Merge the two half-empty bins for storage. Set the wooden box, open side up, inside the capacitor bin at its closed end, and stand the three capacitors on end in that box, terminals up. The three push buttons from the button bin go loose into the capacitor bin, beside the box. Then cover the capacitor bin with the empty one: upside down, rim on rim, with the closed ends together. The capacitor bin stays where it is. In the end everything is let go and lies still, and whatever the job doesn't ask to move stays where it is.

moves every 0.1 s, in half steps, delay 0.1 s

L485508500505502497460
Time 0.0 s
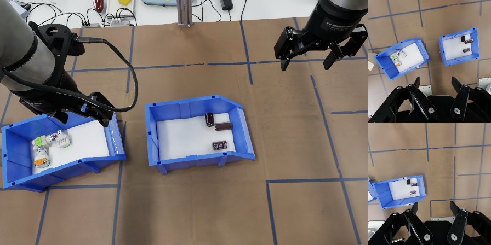C565 R566613337501600498600499498088 L451613306503600501599497488087

L468514498509504494460
L426536495523510486460
L388552492534516479490
L353570491544522472468
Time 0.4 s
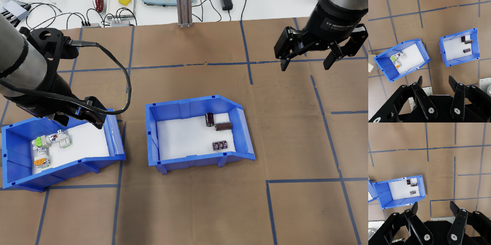C565 R566613337501600498600499498088 L447615306506600504599495486068

L328582490553526465483
L313588487559528464500
L306592487561528463500
L302592488565528462500
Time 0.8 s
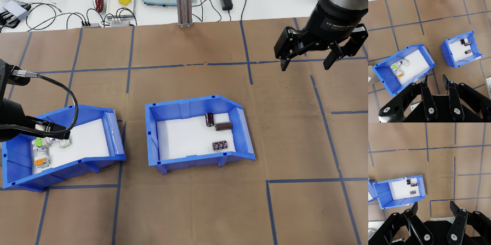C565 R566613337501600498600499498088 L428624305522595522595484474044

L300592488565526464500
L298592487567526464500
L294592486569524465500
L289592485574520466500
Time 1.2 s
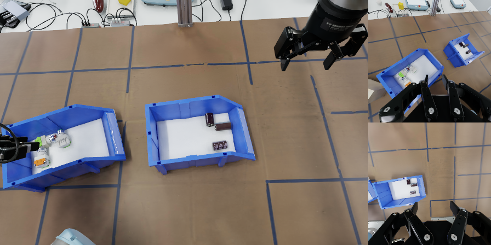C565 R566613337501600498600499498088 L405636303539583540588478458044

L285594484576518467500
L284594482577516469500
L286594482577514471500
L286592482577512471500
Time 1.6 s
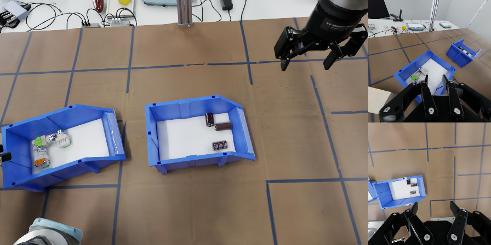C565 R566613337501600498600499498088 L381647302555562557580480444044

L288592481575510472500
L290594481575510472500
L292594480573510472500
L329618485562508477500
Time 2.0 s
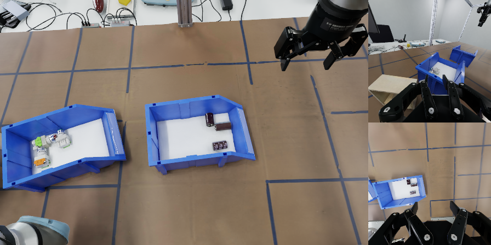C565 R566613337501600498600499498088 L355657300564534568575490435044

L366640492549506483500
L420648502534504489500
L462648514521502492500
L487612514512500497500
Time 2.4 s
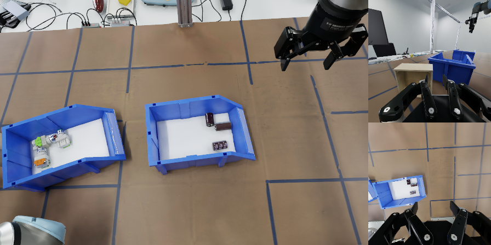C565 R566613337501600498600499498088 L338672299569513572572499431044

L499576511
L502542508
L501520504
L501510502
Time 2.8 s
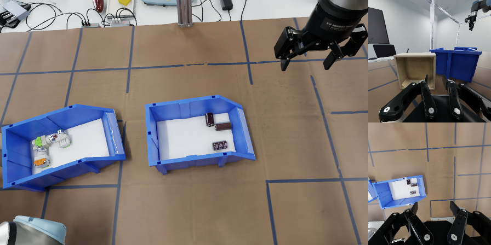C565 R566613337501600498600499498088 L337683300569510572572500431044

L501504502
hold
hold
hold
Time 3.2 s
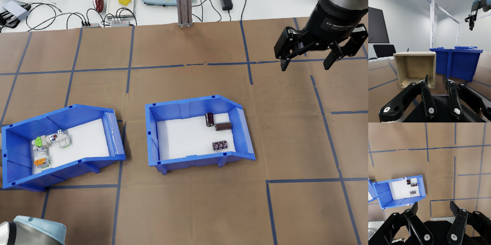C565 R566613337501600498600499498088 L337684301569510572572501431044

hold
L506500507
L512500513
L517500518
L517500516
L517500516
L517500516
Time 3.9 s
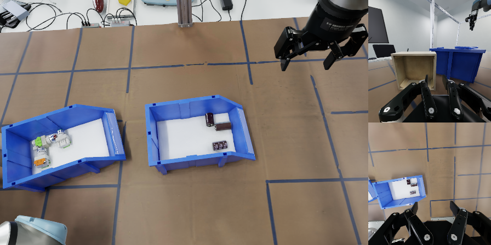C565 R566613337501600498600499498088 L339684303569510572572500431044

L515500517
L515500517
L514500515
L512500513
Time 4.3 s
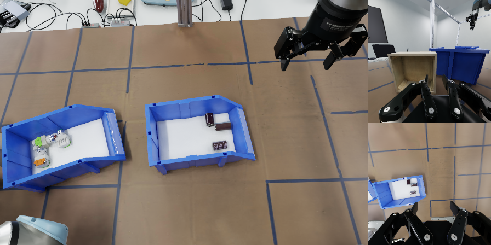C565 R566613337501600498600499498088 L341685305569510572572500431044

L512500513
L509500512
L509500510
L509500510
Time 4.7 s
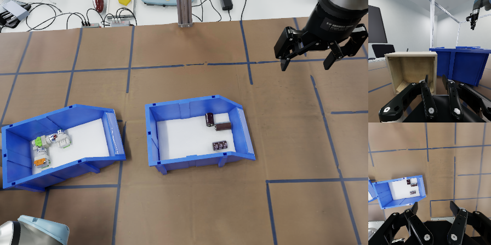C565 R566613337501600498600499498088 L342685306569510572572500431044

L508500508
L506498507
L505498505
L503498505
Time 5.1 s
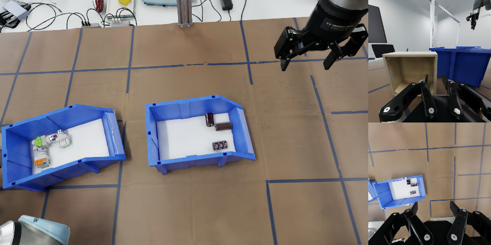C565 R566613337501600498600499498088 L343685307569510572572500431044

L503498505
L503498505
L504498507
L506500507
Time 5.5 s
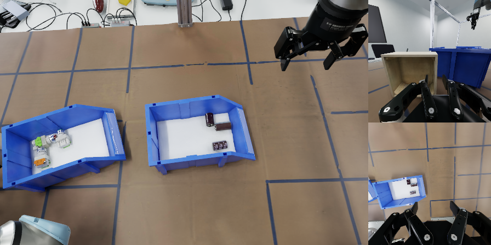C565 R566613337501600498600499498088 L344685308569510572572500431044

L506500507
L505500505
L505498505
L503498505
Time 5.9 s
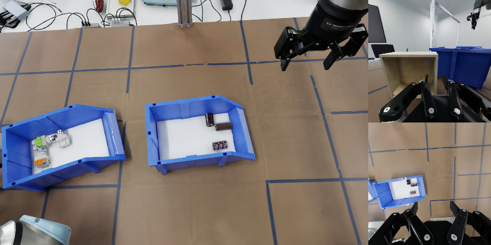C565 R566613337501600498600499498088 L345685309569510572572500431044

L503498505
L501498504500500500460
L501498502500500500460
L500498500500500500460
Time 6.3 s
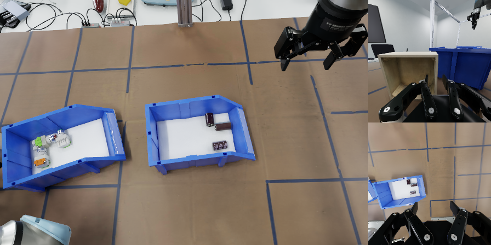C565 R566613337501600498600499498088 L345685309569510572572500431044

hold
L500498500500500500468
L500498500500500500482
L500500500500500500492
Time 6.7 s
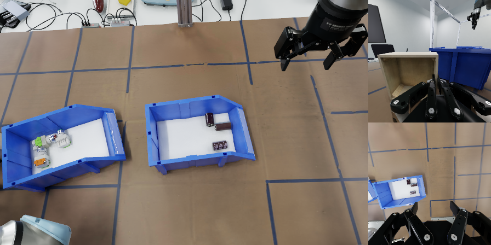C565 R566613337501600498600499498088 L345685309569510572572500431008

L500500500500500500492
L500500500500500500492
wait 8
L500482500
L500466500
L500416500
L500374500
L500332500
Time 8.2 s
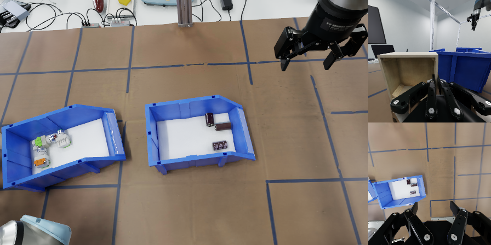C565 R566613337501600498600499498088 L345681309569510572572500431008

L498304501
L513300501495500503492
L525304502489498505492
L570340506473494513492
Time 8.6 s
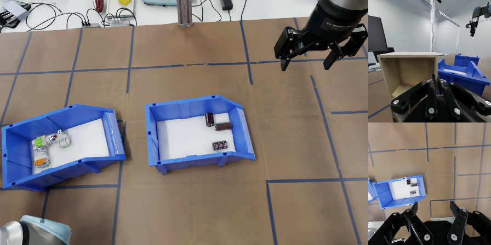C565 R566613337501600498600499498088 L345659309569510572573500431008

L608374511458492519492
L653416516443488525492
L683446518430486531492
L704466519422482535492
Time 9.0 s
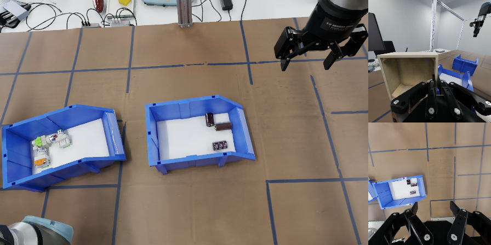C565 R566613337501600498600499498088 L357642311566526571574494433008

L714478518419482538492
L718484519418480540492
L720484519416480541492
L724484518416478541492
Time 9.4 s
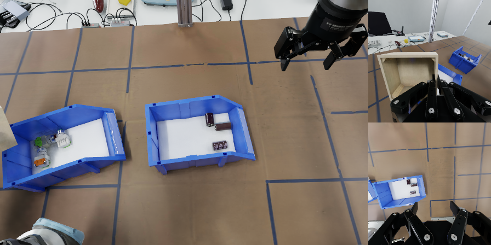C565 R566613337501600498600499498088 L381639313556557560579485441008

L728482518414478543492
L733486519418474542492
L737488520420474542492
L740492524428470540492
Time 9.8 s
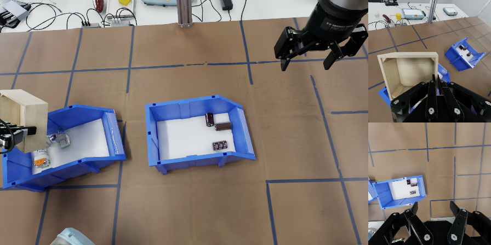C565 R566613337501600498600499498088 L406639315543581539585478452008

L744500525435468538492
L744512525447466535492
L742524525456466530492
L736532525465466526492
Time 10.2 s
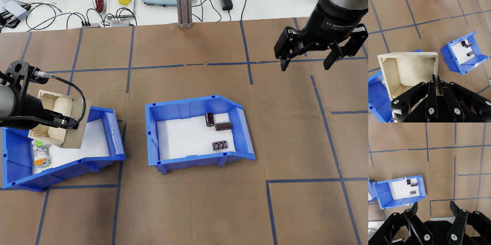C565 R566613337501600498600499498088 L430638317529594520592479467008

L730538524471466522492
L727542523473466522492
L725546521475466521492
L725546521475466521492
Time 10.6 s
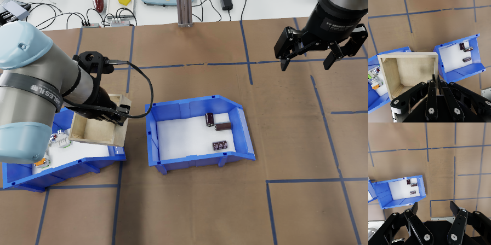C565 R566613337501600498600499498088 L462643320515599507598486485008

L724548519475464521492
L718548519474466519492
L712546519476466519492
L676540516479472516492
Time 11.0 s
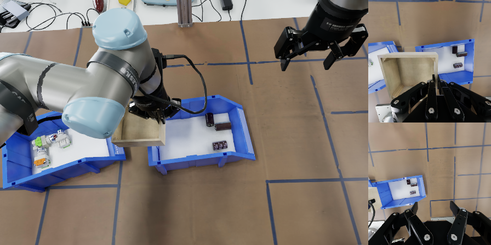C565 R566613337501600498600499498088 L485647323508600499600492499008

L642532512485478512492
L595522508490486509492
L557514506493492506492
L530508503497496503492
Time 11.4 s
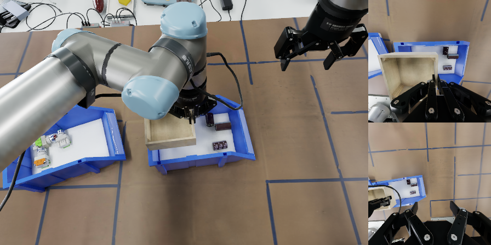C565 R566613337501600498600499498088 L506652324502600491599499511008

L515506502
L507504502
L502504501
hold
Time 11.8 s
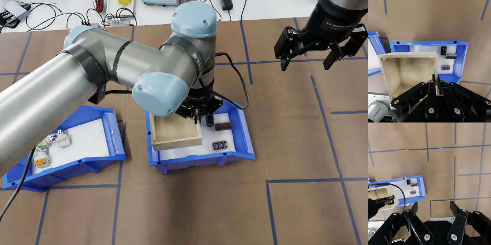C565 R566613337501600498600499498088 L509653324501599490599500512008

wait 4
L500510500
L500522500
L499534498501500498492
L499544498
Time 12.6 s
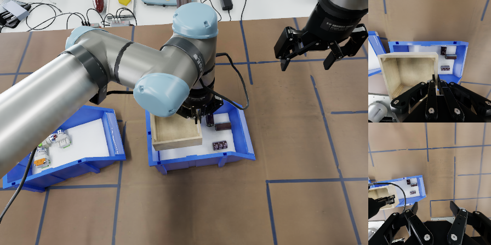C565 R566613337501600498600499498088 L509654325501599490599500512008

L499548498
L499550498
L498550499
L498552499
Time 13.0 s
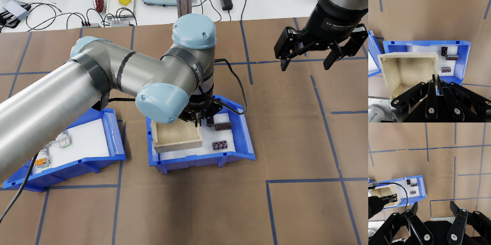C565 R566613337501600498600499498088 L509659325502600491599499512008

L498552499
L499552498
L499540498
L499540498
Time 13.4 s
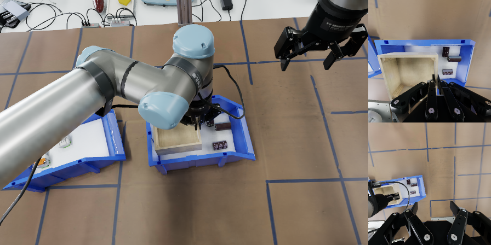C565 R566613337501600498600499498088 L509665325502600491599499512008

L499540498
L499542498
L499542498
L499542498
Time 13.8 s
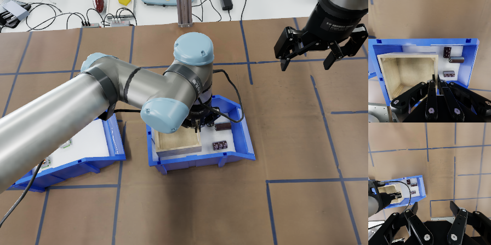C565 R566613337501600498600499498088 L509670325502600491599499512008

L499538498
L499536498
L499532498
L499528498
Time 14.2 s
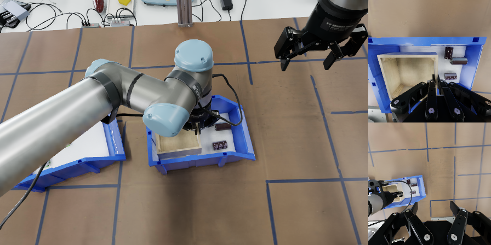C565 R566613337501600498600499498088 L509674325502600491599499512008

L499524498
L499522498
L499522498
L499520498
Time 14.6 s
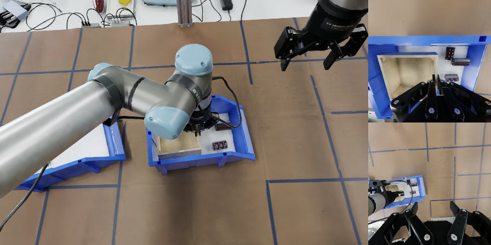C565 R566613337501600498600499498088 L509677325502600491599499512008

L499520498
L499518498
L498516501
L498514501
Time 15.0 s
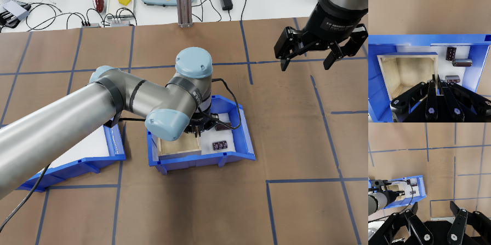C565 R566613337501600498600499498088 L509679325502600491599499512008

L498512499
L499512498
L499512498
L499510498
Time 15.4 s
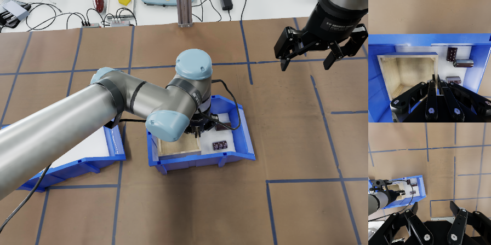C565 R566613337501600498600499498088 L509681325502600491599499512008

L499510498
L499510498
L499510498
L499510498
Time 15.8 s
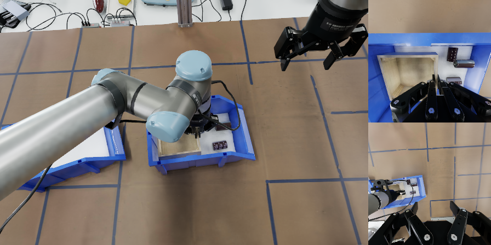C565 R566613337501600498600499498088 L509682325502600491599499512008

L499510498
L499510498
L499510498
L499508498
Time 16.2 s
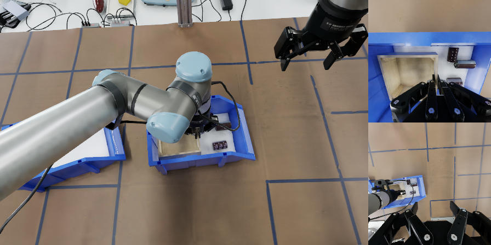C565 R566613337501600498600499498088 L509683325502600491599499512008

L499506498498500501520
L499504498498500501520
L499504498498500501520
L500502500500500500520
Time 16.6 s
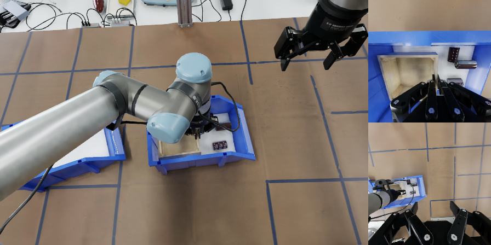C565 R566613337501600498600499498088 L509684324502600490599499512012

L500500500499500498513
hold
hold
hold
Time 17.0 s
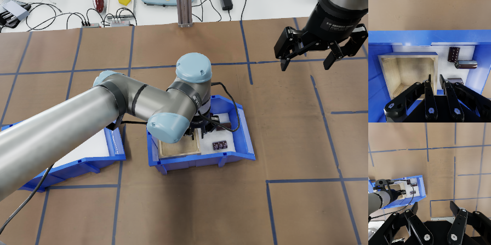C565 R566613337501600498600499498088 L509684324502599490599499512028

hold
hold
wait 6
R491514498503508497461 L501480502
R481528499507518494461 L501458502
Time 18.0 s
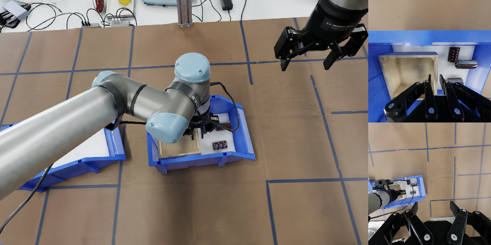C565 R566613337501600498600499498088 L509684324503599490599498512028

R456566497514542484461 L489412505
R433598495522564475490 L479374506
R411630492531584469474 L435366505
R394654489538598465490 L393370501
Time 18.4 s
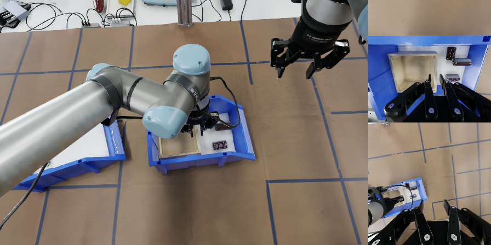C565 R562620337507600502598493483054 L508675325503599490599499512028

R385668489547606465500 L351388498
R380676486550610464500 L321404496
R379678487557610466500 L301424492
R376680485564610469500 L291438491
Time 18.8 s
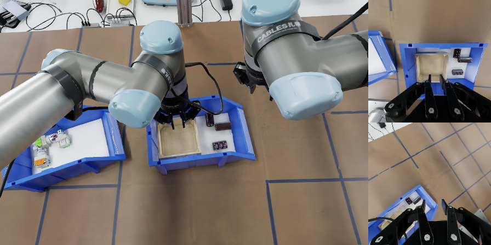C565 R549639336525596512580486442049 L492661325503599490599498512028

R374682486571608471500 L284454491
R374684484575606472500 L280468490
R396680488568592476500 L284480489
R419676492560578478500 L288488490
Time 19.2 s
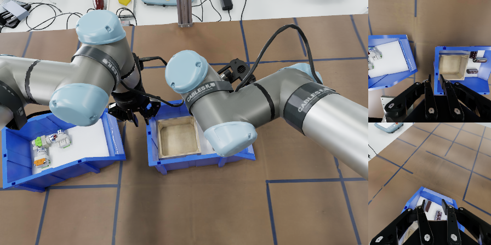C565 R535660335545587520546497411049 L466654324503599490599498512028

R446632498543554484500 L324494491
R467590500528534490500 L359498492
R484550500515518496500 L407500493
R492526500508508498500 L443502496
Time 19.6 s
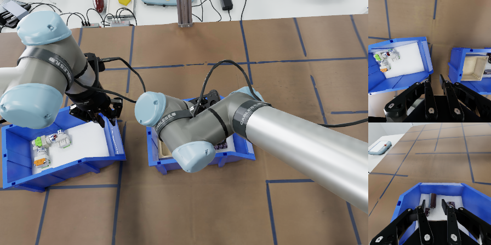C565 R527677334557579523522513403049 L444653323503599490599498512028

R496512499 L470502497
R496506501 L485502498
L493500498
hold
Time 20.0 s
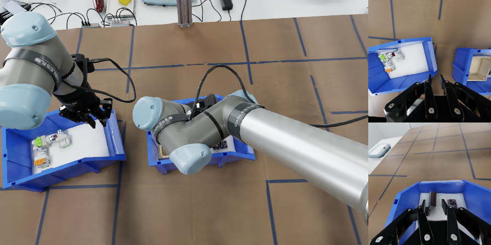C565 R527679334558578524519515403049 L439653323503599490599498512028

hold
hold
hold
hold
R504504501499498498500
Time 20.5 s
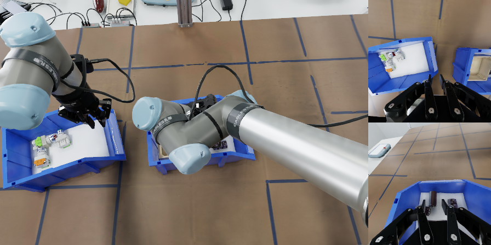C565 R526679334558578524519516403049 L439653323503599490599498512028

R507512502499498496500
R509518504499496496500
R511526503498496494500
R511528503498496494500
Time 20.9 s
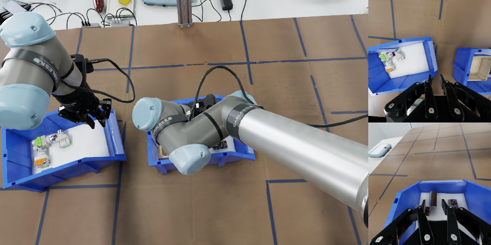C565 R527680334558578525521515403049 L439653323503599490599498512028

R512526505498496494500
R511524503
R509522504
R509520504
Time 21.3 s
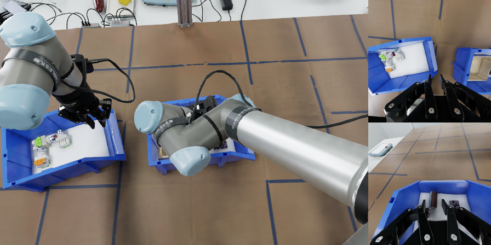C565 R528683335559577525523514404049 L439653323503599490599499512028

R509518502
R509518502
R509516502
R509514502
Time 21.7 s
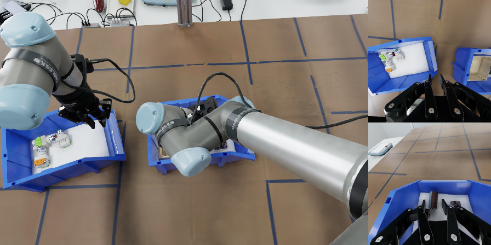C565 R528685335559576525523514404049 L439653323503599490599499512028

R508514500
R508512500
R506512500
R506512500
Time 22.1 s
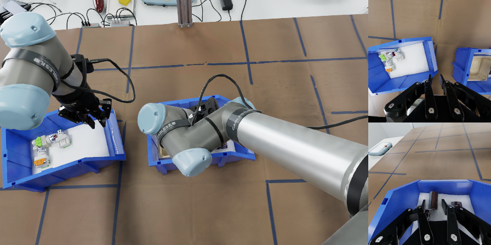C565 R529686336559576525523514404049 L439653323503599490599499512028

R506510500
R506510500
R506510500
R506510500
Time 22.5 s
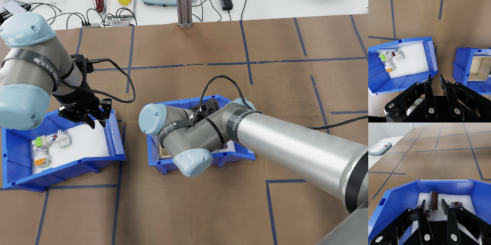C565 R529687336559576525523514404049 L439653323503599490599499512028

R506510500
R506510500
R506510500
R506510500
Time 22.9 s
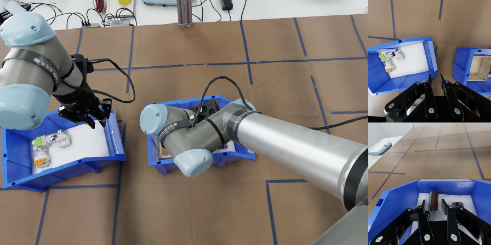C565 R530688336559576525523514404049 L439653323503599490599499512028

R506508500
R504506499498500501460
R504504499498500501460
R504504499498500501460
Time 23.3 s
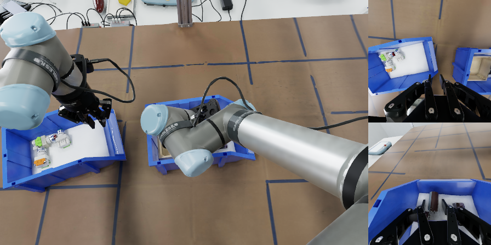C565 R530689336559576525523514404049 L439653323503599490599499512028

R502504499
R502502499500500500465
R502502499499500498471
R502502499499500498471
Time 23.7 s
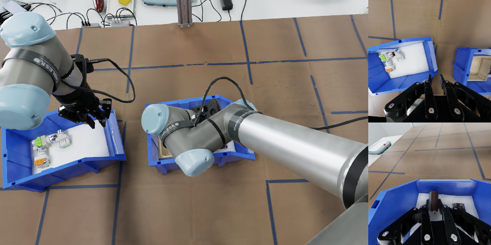C565 R530689336559577525523513404029 L439653323503599490599499512028

R502502499499500498471
R499502498
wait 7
R499480498499500504490
R499462498496500509490
R491420496492498525490
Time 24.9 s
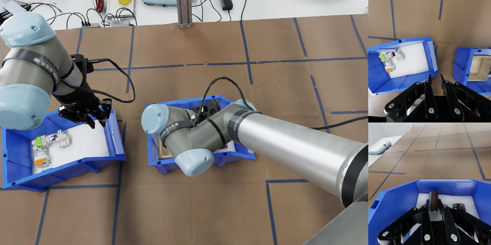C565 R531689336559577525523513404029 L439653323503599490599499512028

R484380496489496538490
R453376488484494558490
R424384479479492576490
R395406470474490590490
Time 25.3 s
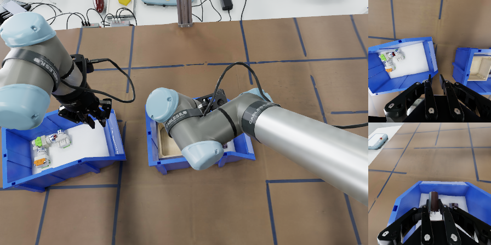C565 R528678335547585521523512403029 L439653323503599490599499512028

R372426463473488600490
R360444463472488605490
R353460460471486609490
R353474462471486611490
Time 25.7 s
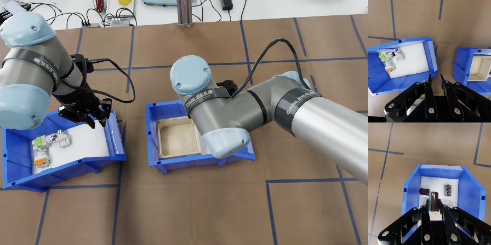C565 R515670331509599511522509403029 L439653323503599490599499512028

R357486461471488611490
R362496462471488611490
R364504463469488611490
R384526468473490600490
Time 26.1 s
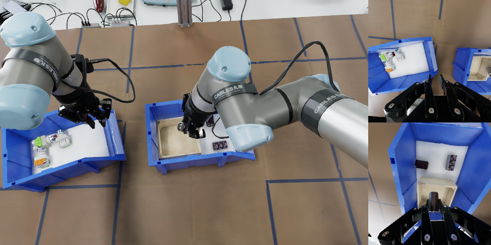C565 R497669326464593498524507403029 L439653323503599490599499512028

R405546476474490592490
R438540483482494565490
R462530489488496542490
R480518495494498524490
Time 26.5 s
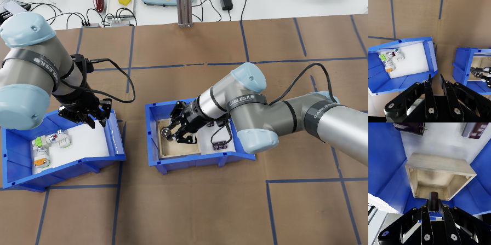C565 R485673323432572487525506403029 L439653323503599490599499512028

R491508496499500511490
R496504499
hold
hold
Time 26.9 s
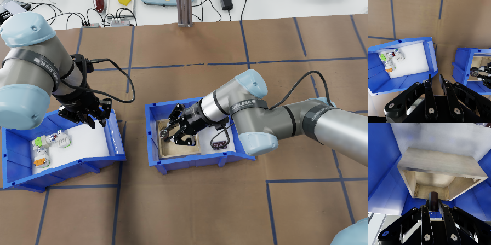C565 R483675322427567485525506403029 L439653323503599490599499512028

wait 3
R500506500
R500512500
R499514498
R499518498
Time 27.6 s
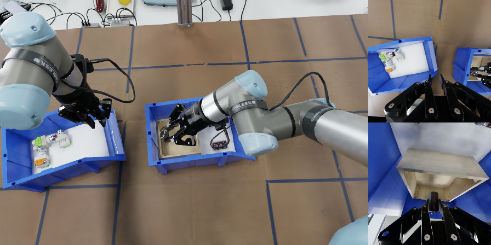C565 R483676323427567486525506403029 L439653323503599490599499512028

R499520498
R499520498
R499520498
R499518498
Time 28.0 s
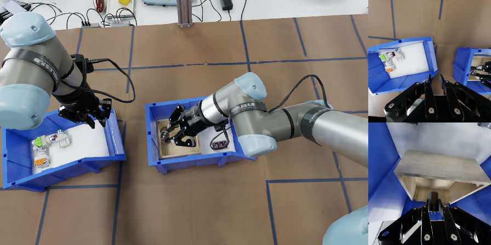C565 R483678323427567486525506403029 L439653323503599490599499512028

R499516498
R499512498
R499512498
R499510498
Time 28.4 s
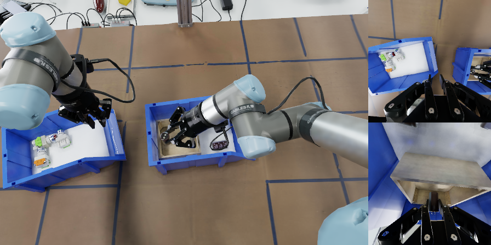C565 R483680322427567486525506403029 L439653323503599490599499512028

R500510500
R500510500
R500510500
R500510500
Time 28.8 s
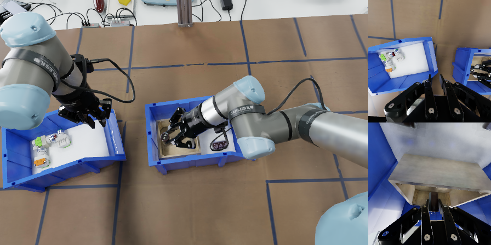C565 R483681322427567486525506403029 L439653323503599490599499512028

R500510500
R500510500
R500510500
R499508498
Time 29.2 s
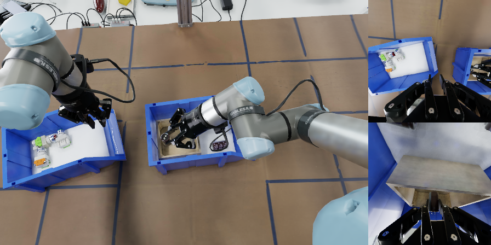C565 R483682322427567486525506403029 L439653323503599490599499512028

R499508498
R499508498
R500508500
R500508500
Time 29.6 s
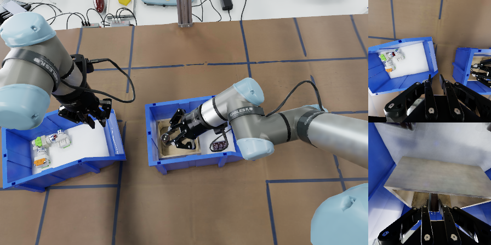C565 R483683322427567486525506403029 L439653323503599490599499512028

R500506500500498500514
R500504500500498500509
R500502500500498500509
R500502500500498500509
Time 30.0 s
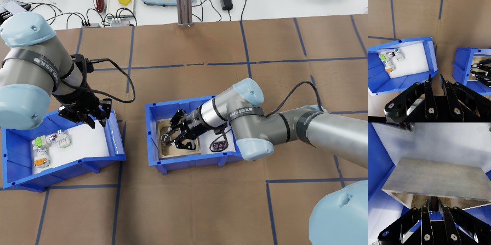C565 R483684322427567485525506403030 L439653323503599490599499512028

R500500500500500500506
hold
hold
hold
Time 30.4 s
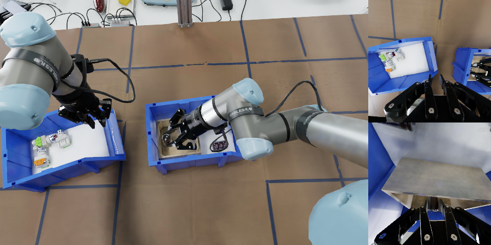C565 R483684322427567485526506404037 L439653323503599490599499512028

hold
hold
hold
hold
hold
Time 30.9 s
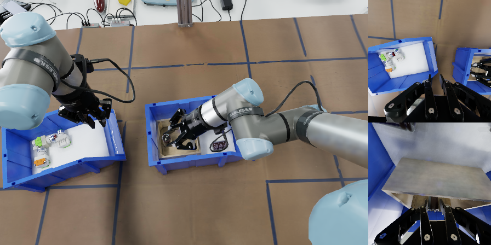C565 R483684322427567485525506404037 L439653323503599490599498512028

hold
hold
hold
hold
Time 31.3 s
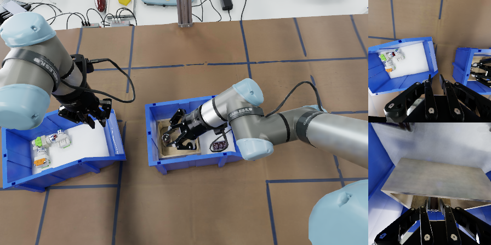C565 R483684322427567485526507404037 L439653323503599490599498512028

R514474505510494499500
R529448509520490499500
R554426515547478492509
R572412522571468486509
R586416527593456477509
R591420530608448471509
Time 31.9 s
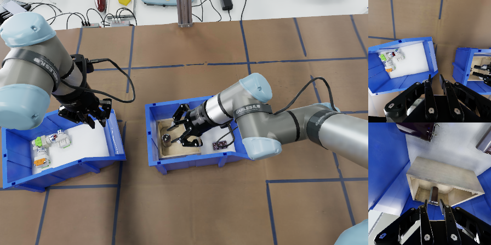C565 R488676324430571491533522408041 L439653323503599490599498512028

R594436533615442466500
R594446533618438461500
R594468535616434453500
R594484535614432447500
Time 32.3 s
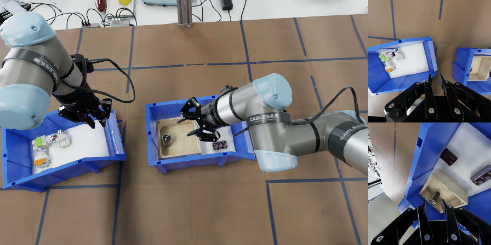C565 R498669327438578509554550432047 L439653323503599490599498512028

R594508533610432438500
R592524534606432431500
R591540532604432425500
R589550530601432420500
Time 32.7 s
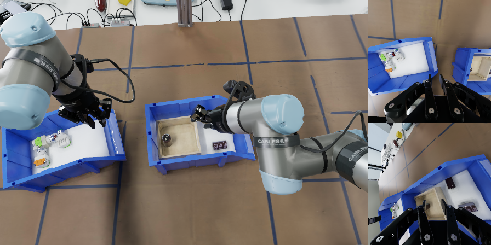C565 R510668332453581535582555484047 L439653323503599490599498512028

R573568534592440424500
R558580539581446429500
R537564530557462448500
R522546519536476466500
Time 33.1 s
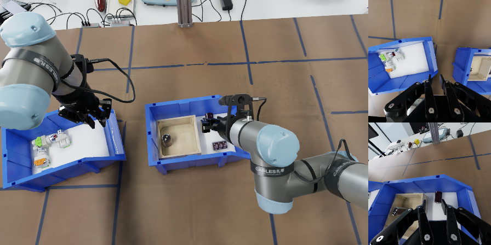C565 R519675336466576556594525524047 L439653323503599490599498512028

R511528510520486480500
R505516503510494489500
R502508501503496495500
R500506500
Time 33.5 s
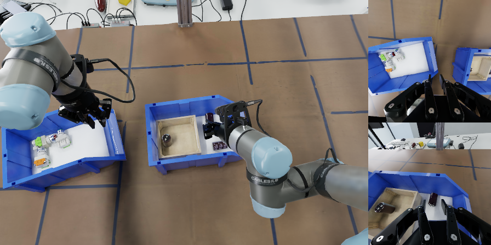C565 R521679338470573562594511533047 L439653323503599490599498512028

hold
hold
hold
hold
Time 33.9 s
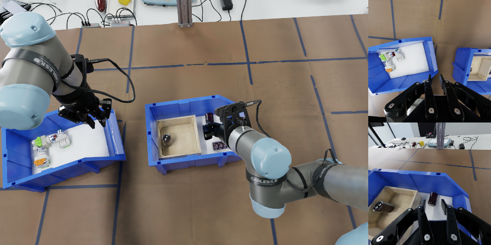C565 R521680338470573562594510534047 L439653323503599490599498512028

hold
hold
hold
hold
hold
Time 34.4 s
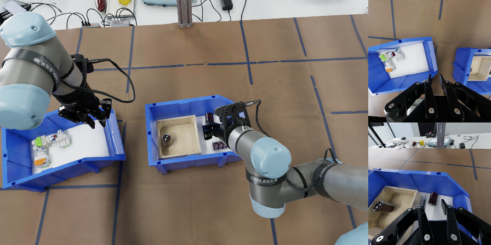C565 R521680338470573561594510534047 L439653323503599490599498512028

R499504504502498501506
R498512507502494501506
R496512507502494501506
R496518507502494501506
R496520507
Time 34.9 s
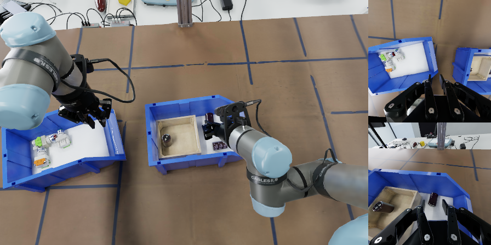C565 R521681339468572561593511535052 L439653323503599490599498512028

R496522507502496499500
R496522507
R496522507502496499500
R496520507
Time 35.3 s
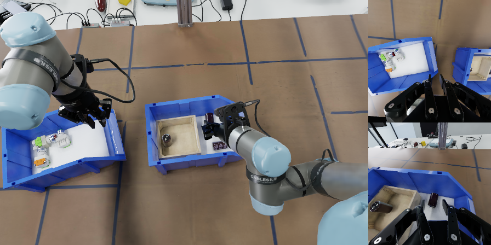C565 R521683339467572562592511536052 L439653323503599490599498512028

R496518507
R496518507
R495516505
R497516505
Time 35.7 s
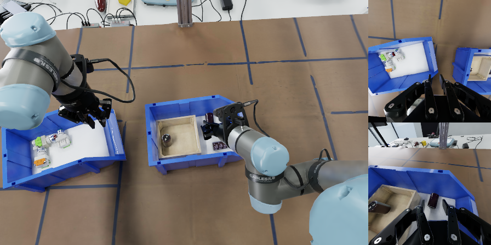C565 R520685340467571562592511538052 L439653323503599490599498512028

R497514505
R497512503
R497512503
R497510503
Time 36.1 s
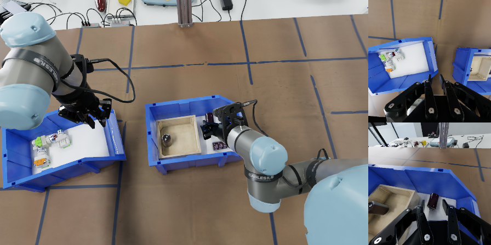C565 R520686341467571562592511538052 L439653323503599490599498512028

R497510503
R496510501
R496510501
R496510501
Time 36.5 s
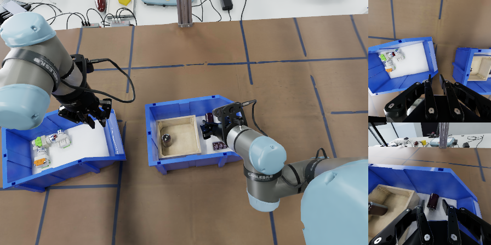C565 R520687342467571562592511538052 L439653323503599490599498512028

R496510501
R496510501
R497512503
R496510501
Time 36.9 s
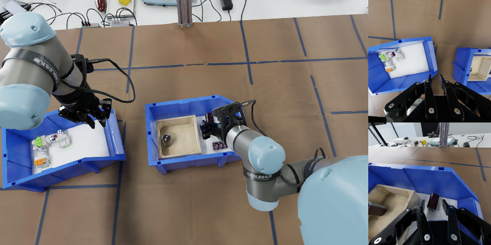C565 R519688342467571562592511538052 L439653323503599490599498512028

R498508501500498500460
R498506501500498500460
R498506499500498500460
R500504500
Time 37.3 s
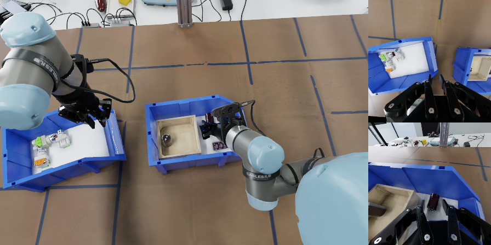C565 R519689342466571561592511538046 L439653323503599490599498512028

R500504500500500500461
R500504500500500500471
R499502498498500501471
R499502498498500501471
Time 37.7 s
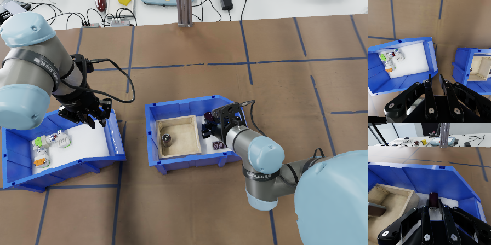C565 R519689342466571562592511538029 L439653323503599490599498512028

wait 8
R497480497493504506490
R497458495487508512490
R481422484462524529490
R466392474441538542490
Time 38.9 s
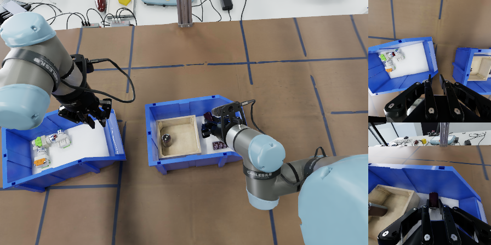C565 R519688342465572560592514537029 L439653323503599490599498512028

R451370463422552556490
R442358453409560563490
R437366448401568563490
R434376445397570562490
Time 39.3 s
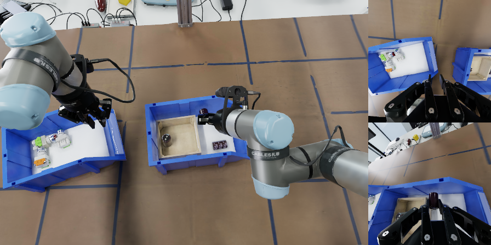C565 R514674339459580544591541511029 L439653323503599490599498512028

R433406443393574555490
R433430443389574550490
R431468444385574541490
R431498444381574534490
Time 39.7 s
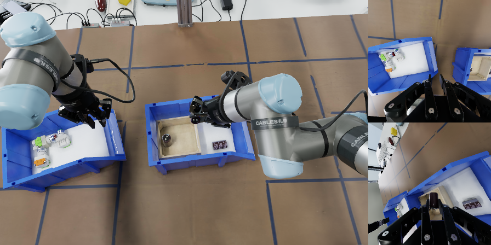C565 R506663332449583521575556464029 L439653323503599490599498512028

R432526446379572528490
R432548446376570524490
R440568452385564518490
R448584460394556513490
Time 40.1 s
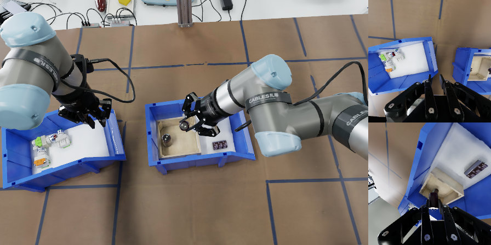C565 R498665326440580497550534421029 L439653323503599490599498512028

R466570472423540508490
R479550483450526505490
R489528490473514501490
R495514495488508501490
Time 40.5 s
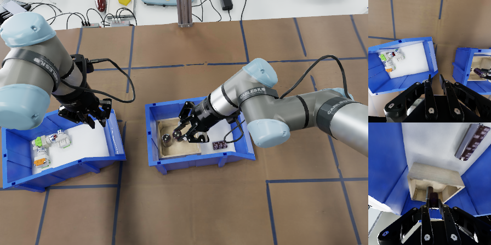C565 R493674322435573481533505406029 L439653323503599490599498512028

R497504497494504500490
hold
hold
hold
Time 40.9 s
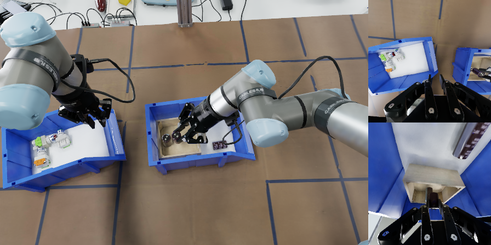C565 R492675322434572480531501405029 L439653323503599490599498512028

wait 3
R500506500
R500512500
R501514502
R500520500
R500522500
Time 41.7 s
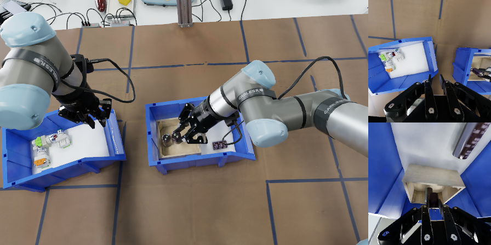C565 R492676322434572480531501405029 L439653323503599490599498512028

R500522500
R500522500
R499522498
R499520498
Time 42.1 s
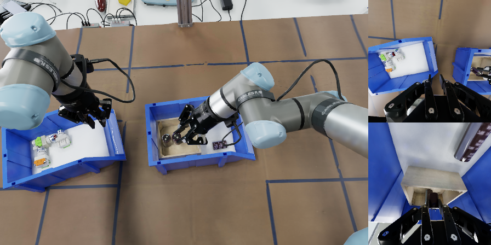C565 R492678322434572480531501405029 L439653323503599490599498512028

R499516498
R501514498
R502514499
R502514499
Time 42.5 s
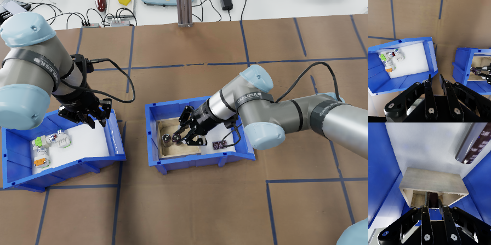C565 R492680322434572480531501405029 L439653323503599490599498512028

R502514499
R500514500
R500512500
R500512500
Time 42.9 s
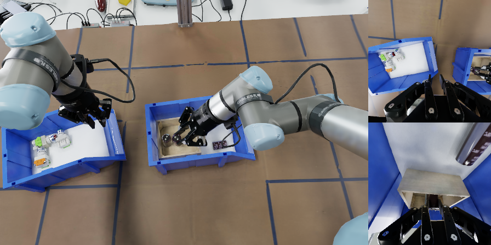C565 R492681322434572480531501405029 L439653323503599490599498512028

R502512499
R502512499
R502512499
R502512499
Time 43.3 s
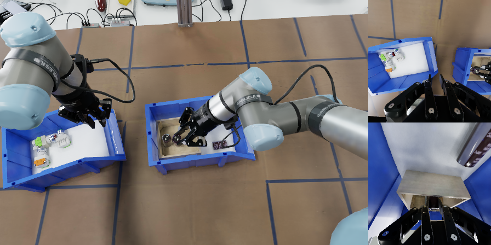C565 R492682322434572480531501405029 L439653323503599490599498512028

R502512499
R500512500
R500510500
R500508500500500500514
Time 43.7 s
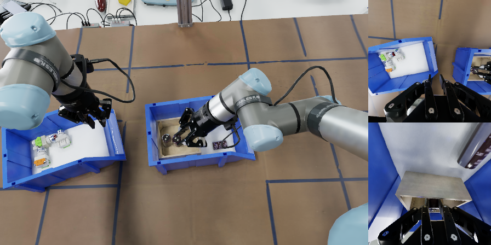C565 R492683322434572480531501405029 L439653323503599490599498512028

R502506499500500500509
R502506499500500500509
R502504499500500500509
R502504499500500500506
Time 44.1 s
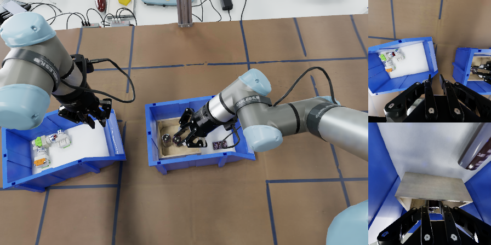C565 R492684322434572480531501405035 L439653323503599490599498512028

hold
hold
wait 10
R514468505
R530436511502498501500
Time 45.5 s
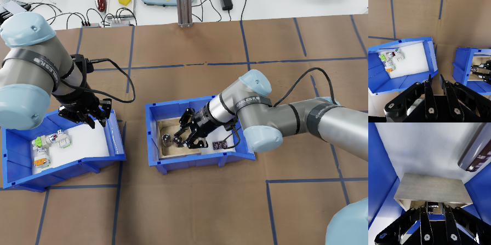C565 R492684322434572480531501405037 L439653323503599490599498512028

R534408512523472510500
R537390513544448517500
R546412509569420527509
R555438506588402535509
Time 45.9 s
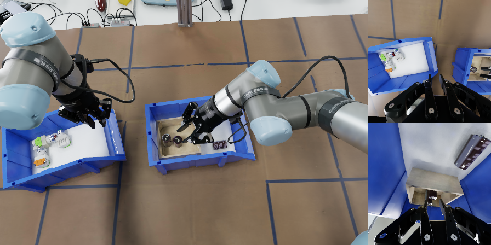C565 R496675323434572479540510409037 L439653323503599490599498512028

R569468503599390540509
R577492502605382545509
R585506500610378548500
R591514499614374549500
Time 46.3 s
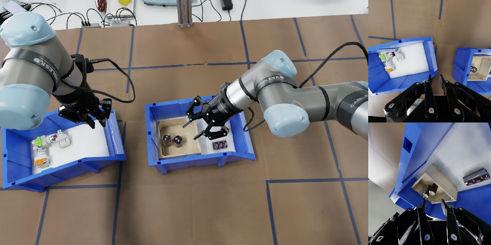C565 R503669323432570477567545441046 L439653323503599490599498512028

R593518498621370553500
R597520497626364556500
R599522499634360560500
R601522498639356563500
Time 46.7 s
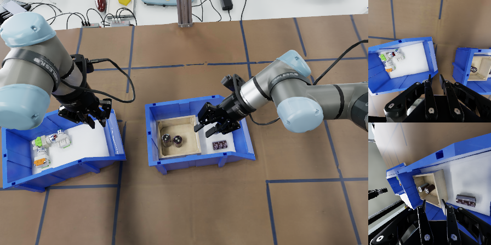C565 R511671323431568475571570493046 L439653323503599490599498512028

R603524498644352568500
R605526497649348570500
R607526497654344573500
R609526498659338576500
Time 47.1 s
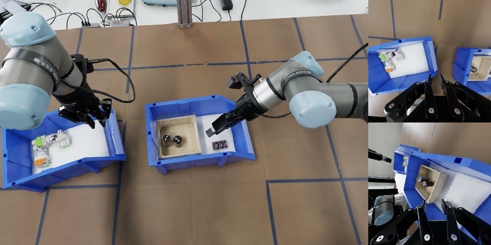C565 R519672323430566472550572548046 L439653323503599490599498512028

R592540494657342577500
R576556490655344577500
R560552491631368567500
R547546490607392554500
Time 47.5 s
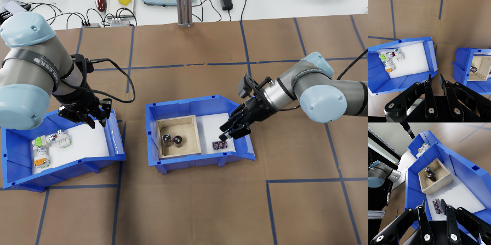C565 R527675323430564470509551586046 L439653323503599490599498512028

R535538493584416544500
R523528494560440532500
R514518496536464519500
R508510498519480509500
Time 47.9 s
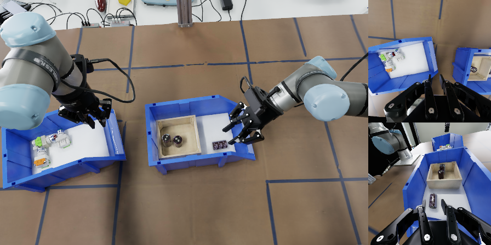C565 R531679322430563467470516594046 L439653323503599490599498512028

R504506499509490504500
R502504499504496501500
hold
hold
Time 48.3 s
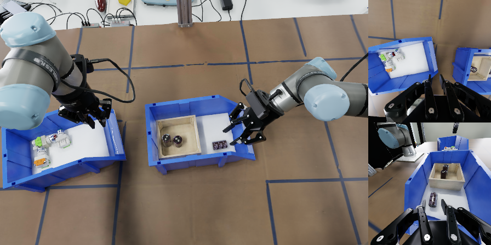C565 R532680321430563466464509593046 L439653323503599490599499512028

hold
hold
hold
hold
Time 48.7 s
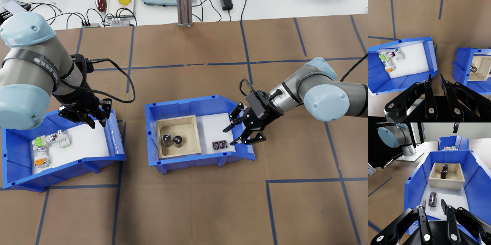C565 R532680321430563467464509593046 L439653323503599490599499512028

hold
R498506499
R493514498
R493514498
R491516496
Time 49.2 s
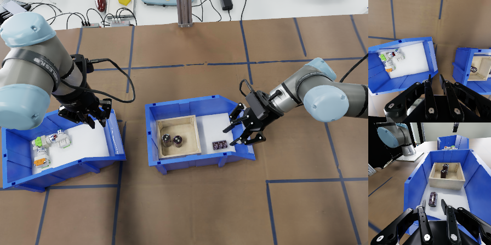C565 R532681321430563467464509593046 L439653323503599490599499512028

R488518495501502502500
R488518495
R488518495
R488516495
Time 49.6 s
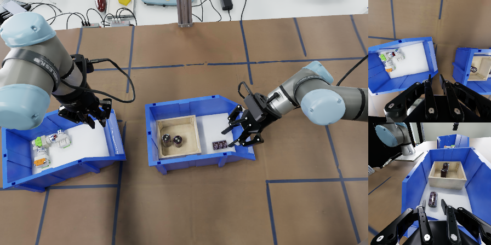C565 R531683321429563467465509593046 L439653323503599490599499512028

R490516494
R491512496
R493510498
R493510498
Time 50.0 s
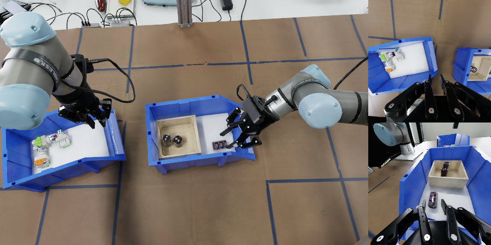C565 R530685320429563468465509593046 L439653323503599490599499512028

R493510498
R493510498
R493508498
R493508498
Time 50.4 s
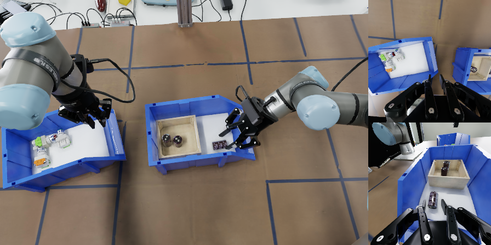C565 R529686320429563468465509593046 L439653323503599490599499512028

R493508498
R493508498
R493506498
R495506497
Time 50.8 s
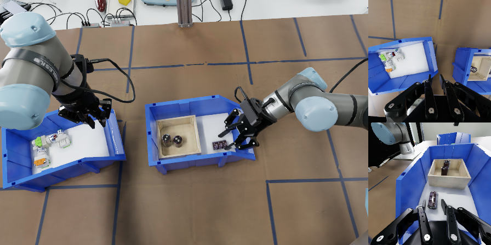C565 R528687320429563468465509593046 L439653323503599490599499512028

R495506497
R495506497
R495506497
R493506498
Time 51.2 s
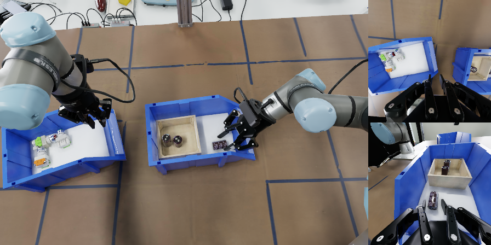C565 R528688319429563468465509593046 L439653323503599490599499512028

R494506500
R496506499
R496504499500500500460
R498502499500500500460
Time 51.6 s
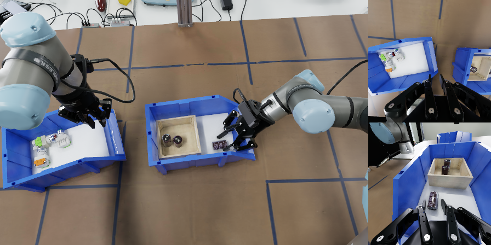C565 R527689319429563468465509593046 L439653323503599490599499512028

R498502499500500500460
hold
R498500501500500500468
R498500501500500500471
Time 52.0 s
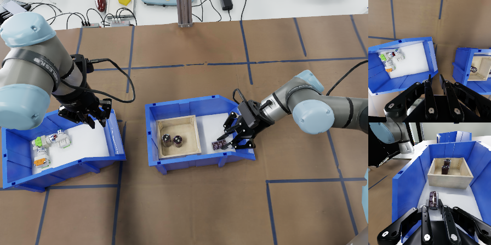C565 R527689319429563468465509593030 L439653323503599490599499512028

R500500500500500500471
R500500500500500500471
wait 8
R500478500493508496490
R500456500485516490490
R496414501465538478490
R495378503448556468490
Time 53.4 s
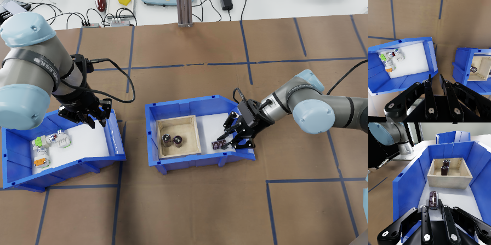C565 R527687319429563468468512594030 L439653323503599490599499512028

R479382508431578458490
R468398511421594452490
R456426514414606448490
R448448516410612447490
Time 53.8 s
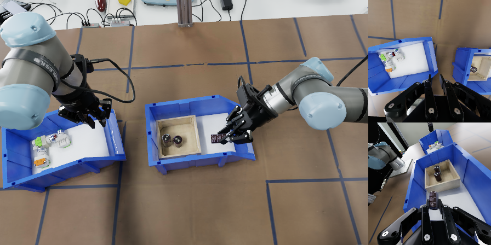C565 R525674320431566471499539592030 L439653323503599490599499512028

R442462517408618448490
R439470518403624447490
R435474519401630447490
R433476520397636448490
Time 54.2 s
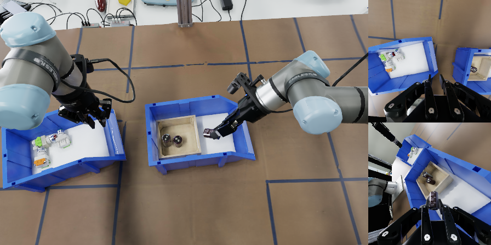C565 R520670321433570476539560570030 L439653323503599490599499512028

R431474520397644448490
R429474523396650449490
R428472523396658449490
R426472524394666451490
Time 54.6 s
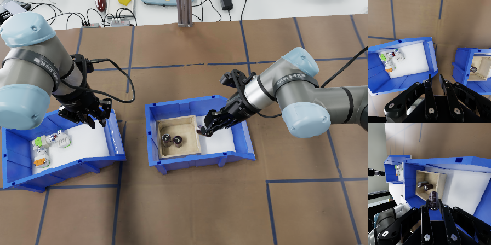C565 R513668323437575481574566516030 L439653323503599490599499512028

R426472524394672449490
R424470524392678450490
R426484524392684450490
R426496524392688450490
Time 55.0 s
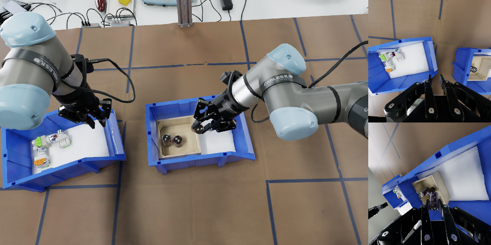C565 R508666325441580486577550461030 L439653323503599490599499512028

R437532521401676456490
R448568516411666459490
R460568513427636467490
R470562510446608475490
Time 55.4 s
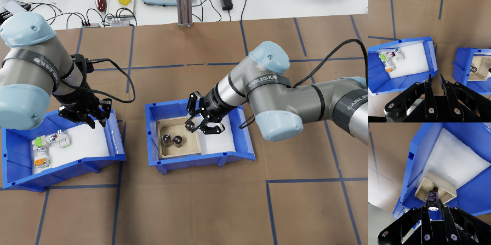C565 R502667327447584490551522417030 L439653323503599490599499512028

R479548508462576483490
R486532504477548490490
R494518502488524495490
R496508501495512497490
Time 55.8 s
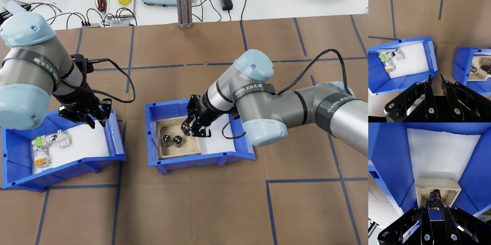C565 R500673328451587492519502402030 L439653323503599490599499512028

hold
hold
hold
hold
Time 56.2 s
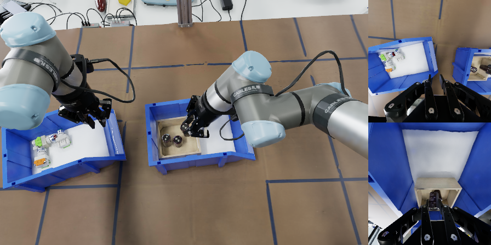C565 R499674328452587493515500401030 L439653323503599490599499512028

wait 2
R500506500
R502512499
R502514499
R500518500
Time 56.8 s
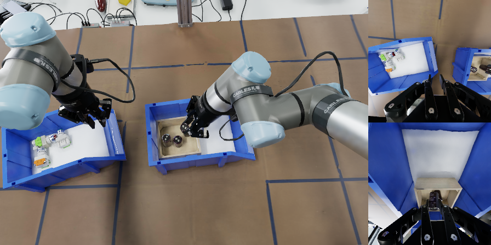C565 R499675328452587493515500401030 L439653323503599490599499512028

R500518500
R500520500
R500518500
R500518500
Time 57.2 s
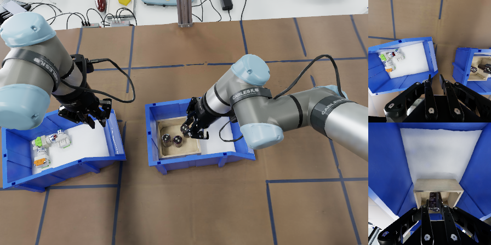C565 R499677328452587493515500401030 L439653323503599490599499512028

R500516500
R500512500
R500512500
R500510500
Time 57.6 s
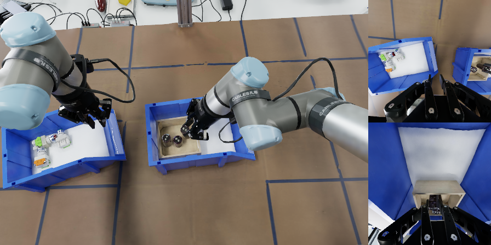C565 R499679328452587493515500401030 L439653323503599490599499512028

R500510500
R500510500
R500510500
R500510500
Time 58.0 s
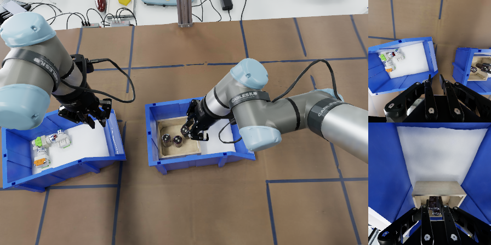C565 R499680328452587493515500401030 L439653323503599490599499512028

R500508500
R500508500
R500508500
R500508500
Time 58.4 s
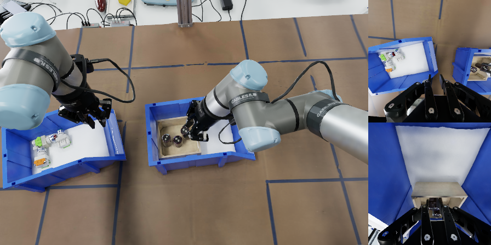C565 R499681328452587493515500401030 L439653323503599490599499512028

R500508500
R500508500
R500508500
R500508500
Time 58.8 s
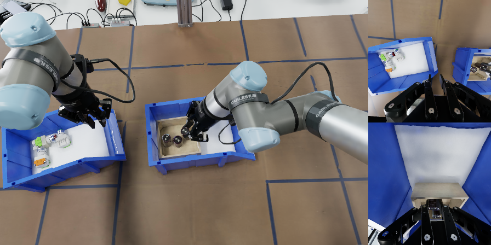C565 R499682328452587493515500401030 L439653323503599490599499512028

R500506500500500500514
R500504500500500500508
R500502500500500500508
R500502500498500501508
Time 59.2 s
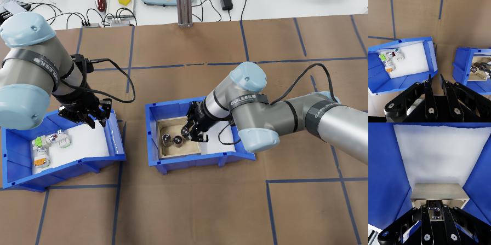C565 R499683328452587493515500401030 L439653323503599490599499512028

R500500500498500501506
hold
hold
hold
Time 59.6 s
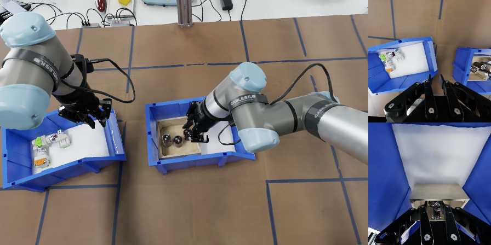C565 R499683328452587492515500401037 L439653323503599490599499512028

hold
hold
hold
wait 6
R513468501 L484508502501496502528
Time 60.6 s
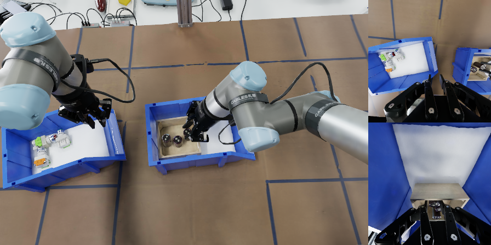C565 R499683328451587492515499401037 L439653323503599490599499512028

R524434504 L469516502502492501528
R525388522 L426540503505484503528
R522352544 L389560502507476504528
R509346589 L352578502510468506516
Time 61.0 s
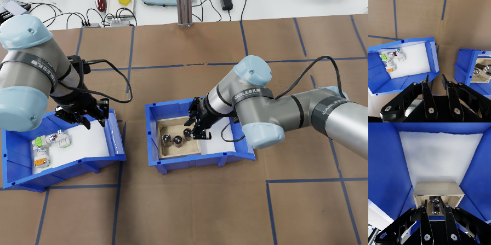C565 R501677329452587492515499401037 L435655323502600491599499515047

R501348628 L327590502510462506500
R493364661 L310596502512458505500
R489382685 L304600502512456505500
R487416700 L326610500509460504500
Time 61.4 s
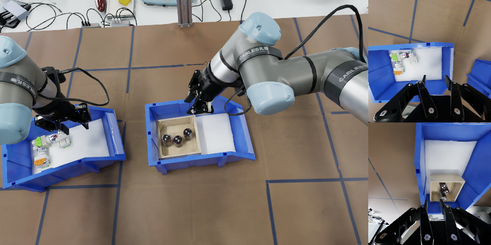C565 R501659343452587492515500401037 L416665324501600496596500529056

R485444709 L351618500509466504500
R484478713 L398592498507478502500
R484504713 L437566498504486501500
R485516680 L466538497502492501500
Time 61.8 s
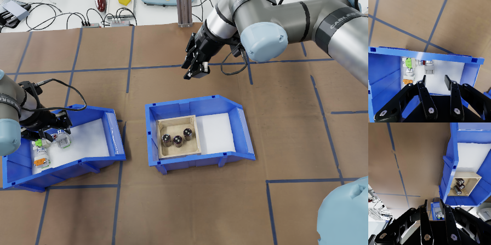C565 R500650368452587492515500401037 L398678325500600500590500543056

R489522646 L485520498
R493518597 L493510498
R495512559 L496506499
R498508532 L498504499
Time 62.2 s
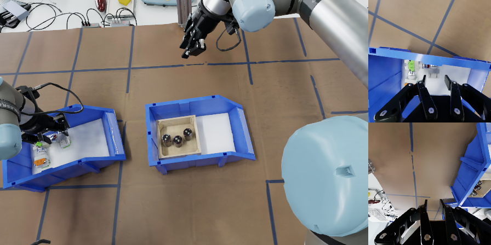C565 R498652385452587492515500401037 L395681324500600501589500545056

R500504515
R500502506
hold
hold
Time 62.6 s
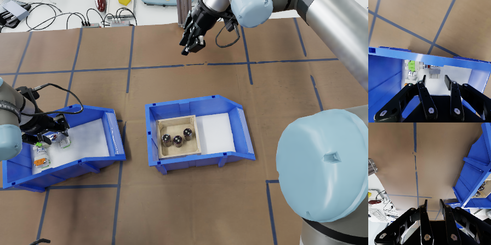C565 R498653389452587492515500401037 L394682324500600500589500545056

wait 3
L500506500
L498512499
L498514499502502501500
L497520497
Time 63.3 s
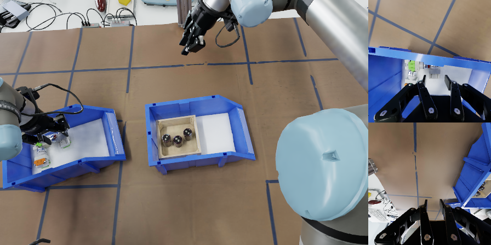C565 R498653389452587492515499401037 L394682324500600500589500545056

L497522497
L498522499
L498522499
L498522499
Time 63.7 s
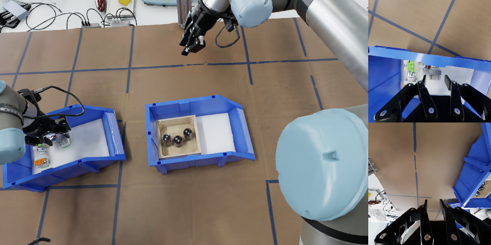C565 R498653389452587492515499401037 L394684324499600501590500545056

L498520499
L498516499
L499514498
L499514498
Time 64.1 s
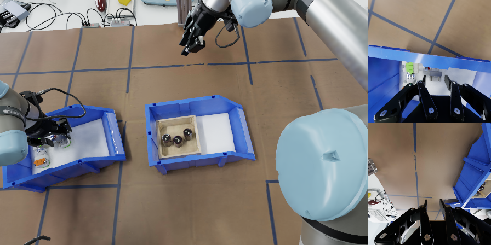C565 R498653389452587492515499401037 L394686324499600501590500545056

L499514498
L500512500
L500512500
L498512501
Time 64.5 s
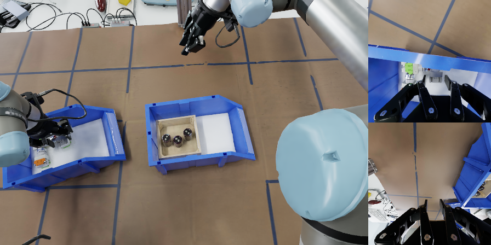C565 R498653389452587492515499401037 L394688324499600501590500545056

L500510500
L500510500
L500510500
L499510498
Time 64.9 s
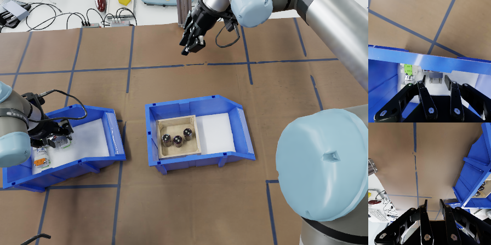C565 R498653389452587492515499401037 L394689324499600501590500545056

L499510498
L499510498
L500510500
L498510501
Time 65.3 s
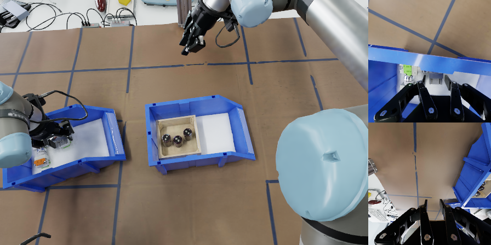C565 R498653389452587492515499401037 L394690324499600501590500545056

L498510501
L500508500
L500506500500500500460
L499504498500500500460
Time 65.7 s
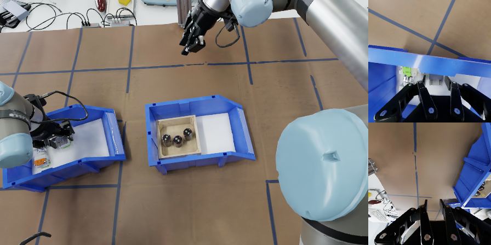C565 R498653389452587492515500401037 L394691324499600501590500545056

L499502498500500500460
hold
L500502500500500500460
L500502500500500500463
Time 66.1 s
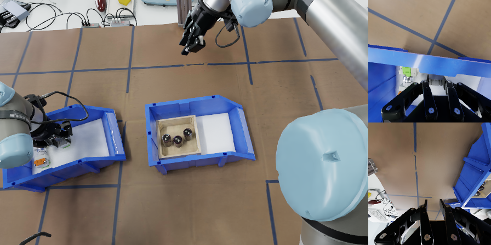C565 R498653389452587492515500401037 L394691324499600501590500544037

L500500500500500500463
L500500500500500500463
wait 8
L501478498
L503456497
L519412495500504500490
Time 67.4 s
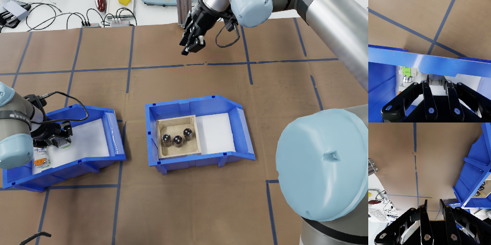C565 R498653389452587492515500401037 L394691324499600501590500544037

L532370498500506500490
L579364500500520500490
L620368501500532500490
L661384505500544500490
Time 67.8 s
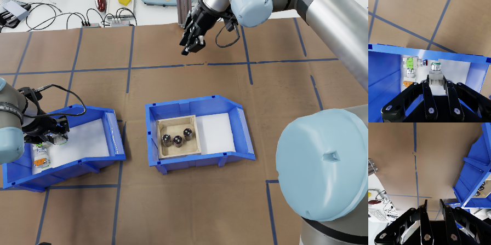C565 R498653389452587492515500401037 L398679323499600501591500542037

L688398506500554500490
L703406509502558499490
L711412508502560499490
L715418507502562499490
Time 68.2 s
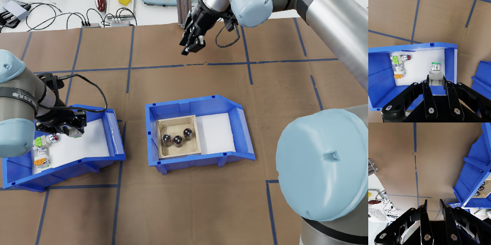C565 R498653389452587492515499401037 L419666324500600501597500522037

L717422509502562499490
L717438509500564500490
L719454508500564500490
L719478508500564500490
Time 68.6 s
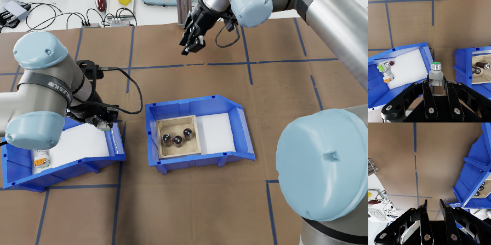C565 R498653389452587492515500401037 L445657325500600501600500496037

L719498506500564500490
L721522508500564500490
L721540508500564500490
L721554508502564499490
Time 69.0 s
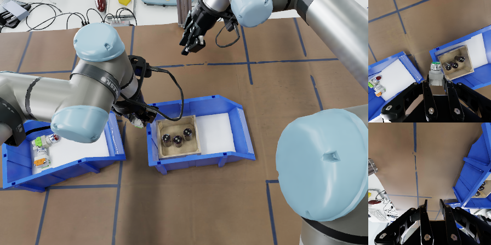C565 R498653389452587492515499401037 L471656326500600501595500470037

L721564508502564499490
L721568508502564499490
L721570508502564499490
L700588507500558500490
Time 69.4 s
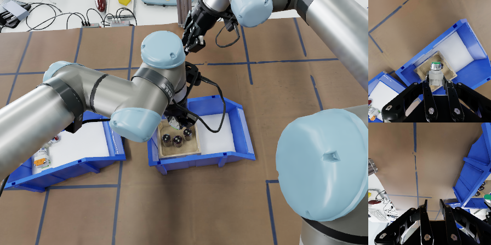C565 R498653389452587492515499401037 L497664327501600501584500446037

L680602506500552500490
L629620503500536500490
L585632502500524500490
L548616502500512500490
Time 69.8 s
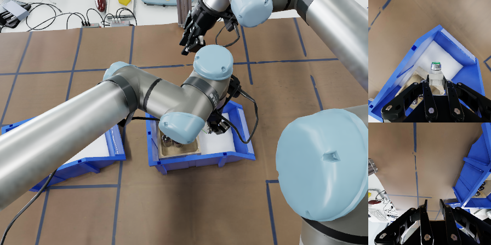C565 R498653389452587492515499401037 L518676328501600501571500429037

L525596502500506500490
L512566499500502500514
L506540498500502500512
L503522497500500500512
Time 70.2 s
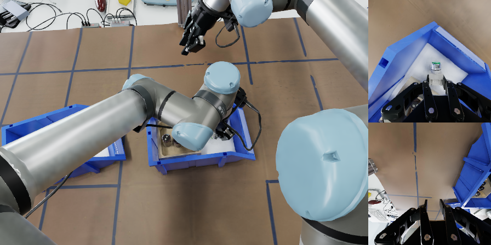C565 R498653389452587492515499401037 L522688328501600501568500427037

L501510498500500500512
L501506498500500500511
hold
hold
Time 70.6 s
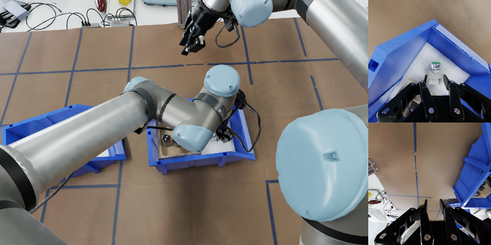C565 R498653389452587492515499401037 L522690328501600501568500427048

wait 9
L500478500
L500456500
L490412501502498499500
L480374503502496499500
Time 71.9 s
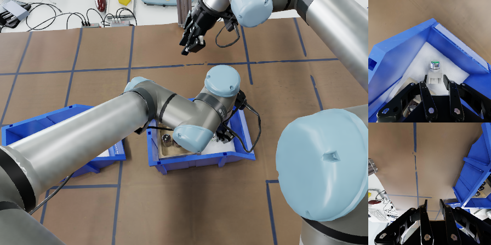C565 R498653389452587492515499401037 L522688328501600501568500427048

L434376501503484503538
L388388500503474505538
L345412500504464507538
L313434496504456509538
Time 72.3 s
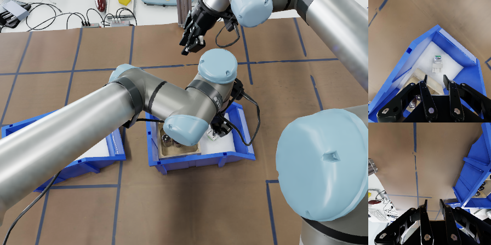C565 R498653389452587492515499401037 L518676328500600502570501429048

L294448494505452511526
L283456493503448512512
L279460494503448512500
L277462493503448512500
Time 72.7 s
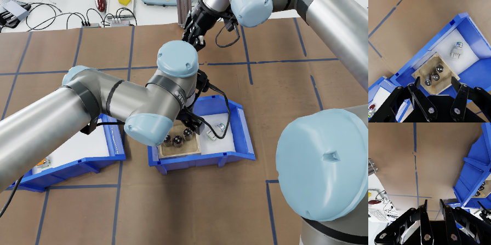C565 R498653389452587492515499401037 L496668328496600503582505443086

L277468493505448511500
L277474493505448511500
L276486491507448511500
L277496493507446511500
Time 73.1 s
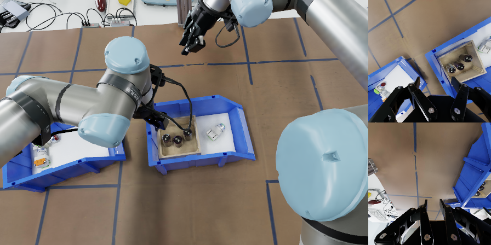C565 R498653389452587492515499401037 L466664327490599503593511465086

L277508493509446510500
L277518493509448512500
L277526493511448511500
L277532493511448511500
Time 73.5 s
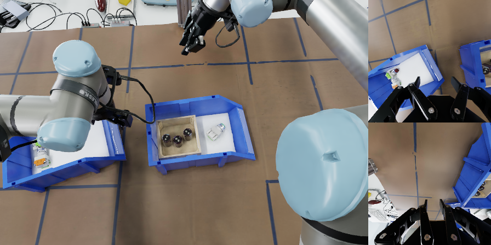C565 R498653389452587492515499401037 L439664327485599503598516486086

L277536493511448511500
L276538491511448511500
L276540491511448511500
L276540491511448511500
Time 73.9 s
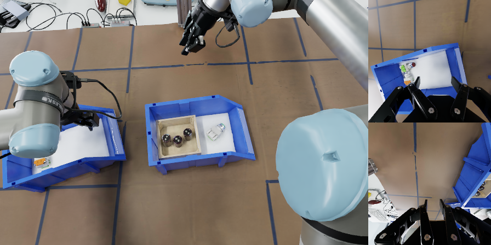C565 R498653389452587492515499401037 L412668326479598504598521508086

L301556492511456510500
L329572493508462508500
L381560494505474505500
L424544495503484503500
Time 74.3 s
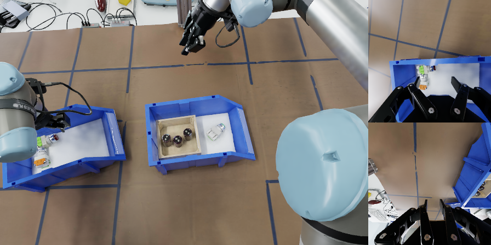C565 R498653389452587492515500401037 L388675326474597503593524528086

L458526497502492501500
L479514497
L489508499
L496504499
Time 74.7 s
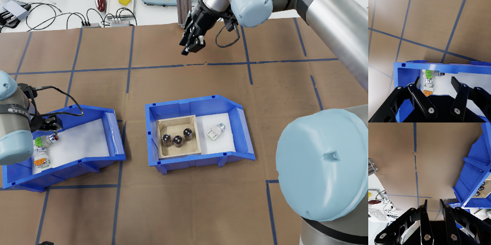C565 R498653389452587492515500401037 L381679325473596503591524532086

hold
hold
hold
hold
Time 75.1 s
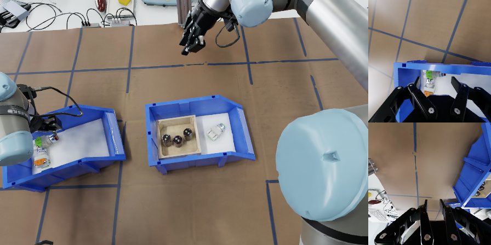C565 R498653389452587492515500401037 L381679325473596503591524533086

L500506500501498502500
L498514501501496502500
L498514501
L496518501
L496520499501496502500
L496522499
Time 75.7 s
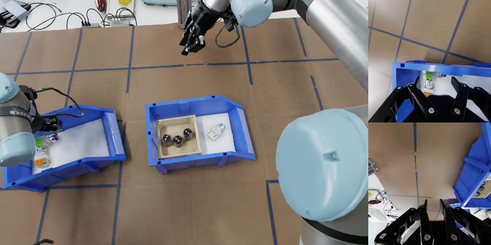C565 R498653389452587492515500401037 L380681325473596503591525534086

L496522499
L494520500501496502500
L494518500
L494518500
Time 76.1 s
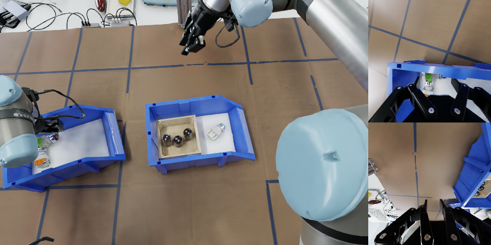C565 R498653389452587492515500401037 L380684325472596503590525535086

L496516499
L496514501
L496514501
L496512501
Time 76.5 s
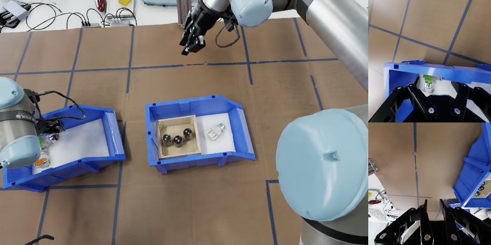C565 R498653389452587492515500401037 L379686325472596503590525536086

L498510501
L498510499
L498508499
L498508499
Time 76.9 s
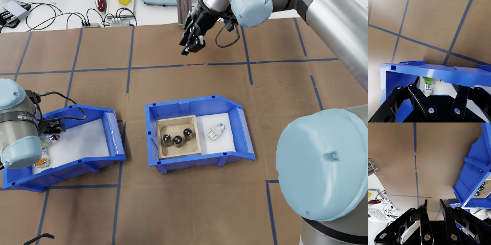C565 R498653389452587492515500401037 L379687325472596503590525536086

L498508499
L498508501
L498506501
L498506501
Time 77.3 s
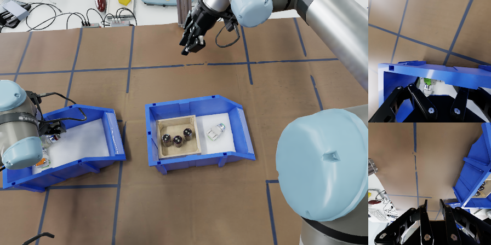C565 R498653389452587492515500401037 L379688325472596503590525536086

L498506501
L496508499
L496508499
L496508499
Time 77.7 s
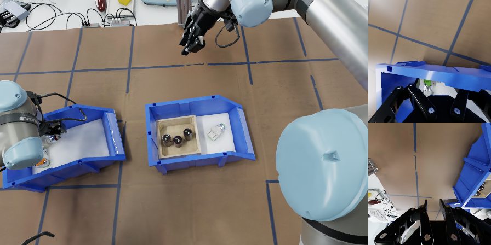C565 R498653389452587492515500401037 L379689325472596503590525536086

L498506501500500500460
L498504501500500500460
L500502500500500500460
hold
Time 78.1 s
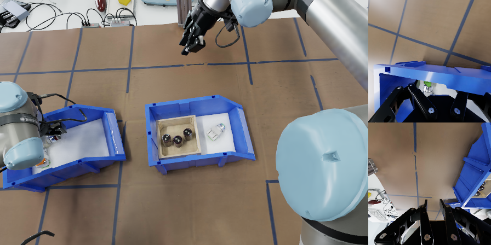C565 R498653389452587492515500401037 L379689325472596503590525536080

L500500500500500500460
L501498498500500500460
L501498498500500500460
L501498498500500500460
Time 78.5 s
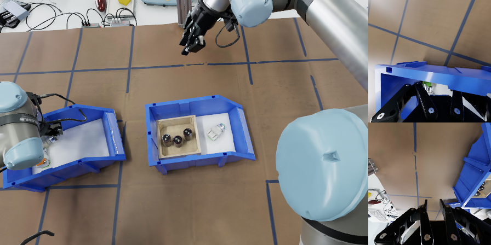C565 R498653389452587492515500401037 L378689325471596503590526536064

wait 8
L500482500
L500464500
L499414498500502500490
L499370498500504500490
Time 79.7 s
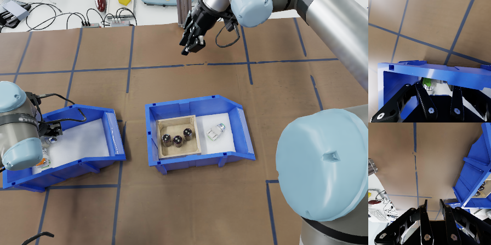C565 R498653389452587492515500401037 L378687325472596503590525536064

L525350500500506500490
L550344501502508499490
L601370508502508499490
L645396516502508499490
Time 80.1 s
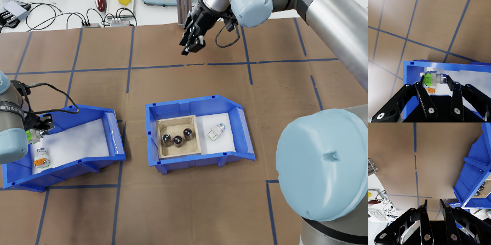C565 R498653389452587492515500401037 L381671325472596504590525534064

L681420520500506500490
L703438523500506500490
L718446525500506500490
L724452526500506500490
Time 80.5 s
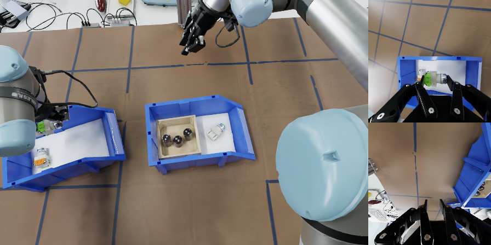C565 R498653389452587492515500401037 L397662327472596505591525532064

L726458527500506500490
L728462527500506500490
L728470527500506500490
L730476526500508500490
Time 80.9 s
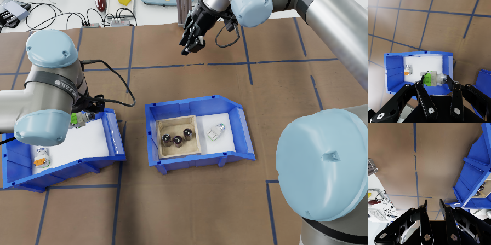C565 R498653389452587492515500401037 L424656330472596505592525530064

L730488526500508500490
L730498526500508500490
L732512526500506500490
L732522526500506500490
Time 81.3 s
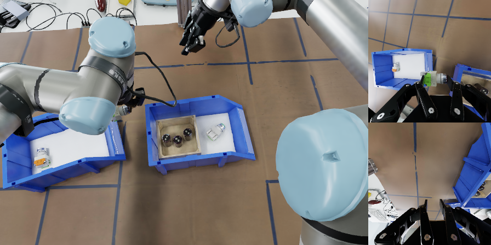C565 R498653389452587492515500401037 L455653334473596506593525527064

L732530526500506500490
L732536526500506500490
L732538526500506500490
L732540526500506500490
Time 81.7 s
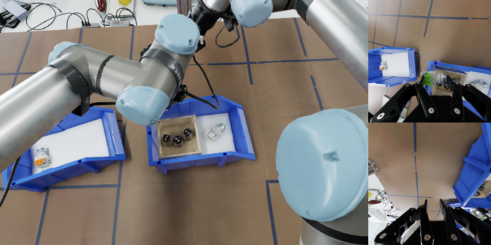C565 R498653389452587492515500401037 L482656337473596507594525524064

L728546525500506500490
L722552524500506500490
L677588520500508500490
L632622515500510500490
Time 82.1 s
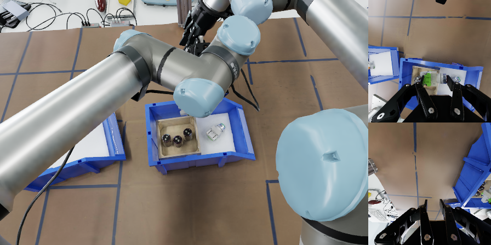C565 R498653389452587492515500401037 L509661340473596508594525522064

L579646510500508500490
L541658508500508500490
L516634506
L502612501
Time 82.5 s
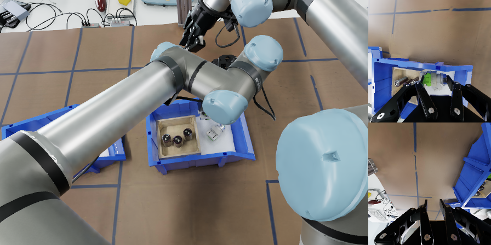C565 R498653389452587492515500401037 L521676342473596509595525519064

L498576501498502501518
L498548501498500501518
L498528501498500501518
L498516501500500500518
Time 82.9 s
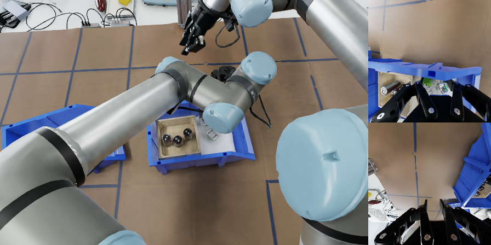C565 R498653389452587492515500401037 L522686342473596509595525518064

L498510501500500500516
L498508501
L498506501
hold
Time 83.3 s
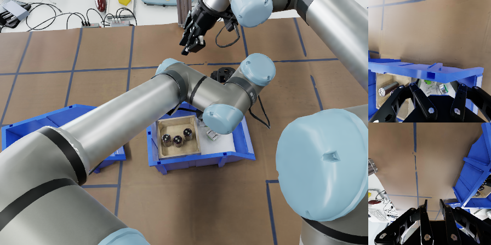C565 R498653389452587492515500401037 L522687342473596509595525518082

hold
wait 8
L506466498
L509436496
L474410488501490498506
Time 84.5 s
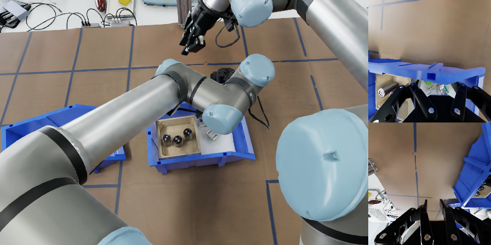C565 R498653389452587492515500401037 L521687342473596509595525518081

L439394479503480495506
L386400468504468493506
L343410461504458493506
L317420455506452490500
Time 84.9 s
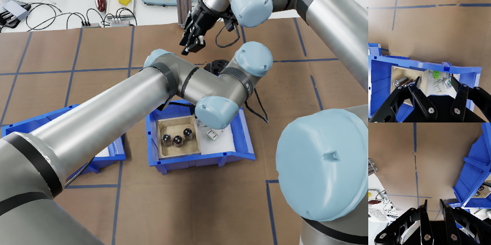C565 R498653389452587492515499401037 L515676340474596508594524524086

L301426453506448490500
L295430453508446490500
L293432451508446490500
L290436450508446490500
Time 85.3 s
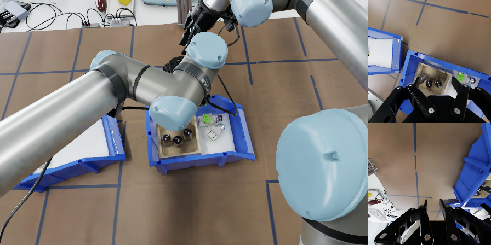C565 R498653389452587492515499401037 L492667335476597505588520544087

L290438450508446490500
L290452450506446490500
L290462450506446490500
L290482450506444490500
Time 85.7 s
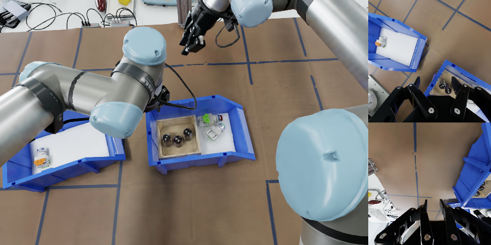C565 R498653389452587492515499401037 L466659330479598502576515563087

L290498450504444491500
L290520450504444493500
L290536450502444493500
L290550450502444493500
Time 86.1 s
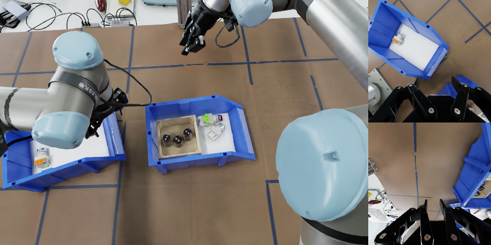C565 R498653389452587492515499401037 L441658324482598500560511579087

L290558450502444493500
L290562450502446493500
L290564450502446493500
L290564450502446493500
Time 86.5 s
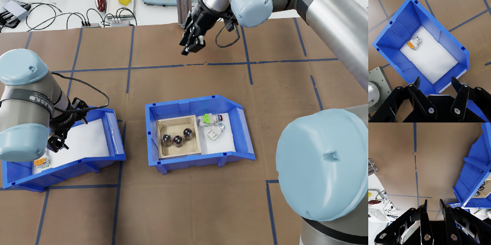C565 R498653389452587492515499401037 L415665318485599497540509591087

L290564450502444493500
L318576455503452495500
L345588460501460496500
L393572470501472498500
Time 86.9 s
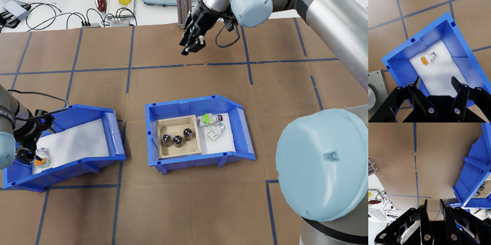C565 R498653389452587492515499401037 L390673313489599495520507598087

L433552480501482498500
L464530489501490498500
L484516494
L493508498
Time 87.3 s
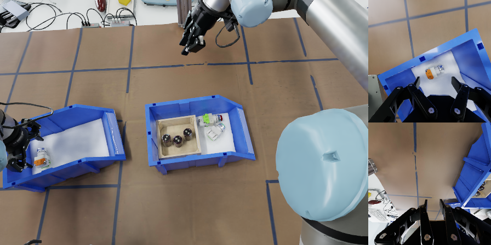C565 R498653389452587492515499401037 L380680310490599494510507599087

L498506499
hold
hold
hold
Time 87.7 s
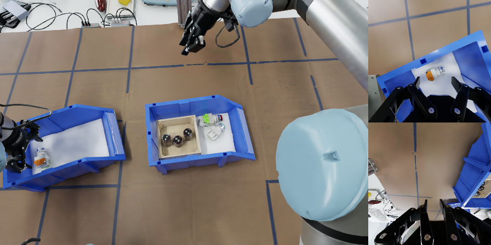C565 R498653389452587492515499401037 L379681310491599494510506599087

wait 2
L501506502499500502500
L501514502
L501514502
L498518501
L498520501501500502500
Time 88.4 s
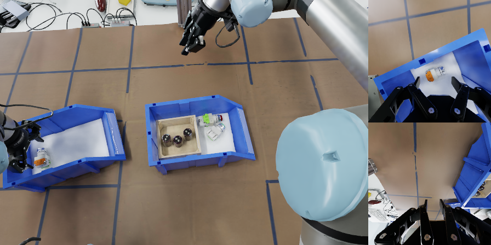C565 R498653389452587492515499401037 L379682310491599494510507599087

L498522499
L498522499
L498522499501500504500
L498520499
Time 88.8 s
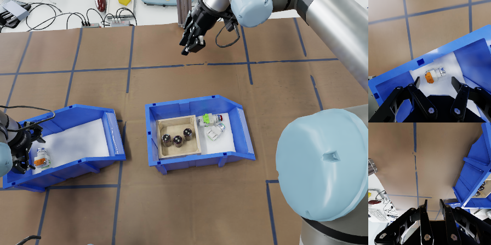C565 R498653389452587492515499401037 L379685310490599494510507599087

L498518501
L498518501
L498516501
L498514501
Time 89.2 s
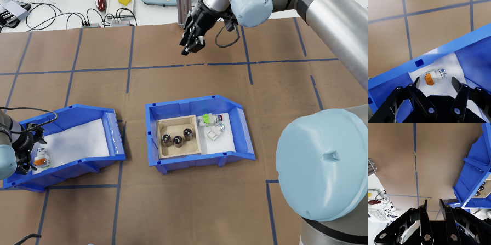C565 R498653389452587492515499401037 L379687310489599495510506599087

L500512500
L499512498
L499510498
L499510498
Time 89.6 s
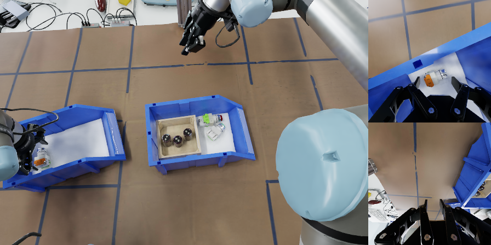C565 R498653389452587492515499401037 L379688310489599495510506599087

L498508501
L498508501
L498508501
L498506499
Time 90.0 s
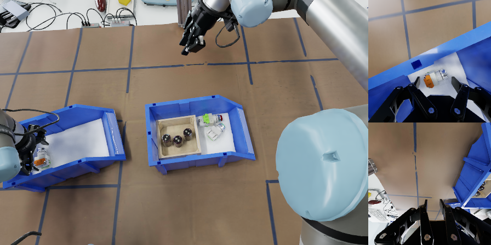C565 R498653389452587492515499401037 L379690310489599495510506599087

L498506499
L499508498
L498508499
L498508499
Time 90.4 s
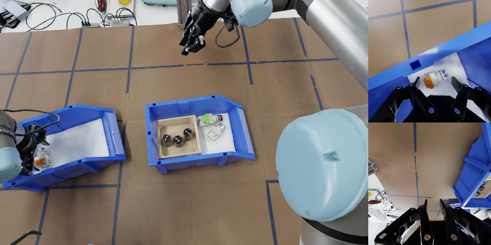C565 R498653389452587492515499401037 L379690310489599495510506599087

L498508499
L498506499
L498504501500500500460
L498502501500500500460
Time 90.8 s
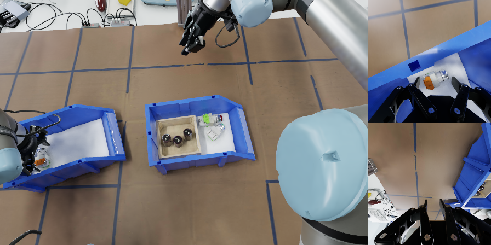C565 R498653389452587492515499401037 L379691310489599495510506599087

L498502501500500500460
hold
L500500500500500500460
L500500500500500500460
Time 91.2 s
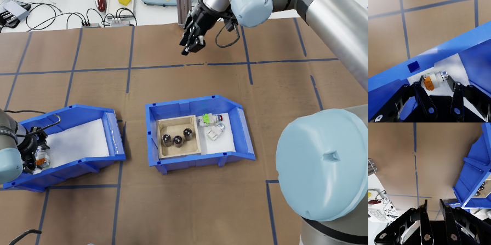C565 R498653389452587492515499401037 L379692310489599495510506599069

L500500500500500500460
L500500500500500500460
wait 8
L500476500
L502454499
L515408500500504500490
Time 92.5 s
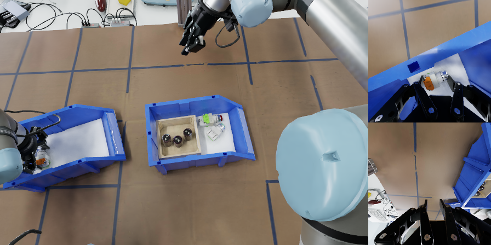C565 R498653389452587492515499401037 L379691310489599494510507599069

L526370504500506500490
L572364506499518498490
L614368509499530498490
L657384508499540496490
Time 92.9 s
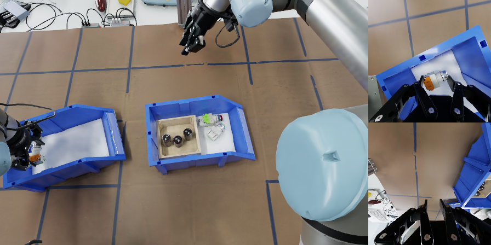C565 R498653389452587492515499401037 L381681310489599494511507599069

L686398509499548496490
L703408509499552496490
L712414510499554496490
L716416509501554496490
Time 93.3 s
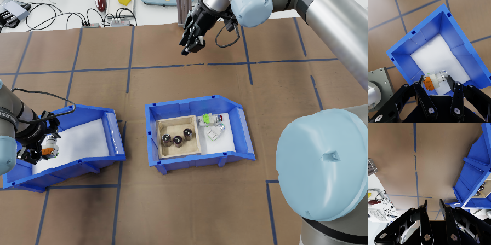C565 R498653389452587492515499401037 L400667311490599495528507596069

L717418509501554496490
L719422508501554496490
L721428508499556496490
L723444507499556496490
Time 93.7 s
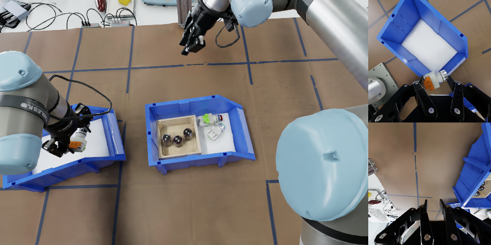C565 R498653389452587492515499401037 L429657313491600498551507586069

L723458507499556496490
L725480507499556496490
L725496507501556496490
L727516506501556496490
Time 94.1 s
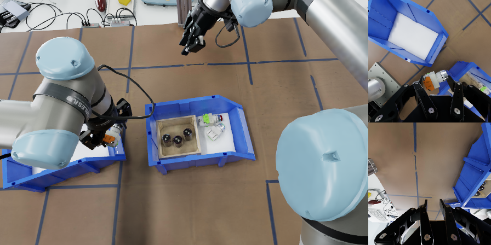C565 R498653389452587492515499401037 L455651314492600499570506571069

L727530506501558496490
L728542508501558498490
L730548508501558498490
L730552508501558498490
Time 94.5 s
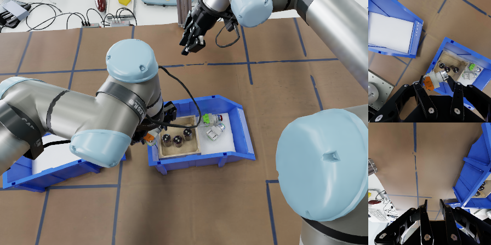C565 R498653389452587492515499401037 L478654315493600501583505555069

L730552508501558498490
L723558507501556498490
L717564507501554498490
L673598504499544498490
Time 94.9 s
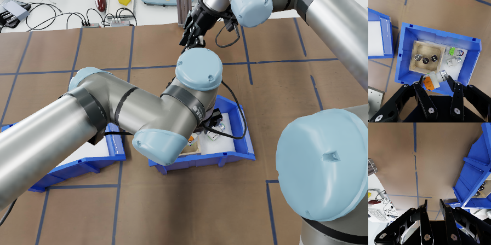C565 R498653389452587492515499401037 L505660316495600503594504534069

L631630503499534498490
L583648501499522498490
L548656500499512498490
L525632500500506500490
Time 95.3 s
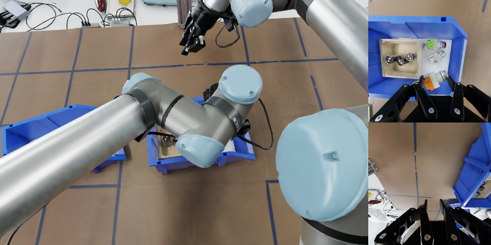C565 R498653389452587492515499401037 L526674317496600504599503516069

L512608497
L505572497500502500514
L503544497500500500512
L501524498500500500512
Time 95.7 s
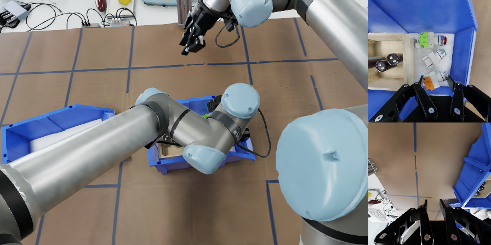C565 R498653389452587492515499401037 L528688317496600504599503515069

L501512498500500500512
L501506498500500500511
hold
hold
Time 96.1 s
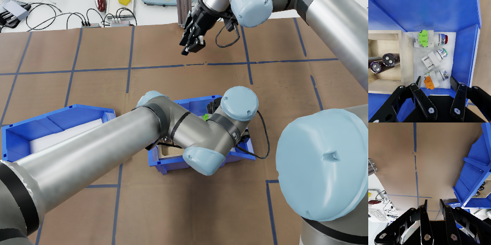C565 R498653389452587492515499401037 L528690317496600504599503515081

hold
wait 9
R487508489505488505523 L501476502
R475514478509476510523 L501454502
R441532449519444524523 L492410500501502498500
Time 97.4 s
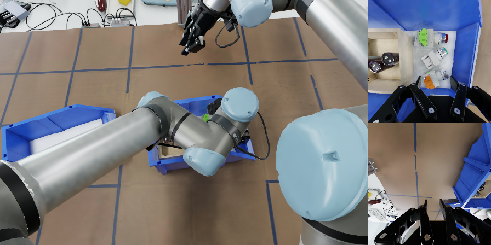C565 R498653389451587492515500401037 L528691316496600504599503514081

R409546423526416537523 L481370499505506495500
R382558399535390547510 L437364496509516487460
R364572383540372556500 L395370493516524481460
R352580371545366562500 L350390488520532474460
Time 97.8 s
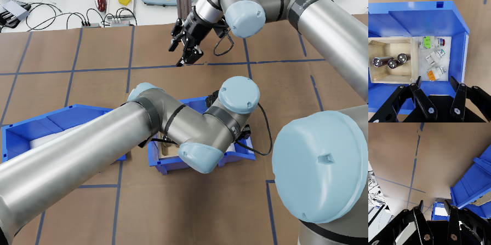C565 R488658381444581484545513412061 L525677316498600505599501512081

R344584365549364570500 L322406485525540469490
R337586361551368577500 L305416481526544466467
R334586356553372585500 L296422479528546466482
R331590352553380590500 L292424478530546463495
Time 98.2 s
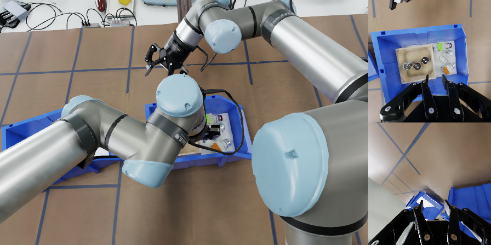C565 R470668365438570465576544453061 L505665315512598513599489496041

R330594350551384592500 L292426478530546463495
R346590363544406581500 L292426478532546463500
R364586377534426567500 L292428478532546463500
R404564411522454546500 L292430478532546465500
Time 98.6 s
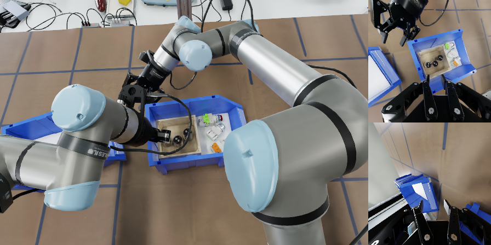C565 R450678348436556447565576501061 L480656313530593520594475475036

R439542442514472529500 L292434478534546464500
R467524467508486514500 L292444480536544466500
R483512484504494507500 L292452480538542465500
R492506492 L288466479543538466500
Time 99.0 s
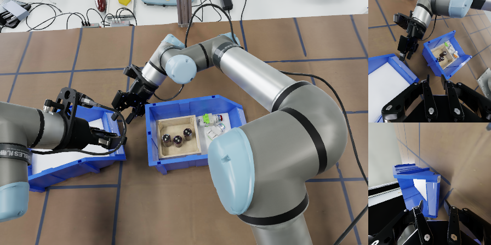C565 R441684340437550441552584516061 L454648310548585523582466454036

R495504495 L284478480547536465500
R497504497 L278492480551534466500
L269504480555532465500
L263516480559532466500
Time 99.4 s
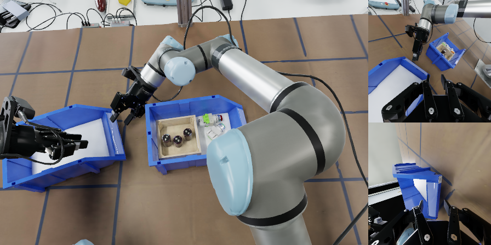C565 R440685339437550441550585517061 L434646308560576526571465439036

L257522479561530465500
L254526478563530465500
L254530476563528465500
L260532474563528465500
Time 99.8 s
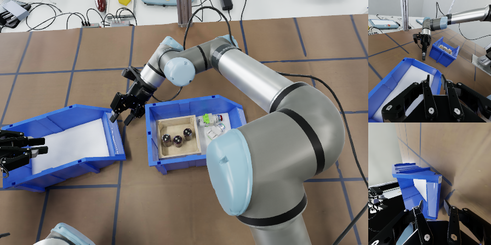C565 R440685339436550441550585517061 L404648306575558532556472422036

L265534473562528467500
L270534474560528468500
L272536475558528468500
L312568479547522473500
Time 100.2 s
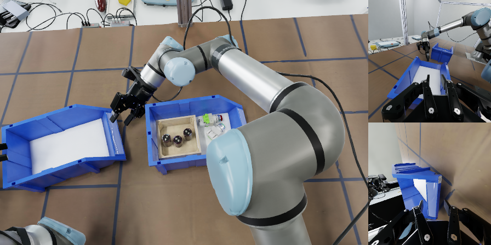C565 R440685339437550441551585517061 L376652304586537535542486410036

L355600484538518480500
L416622493526510487500
L463632500514506492500
L488602503507504496500
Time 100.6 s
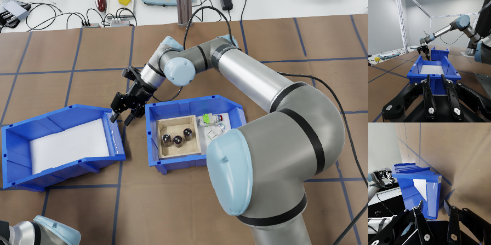C565 R440685339437550441551584517061 L357662302592523533534498406036

L501570502
L504540501
L504522501
L502512499
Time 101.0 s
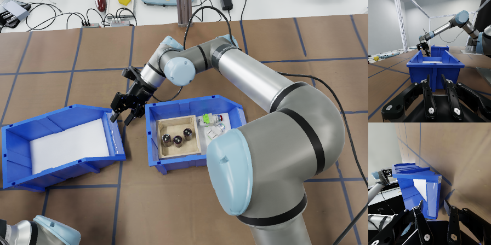C565 R440685339437550441551585517061 L356671302592521532533500406036

L502506499
hold
hold
hold
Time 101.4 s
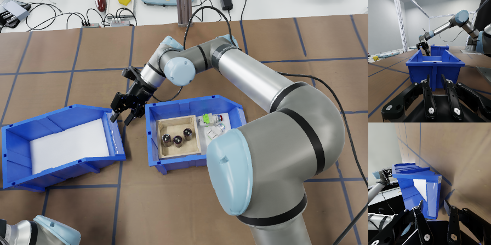C565 R440685339437550441551585517061 L356673302592521532533500405036

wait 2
R495502497 L507500502
R492506492 L512500505
R487510489 L519502508
R484514486 L521502509
R483516484 L523502508
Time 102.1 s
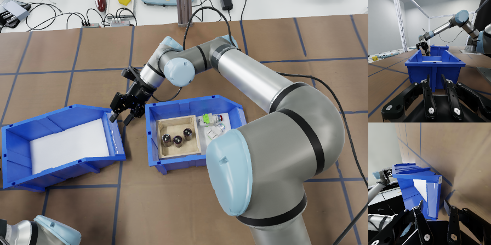C565 R439685339436550441550585517061 L358673302593521532532500405036

R483516484 L523502508
R486516485 L520502507
R486516485 L519502508
R488514487 L516502506
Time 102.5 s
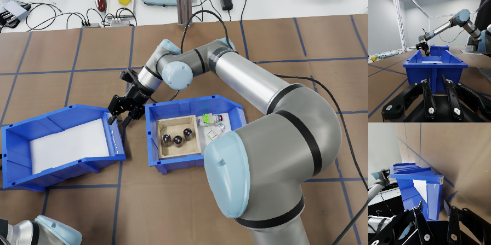C565 R438686337436550441550585518061 L360673303593521532532500405036

R488514487 L514500507
R491512488 L512500507
R491512488 L512500505
R491512490 L510500506
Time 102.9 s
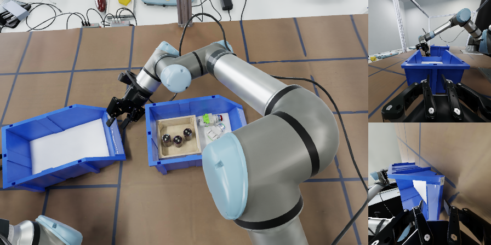C565 R436687336436550441550585518061 L362674304593521532532500405036

R491512490 L510500506
R493510489 L508500506
R494510491 L507500504
R494510491 L507500504
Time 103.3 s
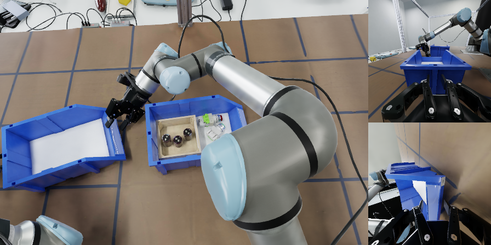C565 R435688335436550441550585518061 L364674304593521532532500405036

R494510491 L507500504
R494510491 L507500504
R496508493 L505500503
R496508493 L505500503
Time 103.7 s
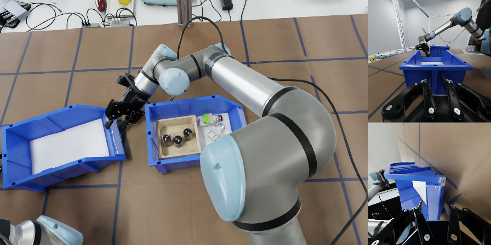C565 R435689335436550441550585518061 L364674305593521532532500405036

R496508493 L505500503
R496508491 L505500505
R494508491 L505500505
R494508493 L505500505
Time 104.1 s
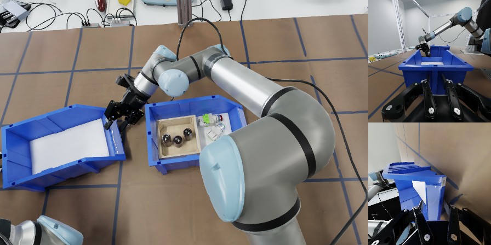C565 R434689334436550441550585517061 L365674305593521532532500405036

R496508493 L505500503
R497506495498500501460 L503500503500498500464
R499504496498500501460 L502498501500498500464
R499504498500500500460 L501498502500500500464
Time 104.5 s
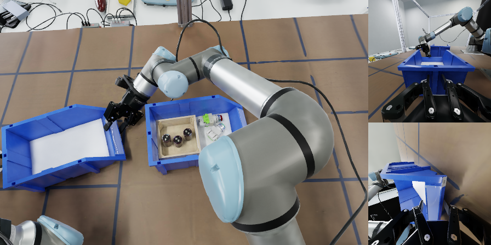C565 R433690333436550441550585517061 L366675305592521532532500405036

hold
R499502498500500500460 L498498501501500502475
R502502499500500500460 L496498499500500500485
R502502501500500500460 L496498499500500500485
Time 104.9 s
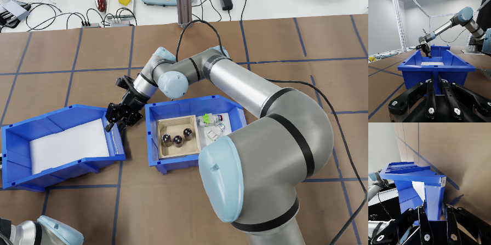C565 R433690333436550441550585517045 L366675305592521532533500405015

R502502501500500500460 L496498499500500500485
L496498499
L496498499
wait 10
R499490498 L493490498
R497480495 L490478494
R493444487497500497490 L485444490
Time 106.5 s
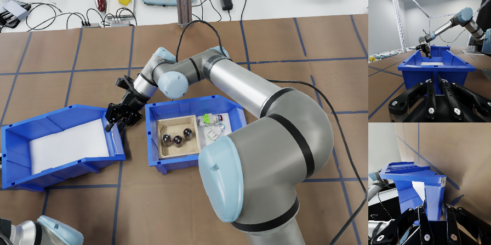C565 R433690333436549441550585517045 L366674305593521532533499405015

R491410482495500495490 L482414486498500499490
R505370478487502491490 L489382490488502493490
R516340475479504485490 L498358494478504487490
R543330474468508480490 L520356505466508480490
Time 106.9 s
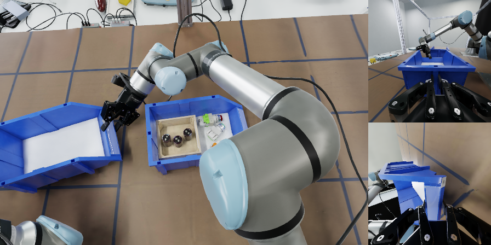C565 R433682331437549440552584515045 L365665304593520531532497405015

R566328474458510474490 L540358516456510474490
R590338474447514471490 L563374527445514471490
R608348471439518466490 L579390533437516467490
R622360470431522465490 L593408540429520467490
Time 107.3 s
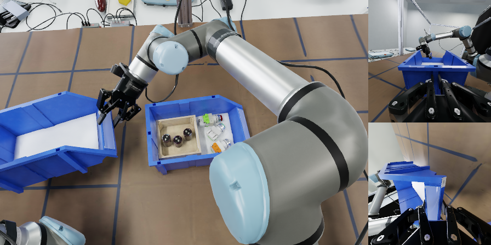C565 R439662327439545434560580499045 L369649306596515525528478406015

R630370468426524464490 L602422541423522467490
R635380464420526465490 L611436543417526466490
R639388461417528466490 L617448546413526467490
R641396461411530468490 L623460544409528468490
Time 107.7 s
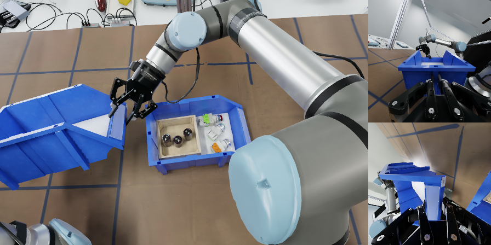C565 R452649324439535429569568474045 L379639310599508514516451414015

R641400461409532468490 L627468543406530471490
R639406461406532471490 L632476540404532472490
R637410462404532472490 L634482537400532475490
R635416464400534475490 L637488534399534477490
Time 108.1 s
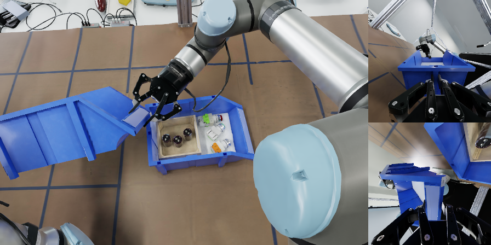C565 R471636318433514427571538441045 L396634316600496499497419442015

R634420467399534477490 L639492532397534479490
R631426470397534479490 L640496527396534482490
R630430474396534482490 L640500523395534484490
R629436478395532486490 L641504519392532489490
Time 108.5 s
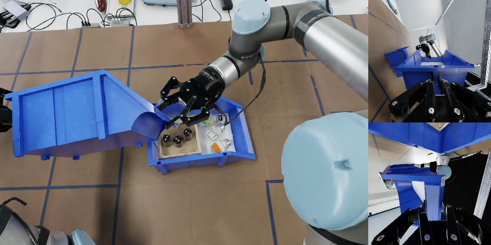C565 R487627314423492436564502423045 L413633319598485489483403482015

R628442485394530489490 L642506514390532492490
R628450493392528491490 L641510508389530494490
R628456499391526494490 L640512506387530497490
R630466507390524498490 L639516503387526497490
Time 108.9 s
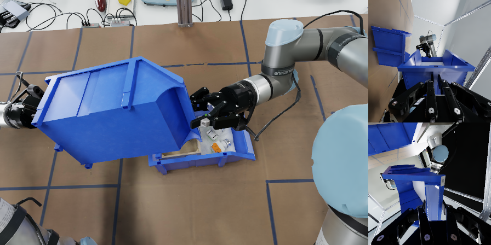C565 R502620312415472455553464423045 L430633322596475486480406529015

R630474515390522500490 L639518501386524499490
R633488525389518502490 L636520497385520503490
R633500533389516504490 L635524495386518505490
R634520545389510509490 L631528494386512507490
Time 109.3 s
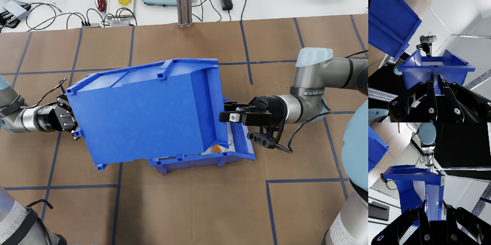C565 R518617313412458480546432443045 L447635322595469490485430570015

R637536555389506511490 L628532493387508509490
R628558563396500515490 L618540494395502511490
R619576568405496515490 L610548494402498513490
R597584561423494514490 L588554495423496512490
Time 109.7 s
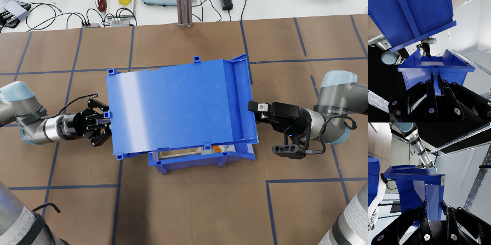C565 R534621319413451504547415478045 L462639322595470501490469594015

R576588552441494511490 L569560496439494510490
R551576536461494508490 L547554498460496506490
R533562524477496506490 L529548499474496505490
R518542514486498504490 L516534498486498504490
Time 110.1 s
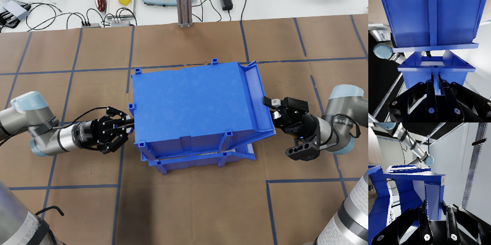C565 R544631326415449516552415503045 L471646321597476510488495599015

R510526508494500502490 L508522500492500502490
R505512505 L504514499
R503506503 L502508499
L502504499
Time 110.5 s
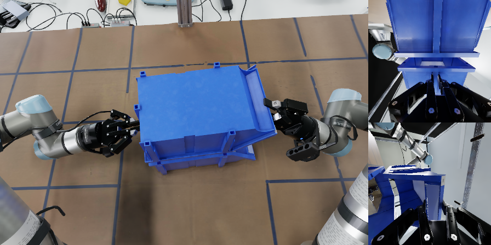C565 R545635327416449517553415506045 L472649321597478512488499599015

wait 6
R500500500 L498502501
R499504498 L498506501
R499506498 L500510500
R499510498498500499490 L500514500499500498490
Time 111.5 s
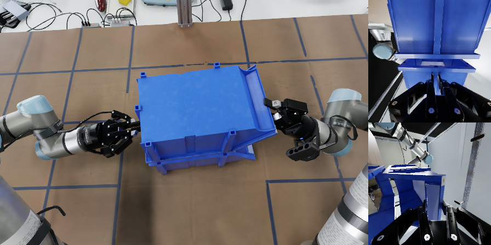C565 R546636327416449517553415506045 L473650321597478512488500599015

R501510498 L500514500
R501510498 L500516500
R501510498 L500512500
R499510498 L498512501
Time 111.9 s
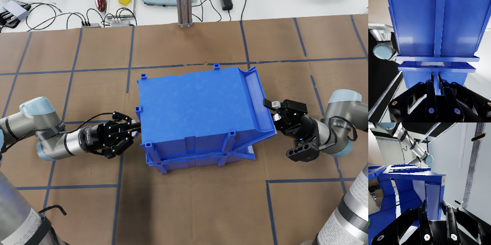C565 R546637327415450518552415506045 L473651321597477512488501599015

R499508498 L499512502
R499508498 L499510502
R499508498 L499510502
R499508498 L499510502
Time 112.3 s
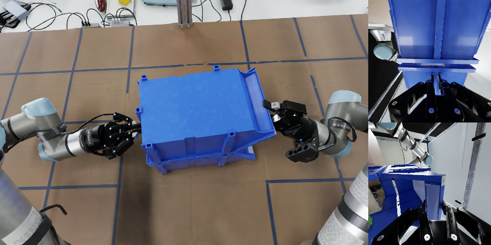C565 R546638327415450518552415507045 L473653321597477512488501599015

R499508498 L498510501501500498490
R499506498 L498508501
R499506498 L498508501
R499506498 L498508501
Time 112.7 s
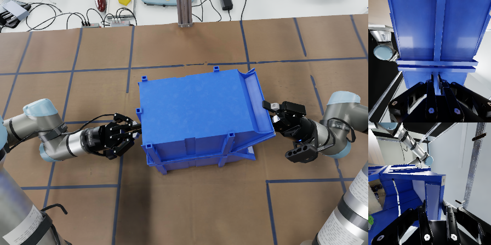C565 R546639327415450518552415507045 L473654321596476511488501599015

R499508498 L498508501
R499508498 L499508502
R499508498 L499508502
R499508498 L499508502
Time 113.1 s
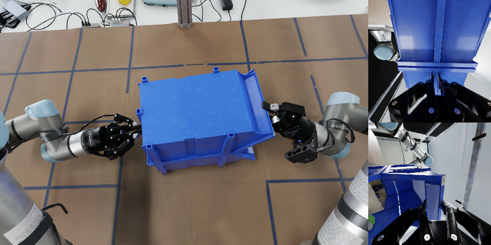C565 R545640327415450518552415507045 L473655321596476511489501599015

R501506498 L500508500
R501504498499500498516 L500506500501500502521
R499504498499500498516 L500504500501500502521
R500502500499500498516 L500502500501500502521
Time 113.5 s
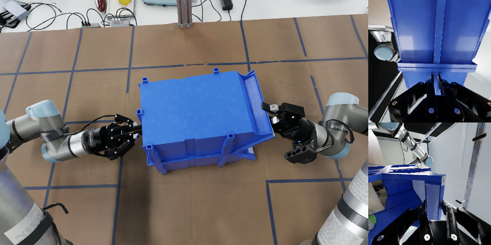C565 R546640327415450518552415507045 L473655321596476511489501599015

R500500500500500500516 L498502501501500502521
R499500498500500500514 L499500502500500500516
hold
hold
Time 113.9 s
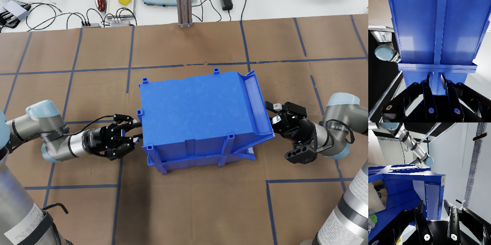C565 R546641327415450518552415507061 L473656321596476511489502599036

hold
hold
hold
hold
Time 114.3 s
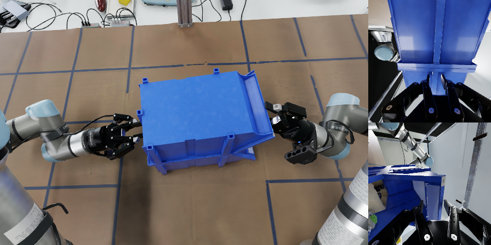C565 R546641327415450518552415507060 L473656321596476511489501599036

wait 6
R506504500 L493502498
R514508498 L484504496
R524512496 L474506496
R530514494 L467506494
R531514494 L465504495
R531514492 L465504495
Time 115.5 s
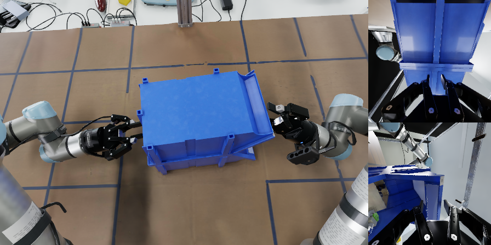C565 R548642326415450518552415507060 L470656321596476511489502599036

R527512493 L470504496
R527508493 L472502497
R525506493 L474502496
R523504494 L476500496
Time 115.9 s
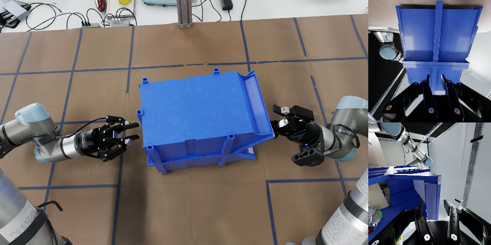C565 R551643326415450518552415507060 L467657321596476511489502599036

R521502494 L479500497
R519502495 L481498497
R517500495 L481498497
R515500496 L483498498
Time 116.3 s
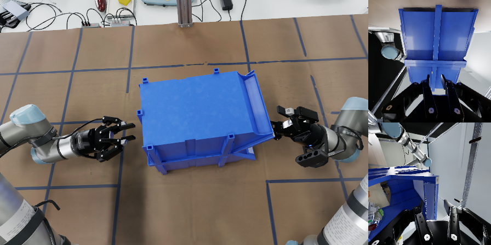C565 R554643325415450518552415507060 L463657320596476511489502599036

R515500496 L485498498
R514500496 L487500497
R512500497 L489500497
R512500497 L489500499
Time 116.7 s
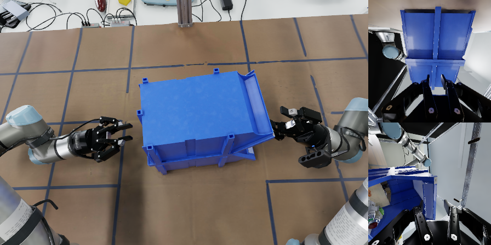C565 R556643324415450518552415507060 L461657320596476511489502599036

R510500497 L491498498
R508500498 L492498500
R508500498 L494498500
R508500498 L493498498
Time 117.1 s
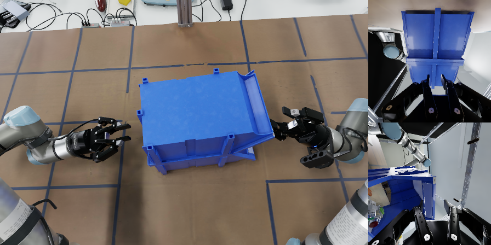C565 R557643324415450518552415507060 L460657320596476511489502599036

R508500498 L493498498
R508500498 L491498498
R508500498 L491498498
R508500498 L491498498
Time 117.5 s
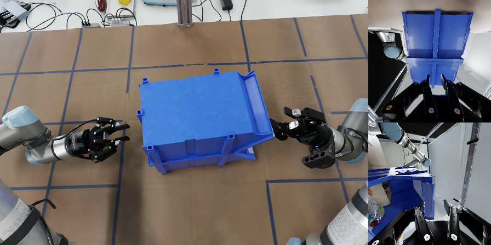C565 R558644324415450518552415507060 L459657320596476511489502599036

R508500498 L491498498
R508500498 L491498498
R508500498 L494498500
R505500497 L496500499
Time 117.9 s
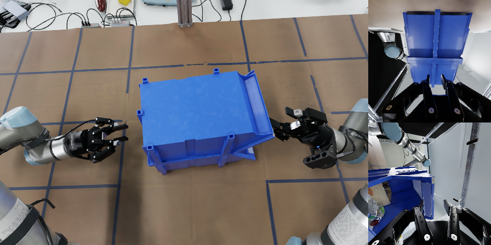C565 R559644324415450518552415507060 L458657320596476511489502599036

hold
hold
hold
hold
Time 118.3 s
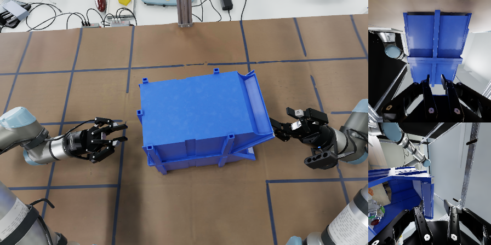C565 R560644324415450518552415507060 L458657319596476511489502599036

hold
hold
hold
hold
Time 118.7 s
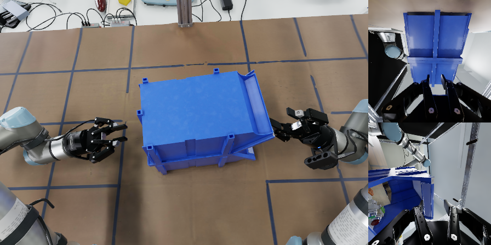C565 R560644323415450518552415507060 L458657319596476511489502599036

hold
hold
hold
hold
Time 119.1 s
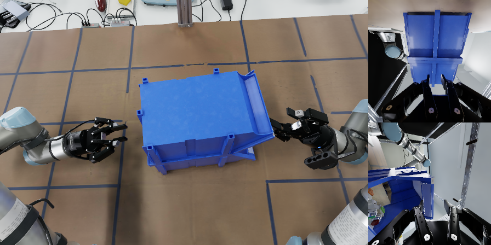C565 R560644323415450518552415507060 L458657319596476511489502599036

hold
hold
hold
hold
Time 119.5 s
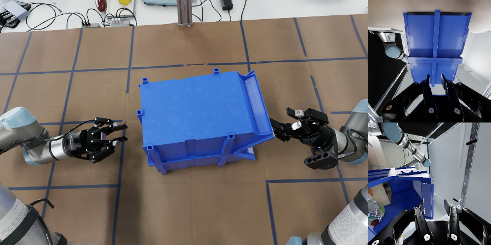C565 R560644323415450518552415507060 L458657319596476511489502599036

done
